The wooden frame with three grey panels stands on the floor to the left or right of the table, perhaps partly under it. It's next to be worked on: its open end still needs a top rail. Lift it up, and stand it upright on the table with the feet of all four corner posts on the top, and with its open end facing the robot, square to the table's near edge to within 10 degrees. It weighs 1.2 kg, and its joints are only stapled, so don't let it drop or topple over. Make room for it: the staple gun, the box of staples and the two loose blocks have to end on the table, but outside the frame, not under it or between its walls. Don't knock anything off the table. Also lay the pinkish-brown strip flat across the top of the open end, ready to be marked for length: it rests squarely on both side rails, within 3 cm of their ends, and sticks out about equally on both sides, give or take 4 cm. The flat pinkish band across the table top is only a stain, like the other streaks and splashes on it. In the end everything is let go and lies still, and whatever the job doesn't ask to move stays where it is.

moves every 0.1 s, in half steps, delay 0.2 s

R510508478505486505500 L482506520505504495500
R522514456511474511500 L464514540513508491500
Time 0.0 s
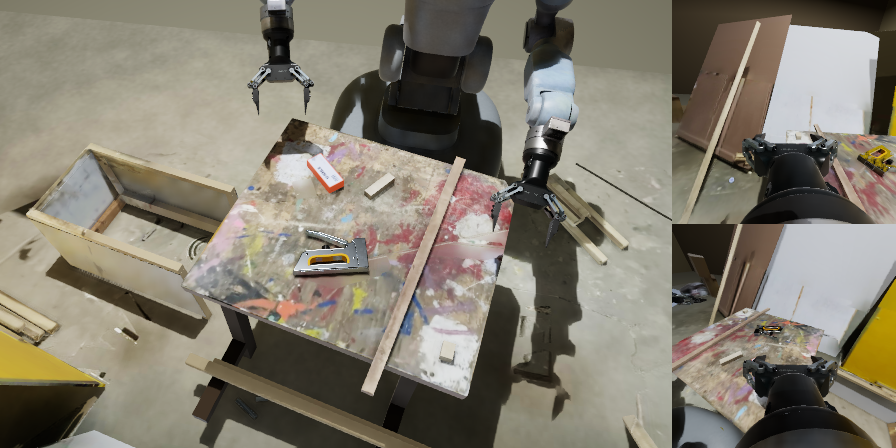C557 R475722465506557418400498491104e503684605 L595724384467528410406497533104e642717540

R535522431516460517500 L438518566520514487490e551486502
R546528415519448522500e288486403 L423522583523518484490e562484494
R546530409520444524500e276464364 L410522594524522482486
R544534408522444525500 L407524597526522482492
R542534408524444525500 L409524597525526478489
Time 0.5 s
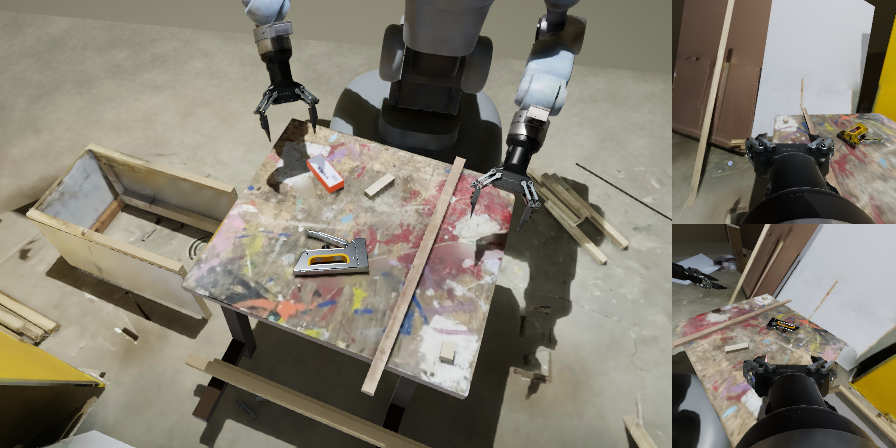C557 R483727450522569431410487458104e473683591 L583730398464546419409501541094e650713536

R534536406524446527500e367412281 L408530601525526476492e599416289
R528536406523446529500 L409528599525526476488e529436303
R539536397525438530500e492524270 L408520593524526480491
R541534381526432534500e525534248 L411518590524524482488
R546530370528430535500e552514234 L411522590524524482492e418484366
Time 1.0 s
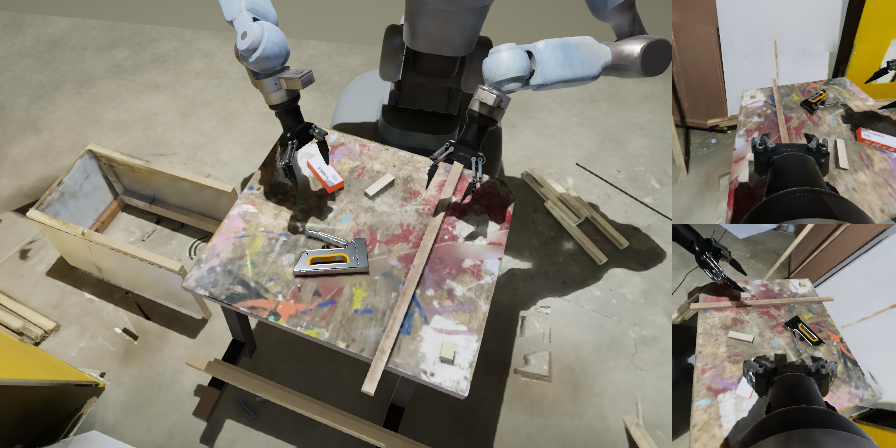C557 R495736430533585460442484420104e440669544 L562739424461572442418503557078e675698494

R541524374526436534500e570484250 L417522583522522481489e407488385
R531520386521446529500 L421522576520520481493
R513522421517462521500 L438518560516514486493
R511518443513474514500 L455516544513510491500e438486448
R499512473506490508500e526468451 L480510519505506495500e471480463
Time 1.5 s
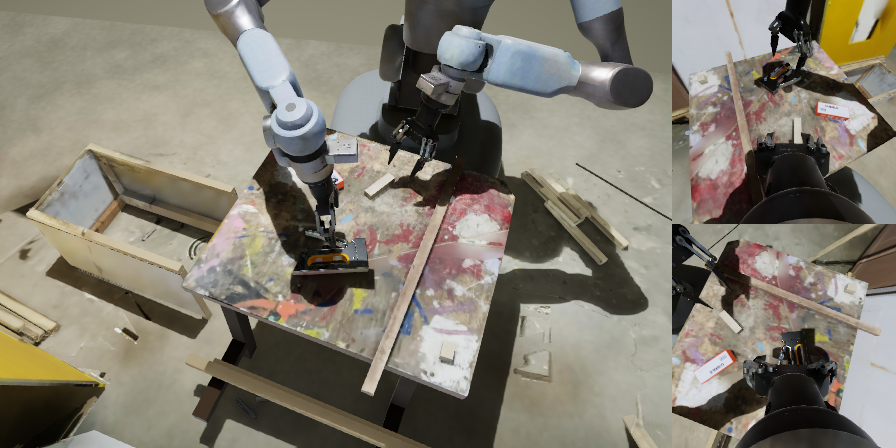C557 R507743403522597495498495400104e453671491 L541745447466588467430500572063e655695467

R496506493e500474484 L494500498
R488502499
hold
hold
hold
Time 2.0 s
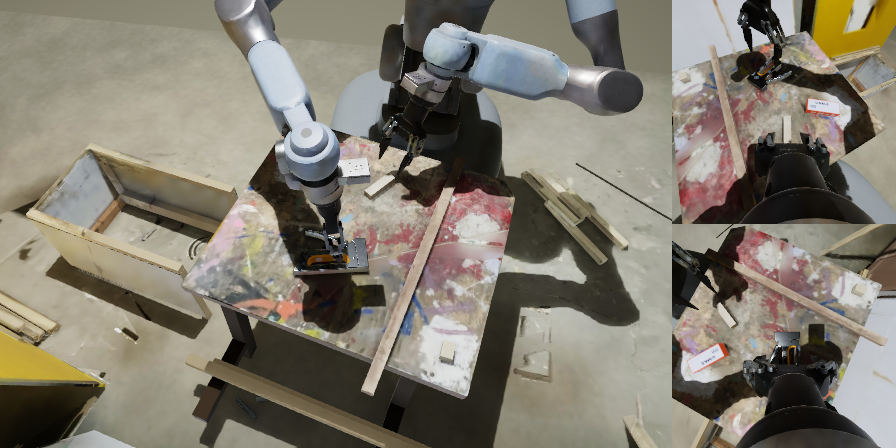C557 R507744398517599500506499400104e460667480 L537746451468590471433499574061e648694461

hold
R504526501 L493522494
R507550504500498500500 L486542490
R508564508 L486558490502498499500e486486482
R507560506e508502492 L484562489e483478471
R505550504e505494491 L487550478497498497493
R499542502 L490542485499500498493
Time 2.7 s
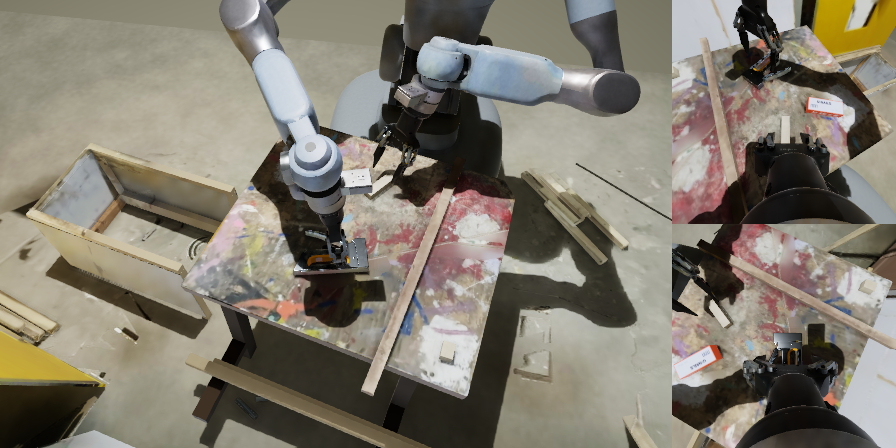C557 R510756399518598500507499400104e461669480 L533756449467590472433498574061e647693459

R502522501502500501460 L493522496500500500460e492486483
R501510504502500501460 L502508499501500498460e498484483
R498502501500500500460 L501498498500500500460
R498500499500500500460 L500500500500500500475
R498500501500500500460 L500500500500500500479
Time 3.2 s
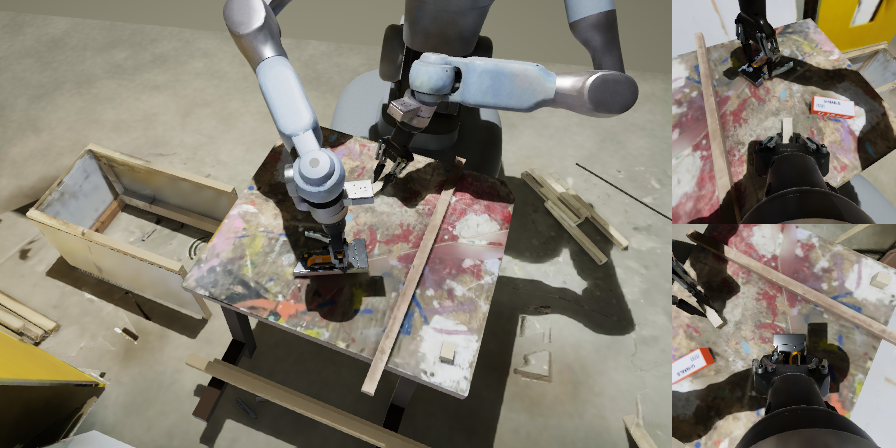C557 R510761399517599501507500400080e462669479 L532761447468590471432500574022e644691456

R498500501500500500460 L500500500500500500479
L500500500500500500479
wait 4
R497484503 L504478499
R493468504 L507454498
R496458501 L506442491e506452462
R501454496 L506446491e504440455
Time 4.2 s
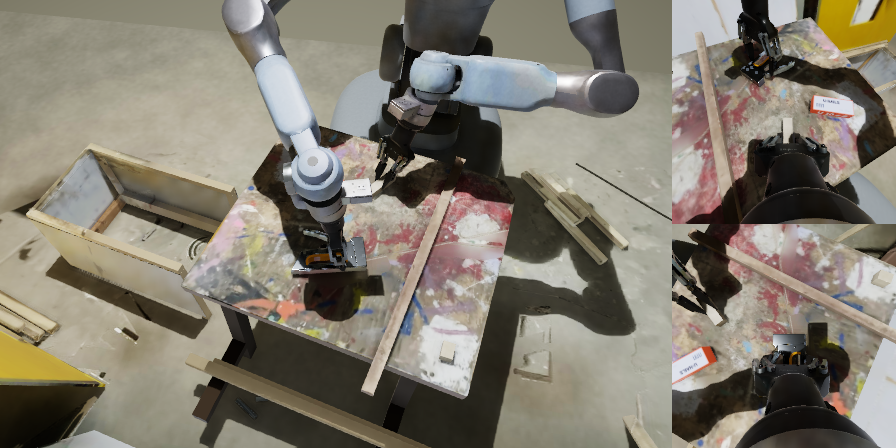C557 R509760400517599502506501400080e462669479 L533759448469591472432500574022e645690455

R505468495e489470495 L505468489
R506482493e493476494 L503490497
R504492493
R505494495
R505492495
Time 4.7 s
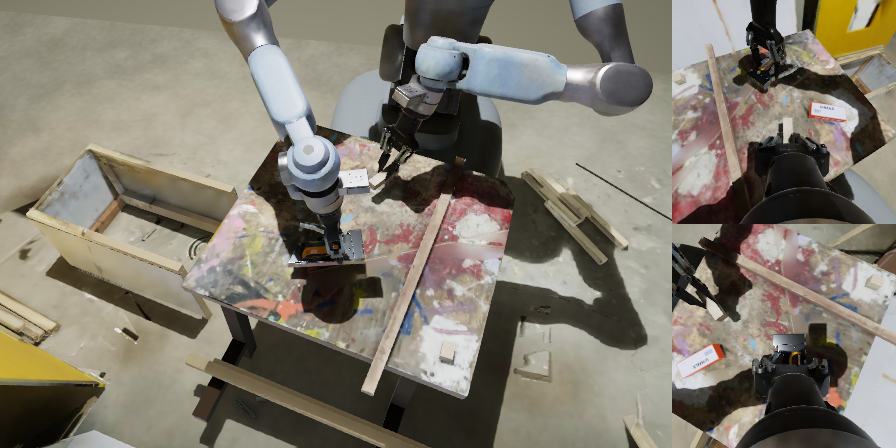C557 R508754401517599502506501400080e459664480 L533751447468590471433500574022e645682450

R505492495
R504494495
R503496497
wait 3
R487498509 L525498490500494500490
R472498517 L551498481500490500490
R453498529 L583496469500484500490e574452504
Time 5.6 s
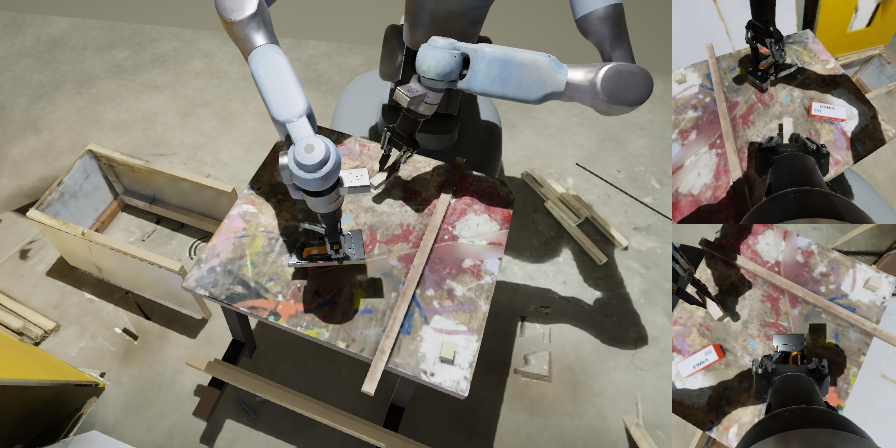C557 R508753401517599501507500400080e457663481 L535751446469590471431500573022e649680450

R446498537 L602494461499478502490e591440510
R439498541e455472544 L616492455498478499490
R436498545e454468546 L617494459500478500490
R432496546 L617492457500476500490
R436496545 L618492455500476500490
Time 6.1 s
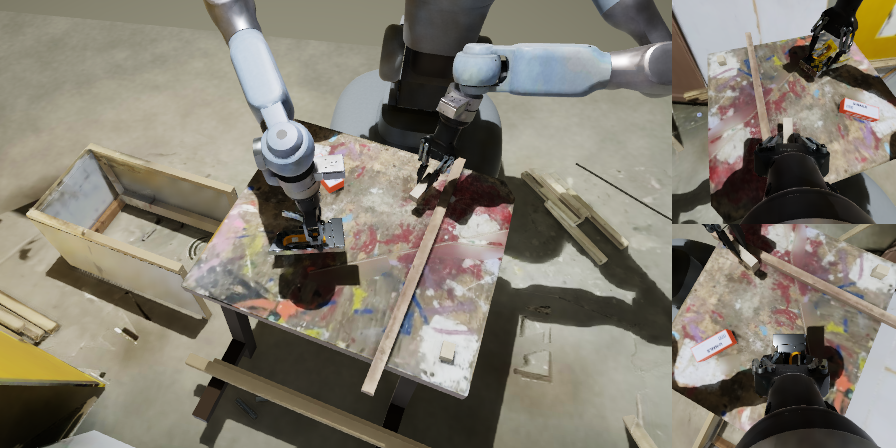C557 R493752409517598501506500400080e449660490 L562750436475591466419500559022e669670456

R445500541 L615492457499476502490
R451504536 L616492455499476502490
R466512524 L602502461500480500490
R479520517 L589510464498482499490
R491532510e498496501 L551536479498490499490
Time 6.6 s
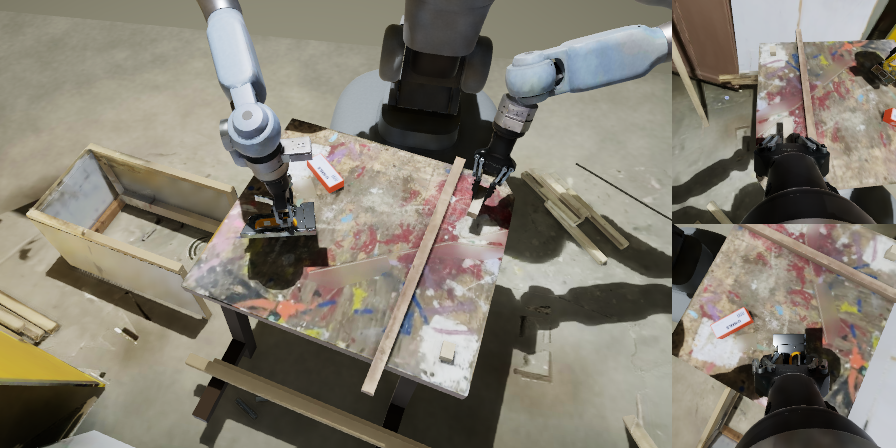C557 R479752418517599501506500400080e442656500 L592749425482591462409499540022e689659470

R492540506e502498494 L524560490
R493534504 L505560504
R495528503 L505548505
R496518505 L499524502
R496510505 L499510504
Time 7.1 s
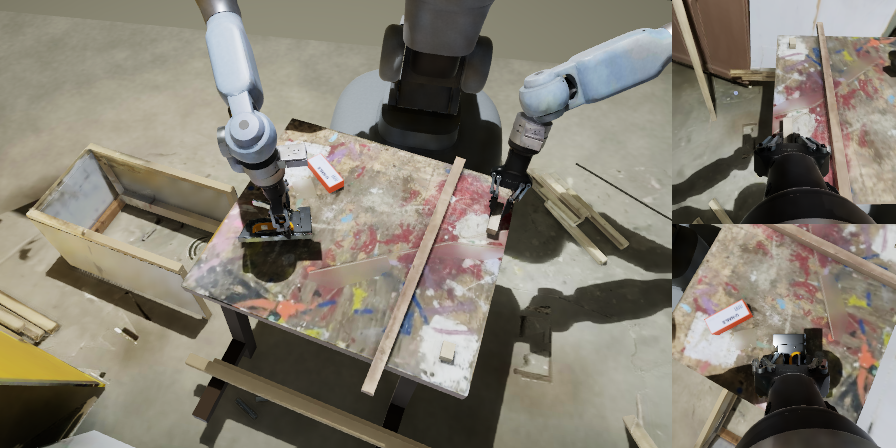C557 R479759419517598501507499400080e442657500 L599759422484590459407500536022e692658474

R497504503500500500524 L498502499502498501526
R495504503500500500524 L498502499502498501526
R495504505502500501521 L497500497500500500522
R496504505502500501507 L497498495498500499507
R499504504
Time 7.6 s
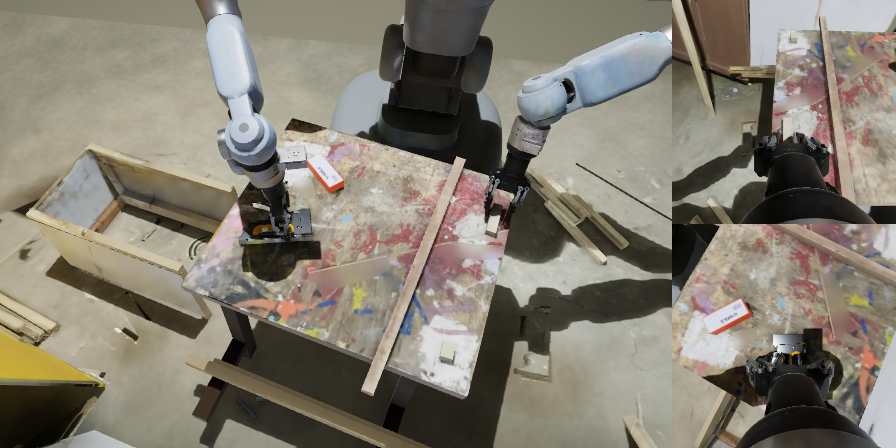C557 R478760419518598501507499400102e442657500 L599761423484591461407499536046e692659474

R499504504
R499502504
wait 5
R498472499 L501476504
R496444499 L504452509
R487410501498502501500 L496420507
R481396507 L492404506
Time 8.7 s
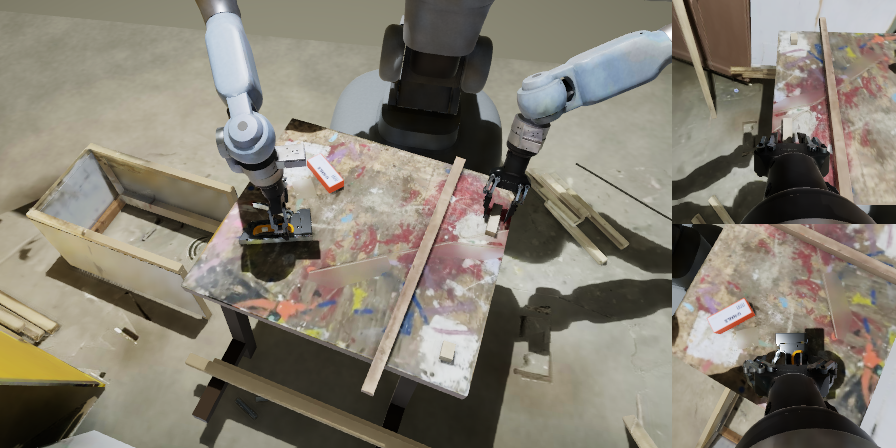C557 R477756420517599502507501400103e440655502 L599757423485591461406500535047e692658473

R457426530497506503495 L464422488
R436462551498510506495 L441448472498504501500
R417496577502512509492 L412482457499506502507
R412514586501512511494 L402502440498504501507
R409522591501514511492 L397514439498504499509
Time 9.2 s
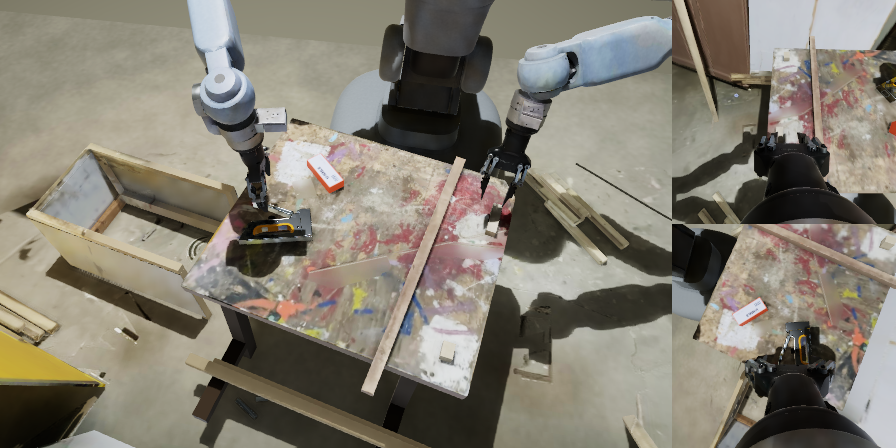C557 R463741431513599501499501400097e434647515 L588742420484591461407499537049e686658467

R409522589501514511494 L400516435498502499505
R408520587501514511492 L403514438500502500507
R407522589503512511494 L409514440501502498505
R405522588501512511492 L431510450498502499505
R407522589502514509494 L450508463
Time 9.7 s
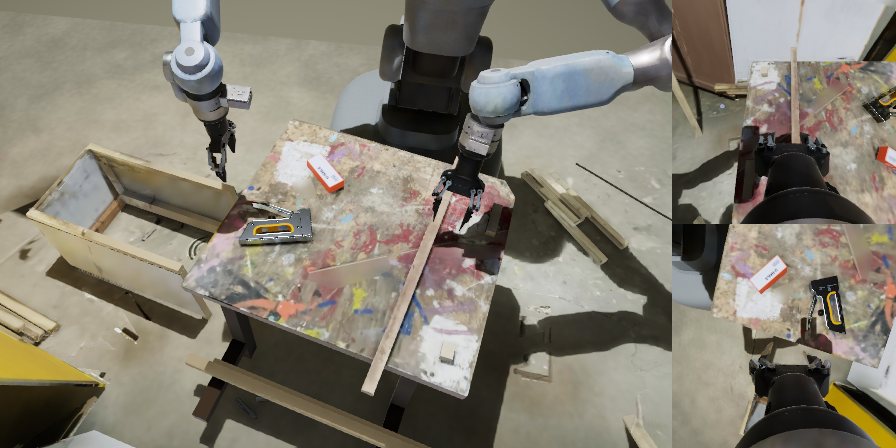C557 R438747454502600501486502401086e431640536 L562746406483591462408499540060e665665450

R405524590504514509492 L481506480e473478478
R404526586501514511494 L494500492e488470482
R404542586501514511493 L506498493
R409556583503514511495 L504502499
R422580574504514509495
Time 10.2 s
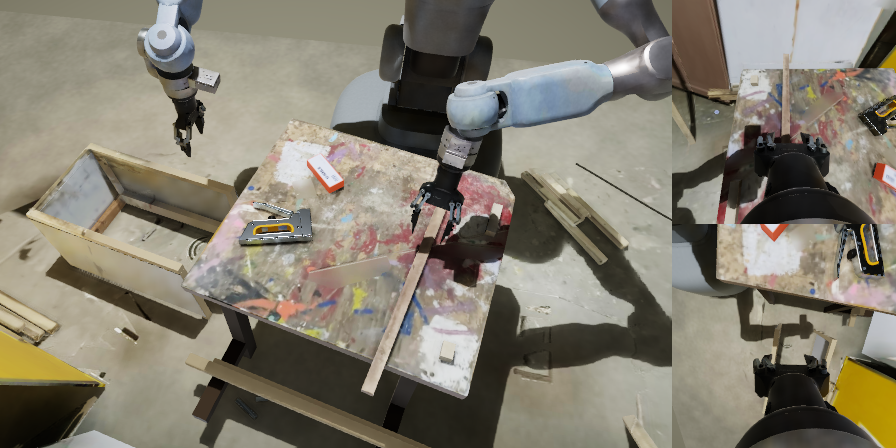C557 R413754476494600502474501403075e431635549 L555747401482590461408499540062e656664445

R431596564502512509500 Le498482491
R446612554502510507500 Le496478491
R457620542502508507500 L503498497
R461622537502508507500
R460618539502508507500e508580463
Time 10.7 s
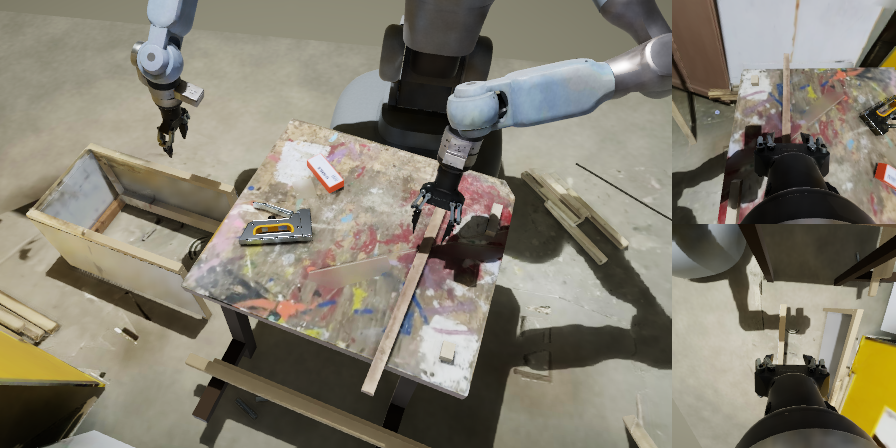C557 R398780490487599504465499406070e431640545 L555747401482590461408499540062e656662444

R464590532503506505500e510572478
R474566526501506502500
R479530509 Le496486493
R489508501 Le498486493
R497498495
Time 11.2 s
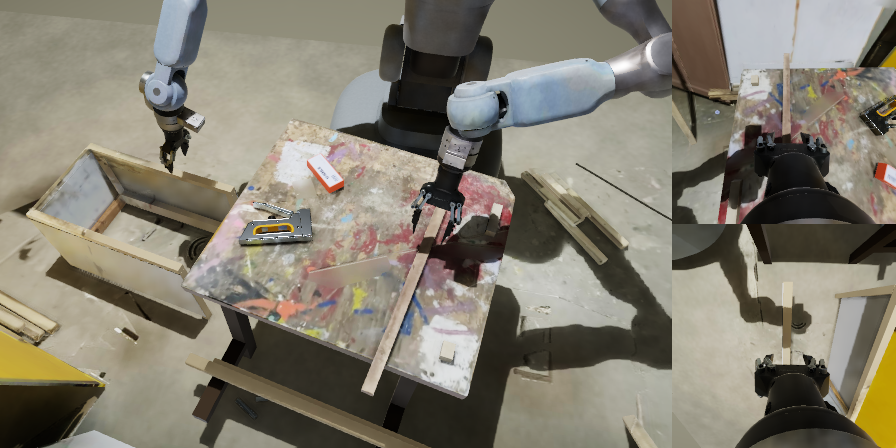C557 R392801497485599507461500408070e432654537 L555747401482590461408499540062e656661443

R500500494
R502500494
R502500494
R499500496
hold
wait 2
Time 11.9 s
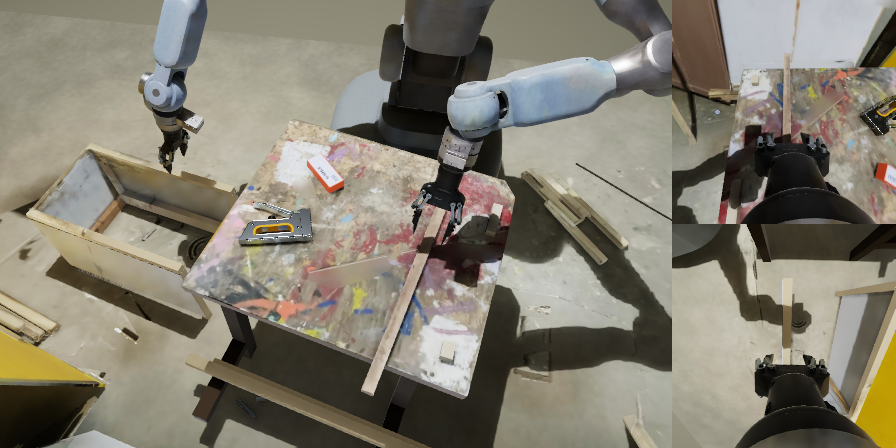C557 R392801497484599506461500408070e433657536 L555747401482590461408499540062e655660443

hold
R499526502 L495514495
R499554504 L493530488
R499578510 L496544484
R491586516 L497550481
R487578517501500502489 L496546482
R486566515501500502489 L498540485
R484552514501500502485 L497534487501500498494
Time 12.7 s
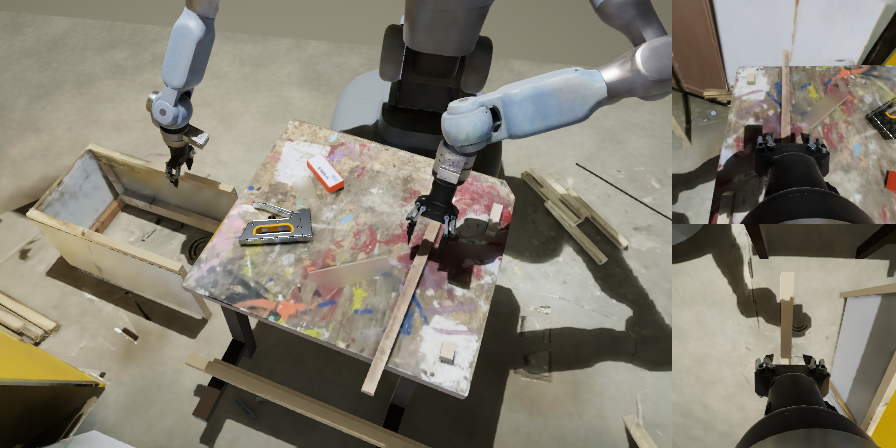C557 R393817496485599505461499408069e438668530 L553755398482590461408499540062e652663442

R486546513501500502490 L499530487501500498494
R487524511501502502460 L502518494501500498460
R489506509501502502460 L504508499501500498460
R490496508502500501460 L502504501500500500460
R493498502502500501475 L502502501500500500473
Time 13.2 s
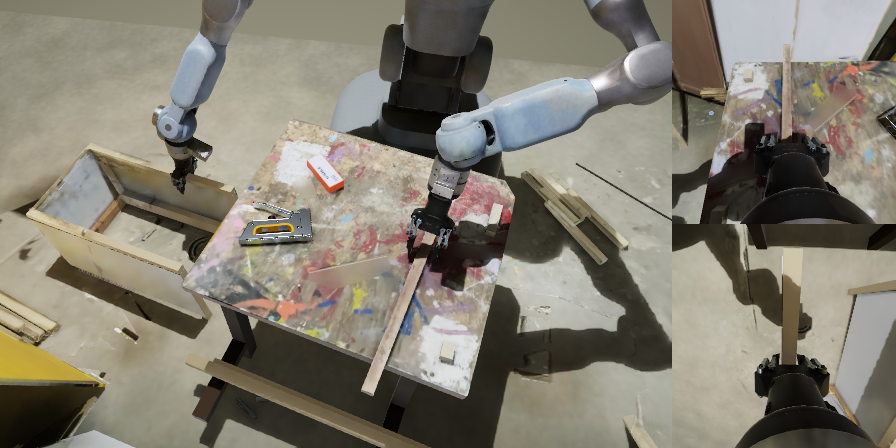C557 R392829497485599505461499408034e445681524 L552761395482590461408500540037e649665442

R492498500499500502475 L502502501500500500476
R491496502499500502475 L502502501500500500476
R493498502 L502502501500500500476
R494498500
R494498500
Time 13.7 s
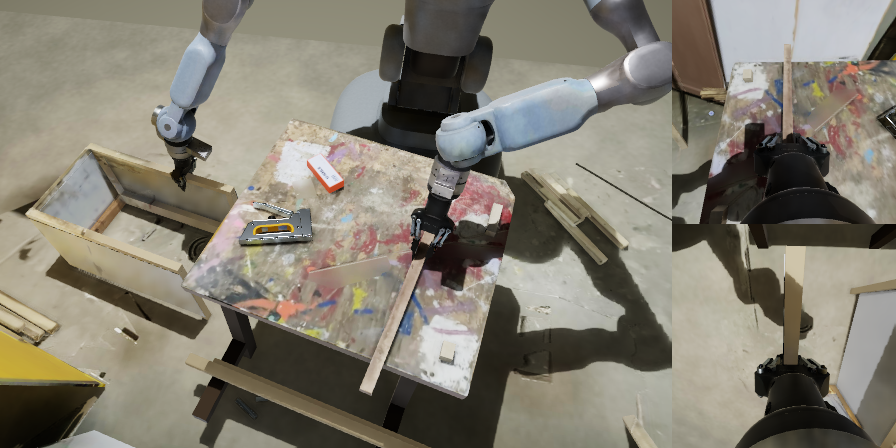C557 R392829498485599506461500408026e445681524 L552761395482590461408500540025e649665442

R494498500
R494498500
R496498501
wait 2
R508496502 L509472505
R517492507 L516444509
R529494508 L522398512499506502490
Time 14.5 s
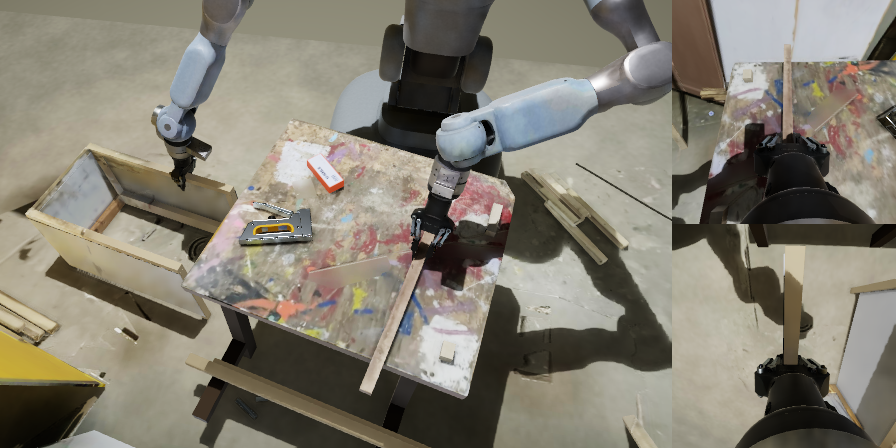C557 R392829498484599506461499408025e444680525 L554761396483591462408500540025e652663443

R537500508 L524368517497514503490
R543502510 L538360521497526503490
R546502513 L544366529497538503490
R546504513 L550380528497544503490
R546504513 L550392530497546503490e569332542
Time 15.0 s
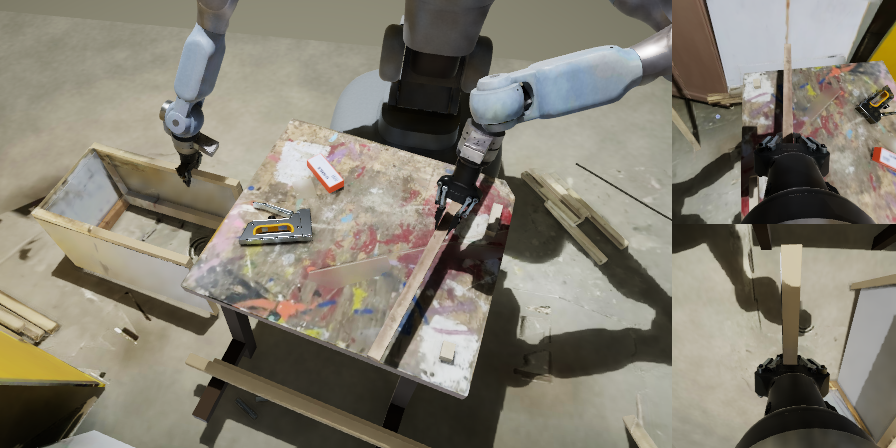C557 R396827501483598506461499408025e441675529 L563737402478591466415499552025e665650446

R548504513 L554402529498546501490
R548504513 L568398525495548496490e523266568
R548504513 L577400521495548496490e518308588
R548502513 L575402522495548496490
R548502513 L570404523497546497490
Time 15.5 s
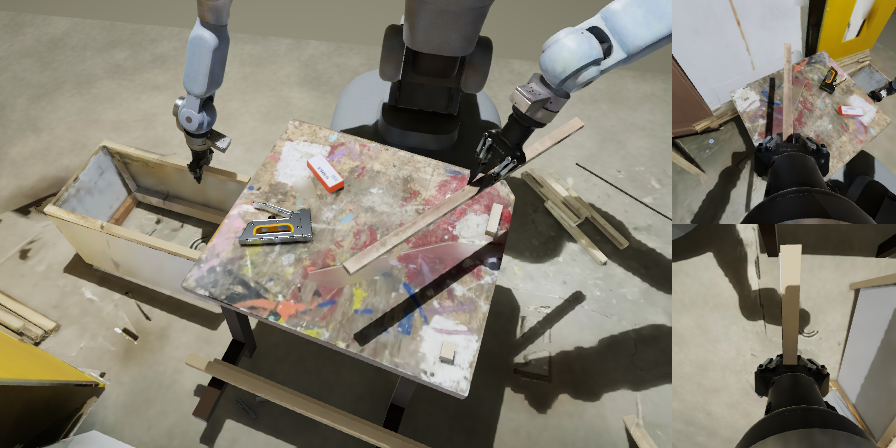C557 R405827504483598506461498408026e439672533 L577711413462591482450496586025e681609462

R548502513 L562406525498544499490e532452581
R546504513 L560406523498542501490e524458573
R544504512 L560406523498544501490
R541506511 L560406523498544501490
R539506511 L558406522498544501490
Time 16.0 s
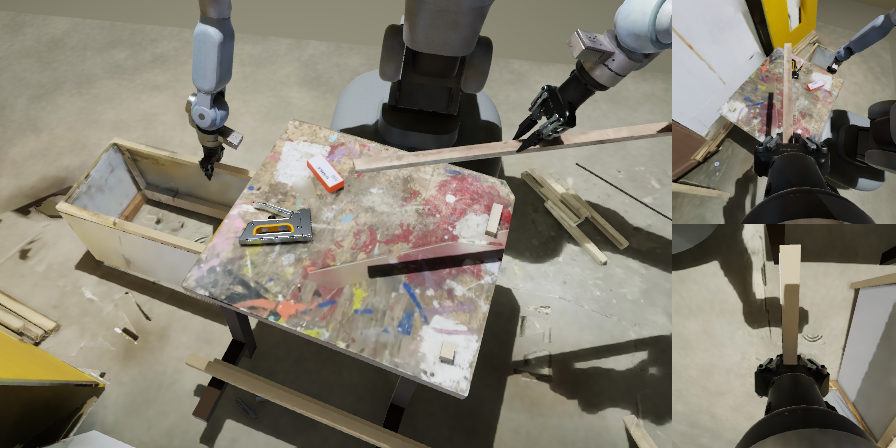C557 R412827507483598506461498408026e438669535 L594689423458591501492495600025e688593481

R531506507501500496537 L556408522498544501490e504478538
R524504504501500496537 L556410522498544501490e500478531
R518504503501500496531 L548426515498536501490
R520506503501500496512 L537440510496528501490
R522506502 L520464503496516499490
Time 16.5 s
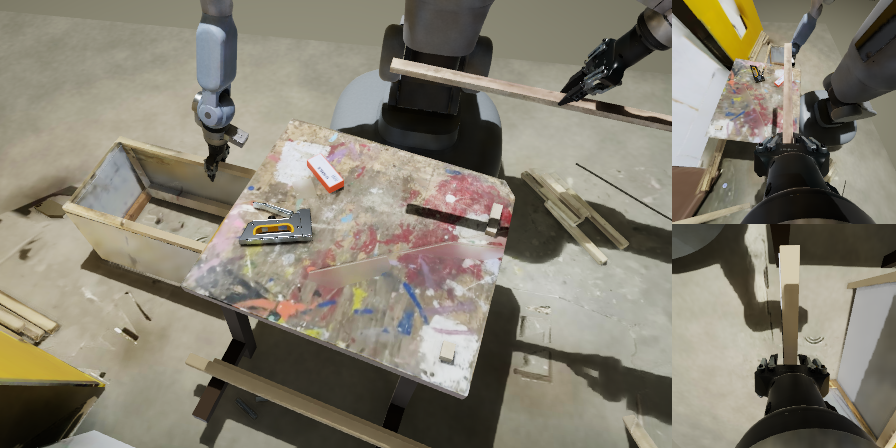C557 R414827508482598505461498408054e437669536 L608669431461590518530494595025e690589490

R522506504 L502482494e492484508
R518506503 L499494498e492486506
R512504503 L501496498
R506502502 L498496499
L498494499
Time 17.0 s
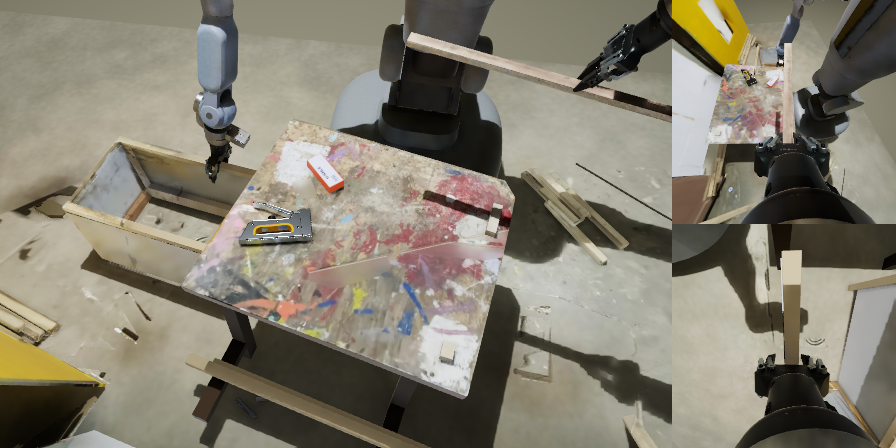C557 R416827508483598505461499408061e438669536 L611664432463590521539495592025e689587492

L498496499
hold
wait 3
R475502508500498500500
R450504515
R412504528501496502500
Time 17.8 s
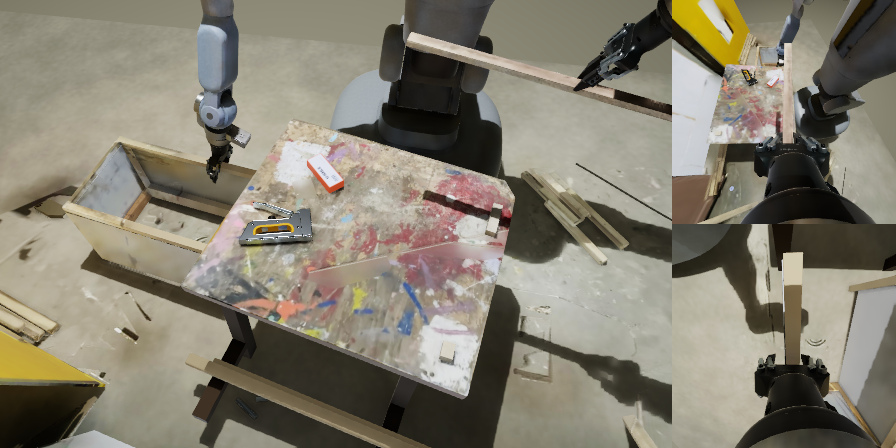C557 R417828508485599505462499408061e438670535 L611664432463591520539495592025e689587492

R395506536
R386506539503496505494
R386506539503496505494
R404502532501498504494
R417498529
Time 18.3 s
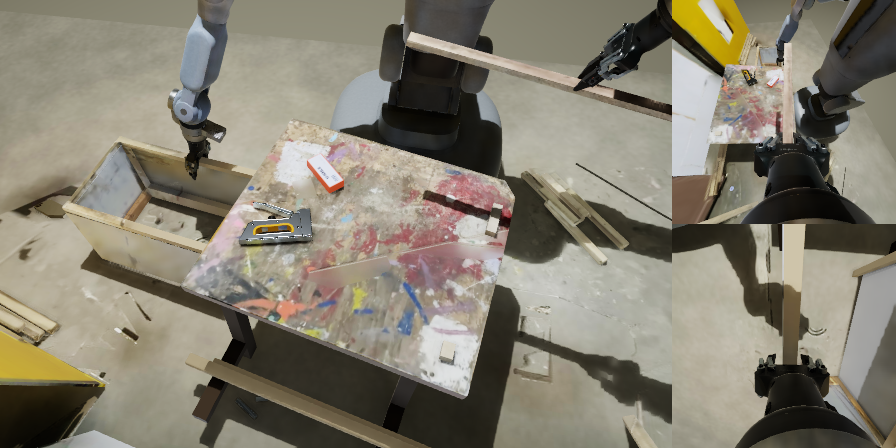C557 R395831515486599504466499406057e441675534 L611664432463591520539495592025e689587492

R450498517501500504460
R475496508501500502460
R493498504502498501460
R492498498499500502475
R493498496499500502475
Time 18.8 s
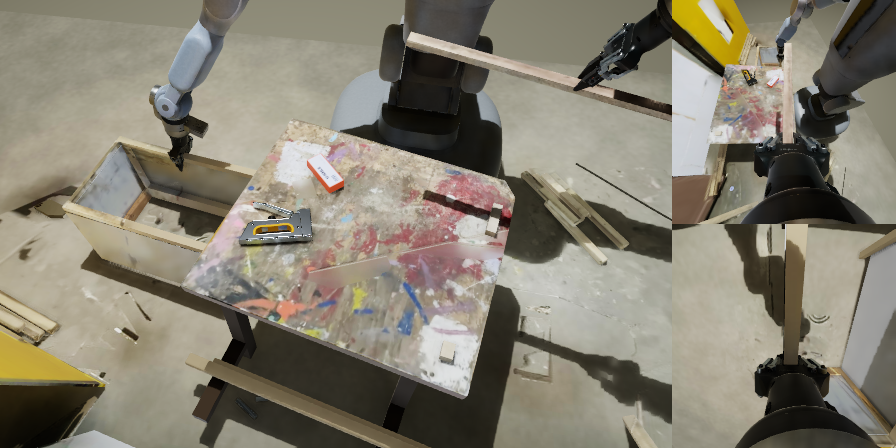C557 R386831519485599506466500406025e445682532 L611664432463591520539495592025e689587492

R493498496499500502475
R493498496
R493498496
R493498496
R495498496e499500510
R494498498e499500510
R497498497
R496498499
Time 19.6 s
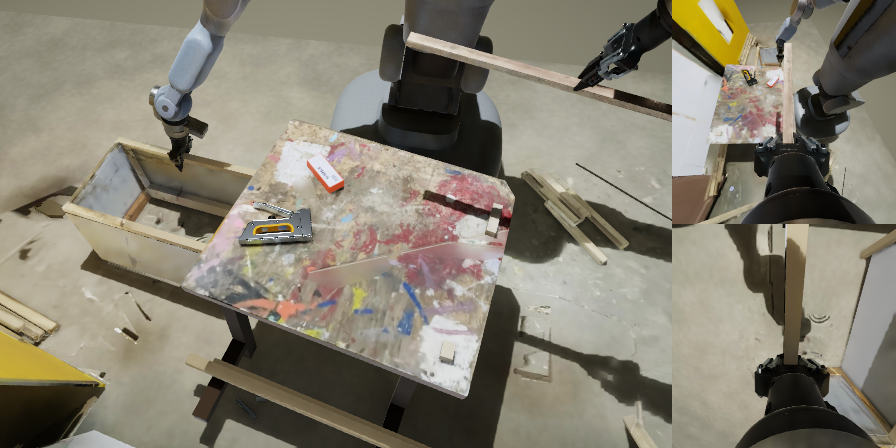C557 R386831519485599506467501406025e445682532 L611664432463591520539495592025e689587492

R496498499
R496498499
hold
hold
hold
hold
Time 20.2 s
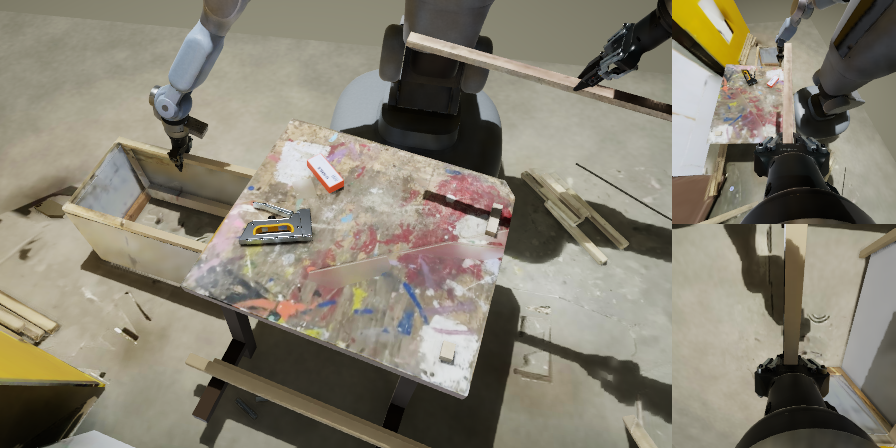C557 R386831519485599506466500406025e445682533 L611664432463591520539495592025e689587492

R491480502
R484462504
R471442507
R464430509
R473442507
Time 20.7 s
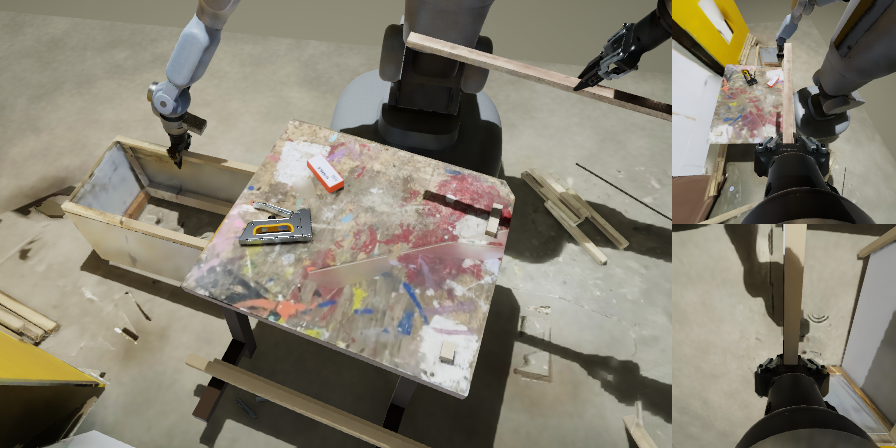C557 R384825519485599506466500406025e441677535 L611664432463591520539495592025e689587492

R484458504
R498480499
R499492498
R496494499
R494494500
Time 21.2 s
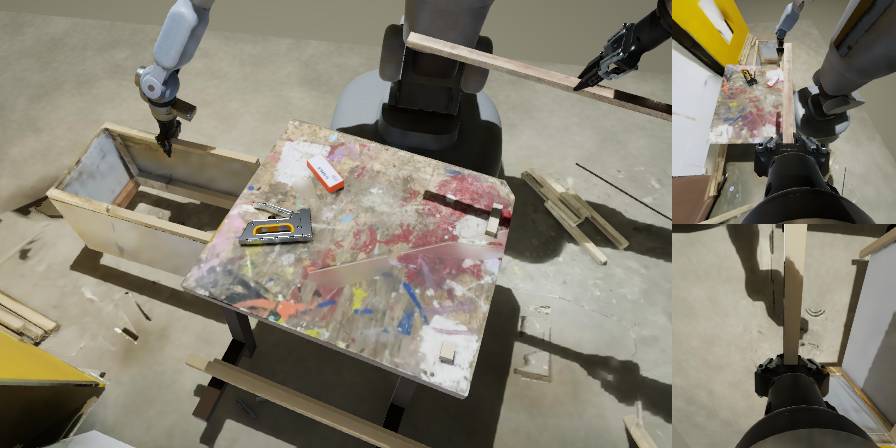C557 R380817521485599505466500406025e437667538 L611664432463591520539495592025e689587492

R494494500
R494494500
R494494500
R496496501
hold
hold
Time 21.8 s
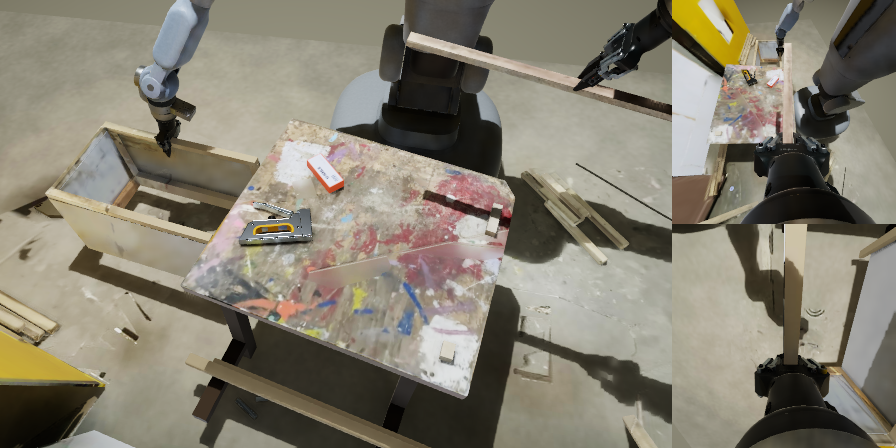C557 R380816521485599506466500406025e436665539 L611664432463591520539495592025e689587492

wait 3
R497476495
R496452491
R492424483
R496410478
R499392473
R503382468
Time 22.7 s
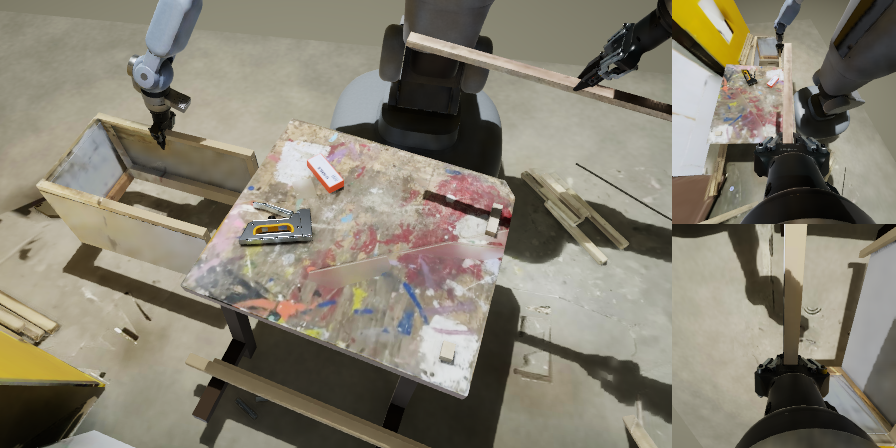C557 R377801519484598507466501406025e433653543 L611664432463591520539495592025e689587492

R501376465
R499374465
R499374465
R497374464
R498374462
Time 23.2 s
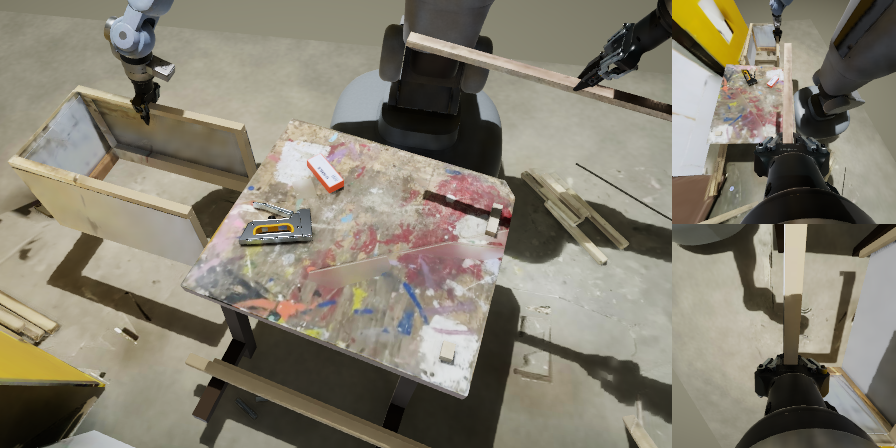C557 R376768514485599507465501406025e432631553 L611664432463591520539495592025e689587492

R496372462e514434525
R494372463e516436519
R493372465
R493372471
R492370467
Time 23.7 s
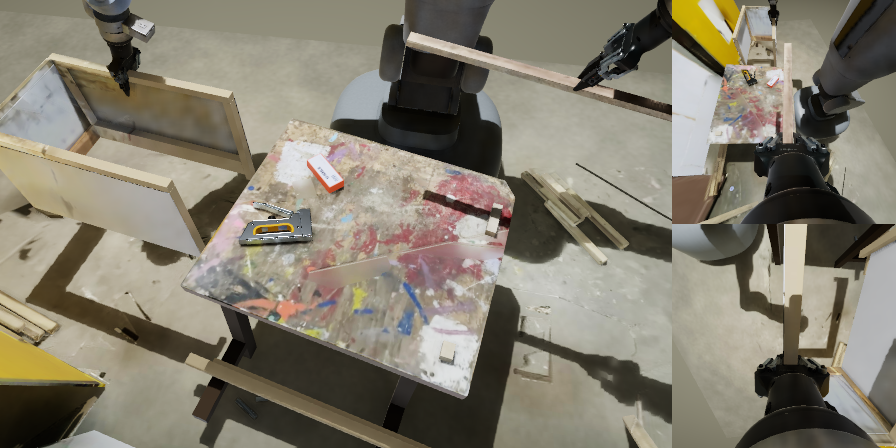C557 R374735507485599507466501406025e435617560 L611664432463591520539495592025e689587492

R490368460495498503490
R490368462
R505378458496494501490e511462497
R518388451496490501490e511452489
R541412443498480501490
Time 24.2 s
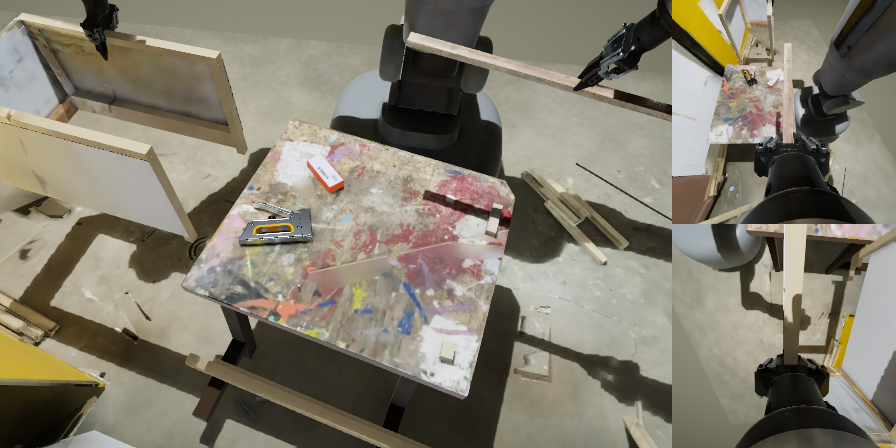C557 R373706501484599507467501406025e438610564 L611664432463591520539495592025e689587492

R562438438500474500490
R591468425498466499490e516452488
R605486419498462499490e521440483
R613498421500458500490
R616508424500458500490
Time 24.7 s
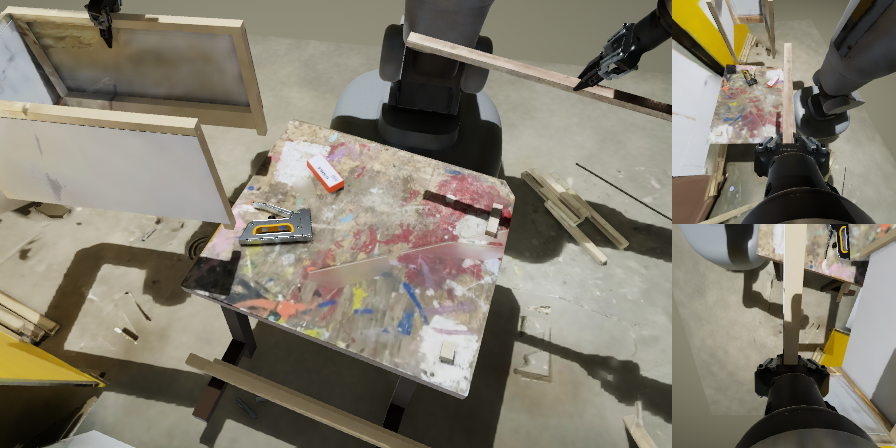C557 R389687484482598501490499401025e442599561 L611664432463591520539495592025e689587492

R617508420499458502490e505474472
R618504416498460501490e506468462
R617504422500460500490
R616508424500460500490
R617508422498458499490
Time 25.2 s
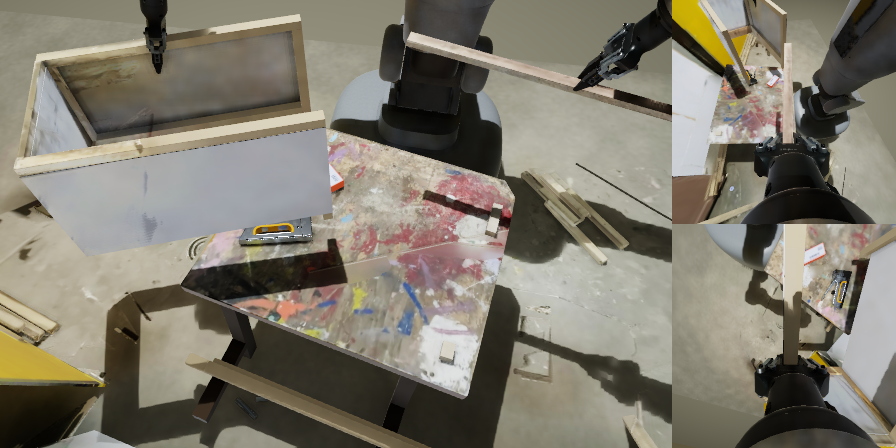C557 R418689465482598495525500403025e443591554 L611664432463591520539495592025e689587492

R619506423498458499490e505476437
R619506423498460499490e512466427
R616506426500460500490
R616508426501460498490
R614508425501460498490
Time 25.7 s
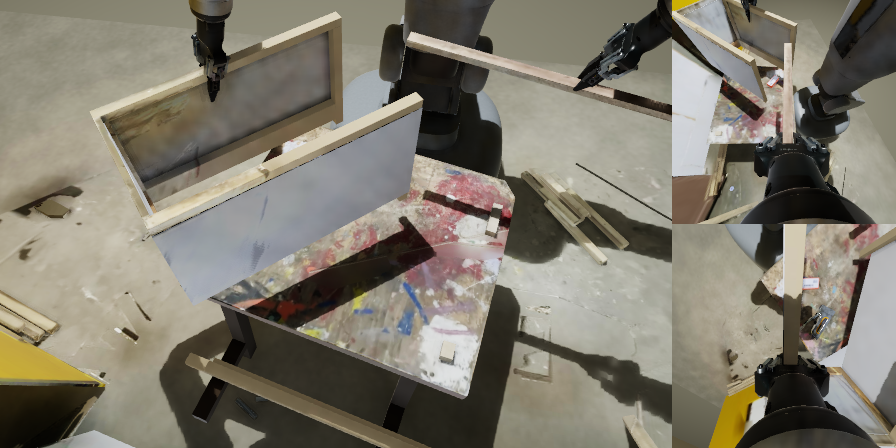C557 R446690446484598488558500418025e445586537 L611664432463591520539495592025e689587492

R614506423498460499490
R612506425498462499490
R610504424498462499490e530494413
R608504424498464499490e530502413
R598508429499472498490
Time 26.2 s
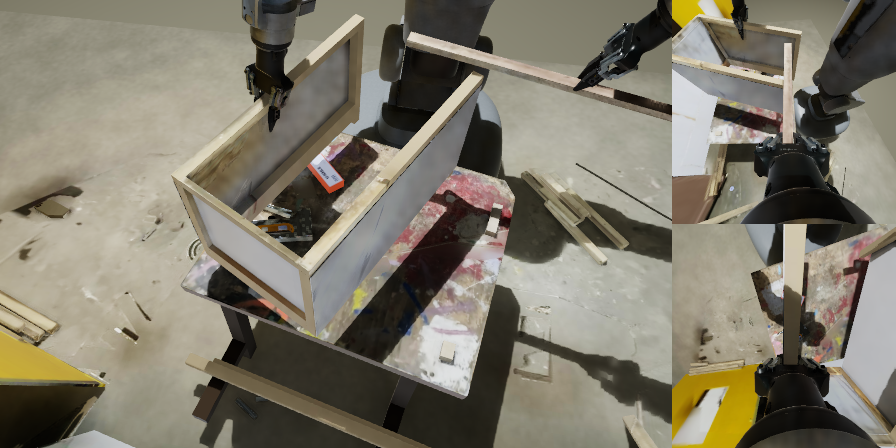C557 R475692427488598484583501445025e454580514 L611664432463591520539495592025e689587492

R590512435499478498490
R571520445499486498490
R561524452499492498490
R545522463
R536518468
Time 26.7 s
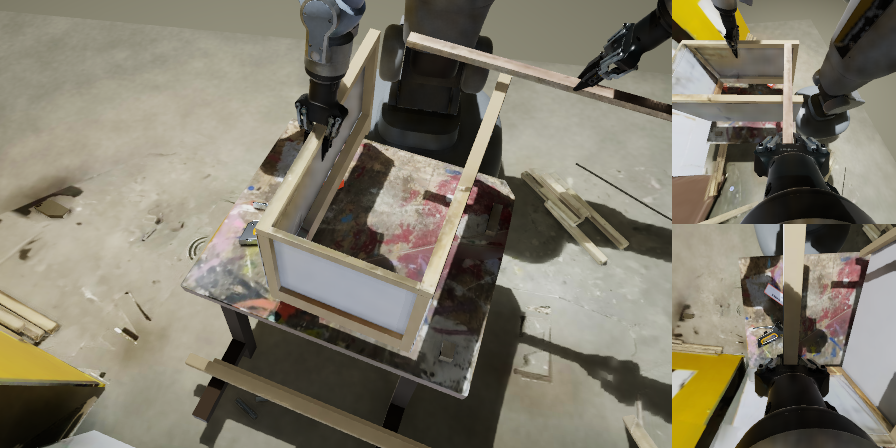C557 R497697413491598482592502462025e463580495 L611664432463591520539495592025e689587492

R518506480
R505498489
R498494493
R498494493
R500494494
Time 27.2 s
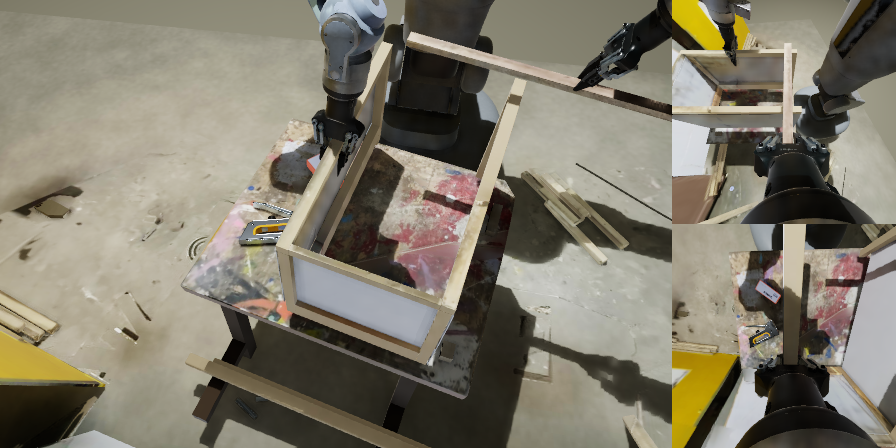C557 R502699409491598482593502462025e467581489 L611664432463591520539495592025e689587492

R500494494
R499496496
hold
hold
hold
hold
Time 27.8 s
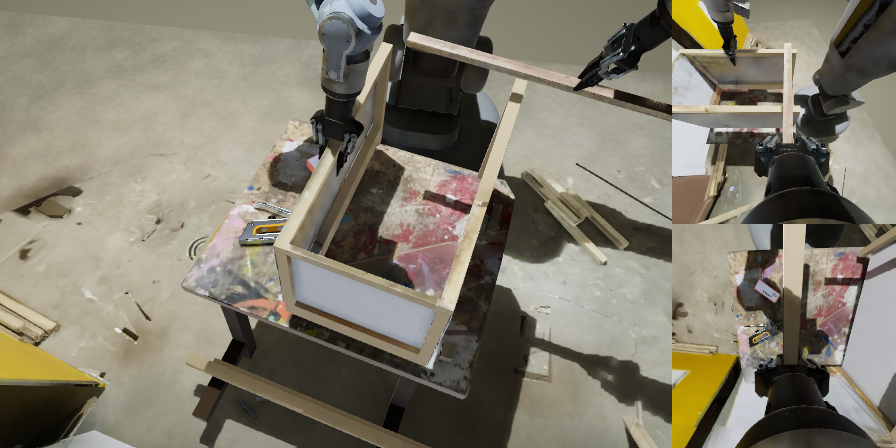C557 R501699409492598481592500461025e467581489 L611664432463591520539495592025e689587492

R500516500500502500490
R500532500
R499538502499502502490
R498534506
R498522508
R498512508
R498506506502500501537
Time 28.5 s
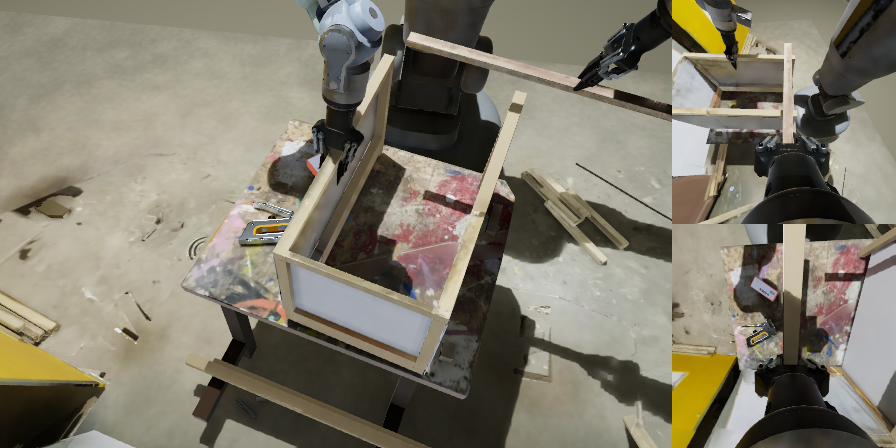C557 R502705408491598480592500460025e467583487 L611664432463591520539495592025e689587492

R497504503502500501537
R494506507501500502531
R494512513503500503513
R496512514
R496508507
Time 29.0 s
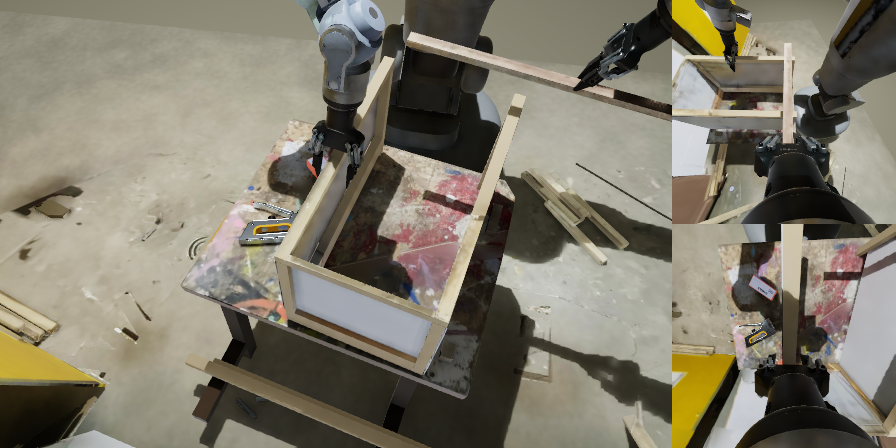C557 R502704407492598479592499460061e467583487 L611664432463591520539495592025e689587492

R496504505
hold
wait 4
R503470505 L478502513
R507438512 L454506525
R513398514 L423512545
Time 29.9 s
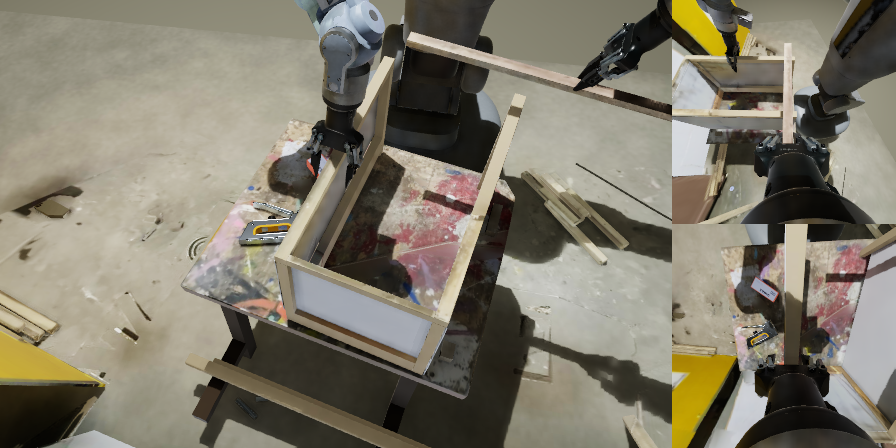C557 R501704410491598482591501460061e467581489 L610664433463591520539495592025e688585491

R516374519 L403516559
R513390512 L394518569
R509418506e492484537 L394520569
R503460505e489498516 L404524563
R505486497 L413526559
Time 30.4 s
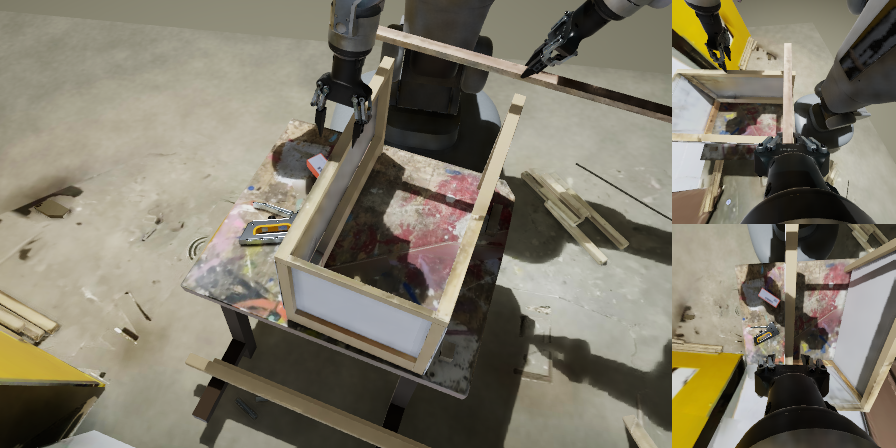C557 R504679415490598482592502460061e467574498 L585667446462590520538496592025e681580488

R502498499 L431532548
R502498499 L446536539
R503498497 L459540530
R503498497 L466540526
L473540522
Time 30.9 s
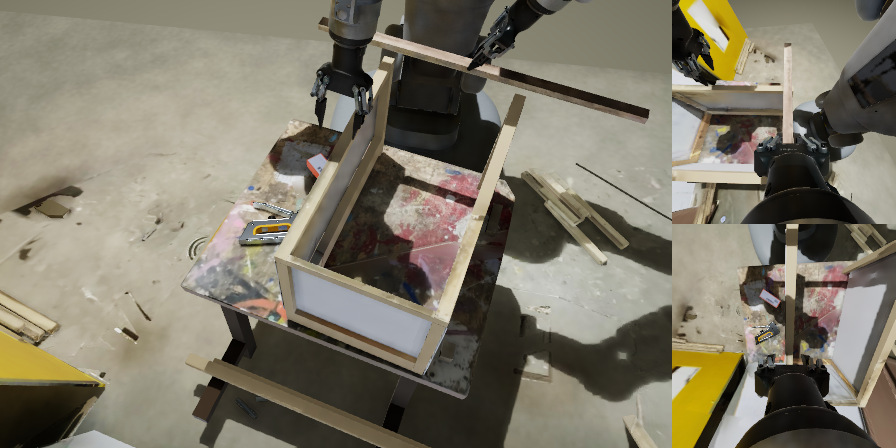C557 R504677414491598481592501460061e466573500 L567675456462591520539496592025e671574480

L476540520e465488478
L486534513e471488486
L498528506
Re492508498 L502516501
Re492508498 L501506502
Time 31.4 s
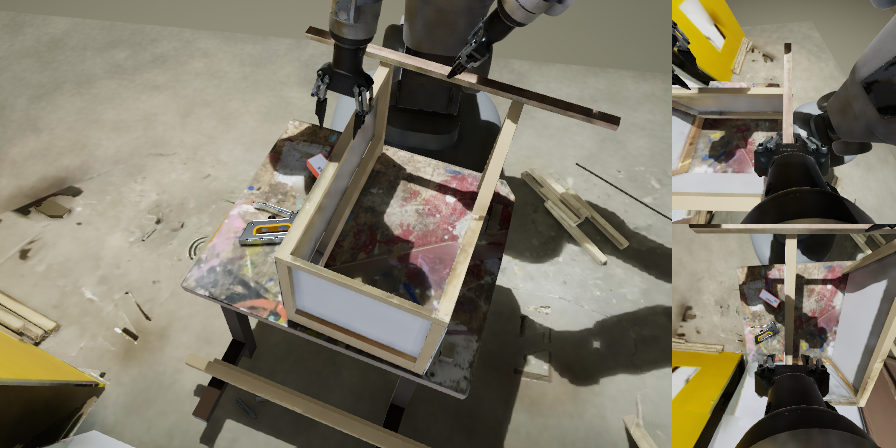C557 R504677414491598481592501460061e466574500 L562683460463591520539496592025e664572475

L502502501500502500530
L502502501500502500530
L502502501502500501526
L500502500502500501509
hold
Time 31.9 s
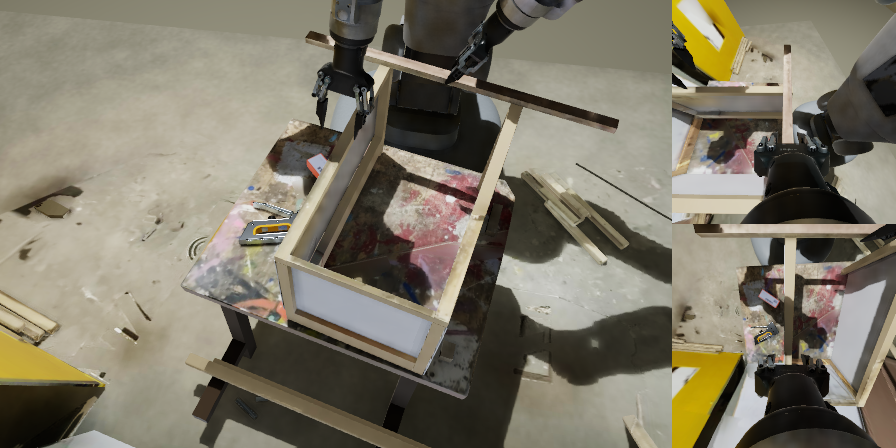C557 R504677414491598481592500460061e466574500 L562684460463591521540496592053e664573475

hold
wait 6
L505476497
L510454494
L512424485
L517404484
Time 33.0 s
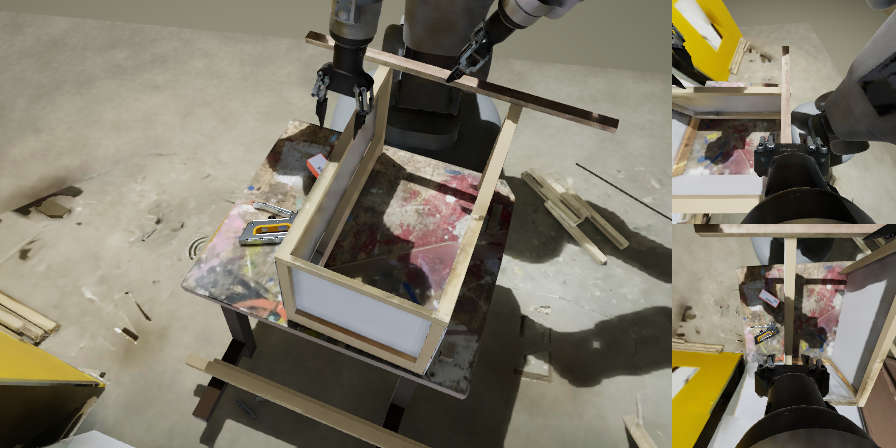C557 R504677414491598481592501460061e465574500 L563680460463590522540494591054e665572477

L511416482
L506438485
L504468493e499486525
L499488496e496490515
hold
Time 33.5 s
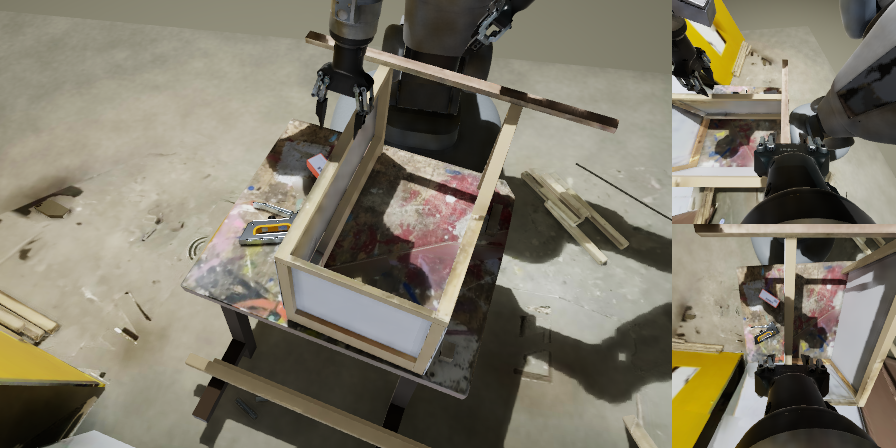C557 R504677414491598481592501460061e465574500 L566663458462590521540495591054e669570485

hold
hold
hold
hold
hold
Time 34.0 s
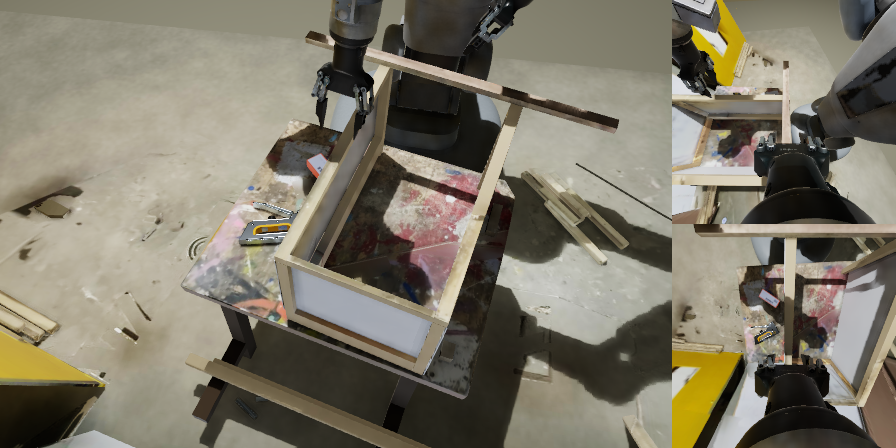C557 R504677414491598481592501460061e465574500 L566663458463590521540495591054e669569486

hold
hold
hold
hold
hold
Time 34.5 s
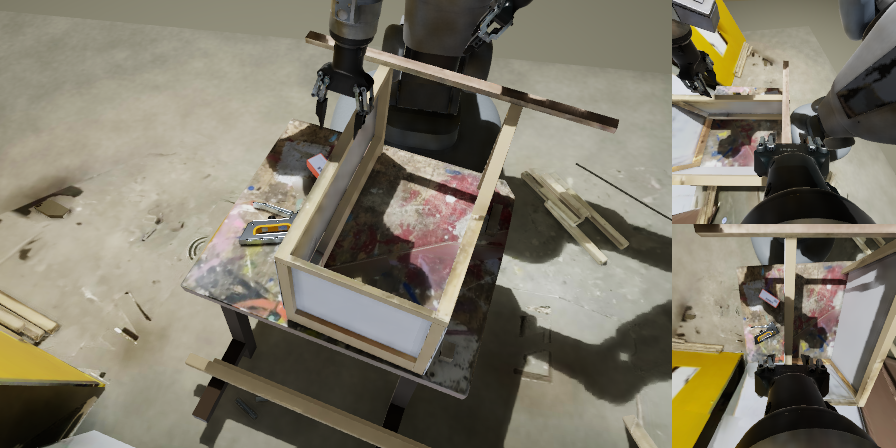C557 R504677414491598481592501460061e465574500 L566663458463590521540495591054e669569486

hold
hold
hold
hold
hold
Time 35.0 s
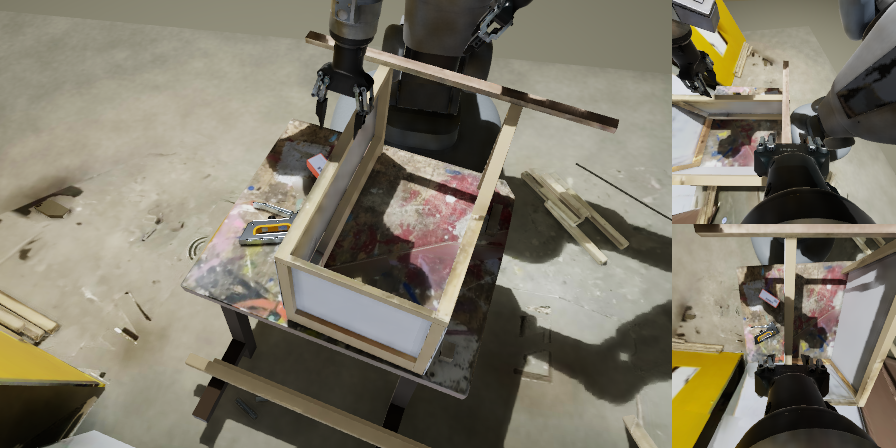C557 R504677414491598481592501460061e465574500 L566663458463590521540495591054e669569486

done
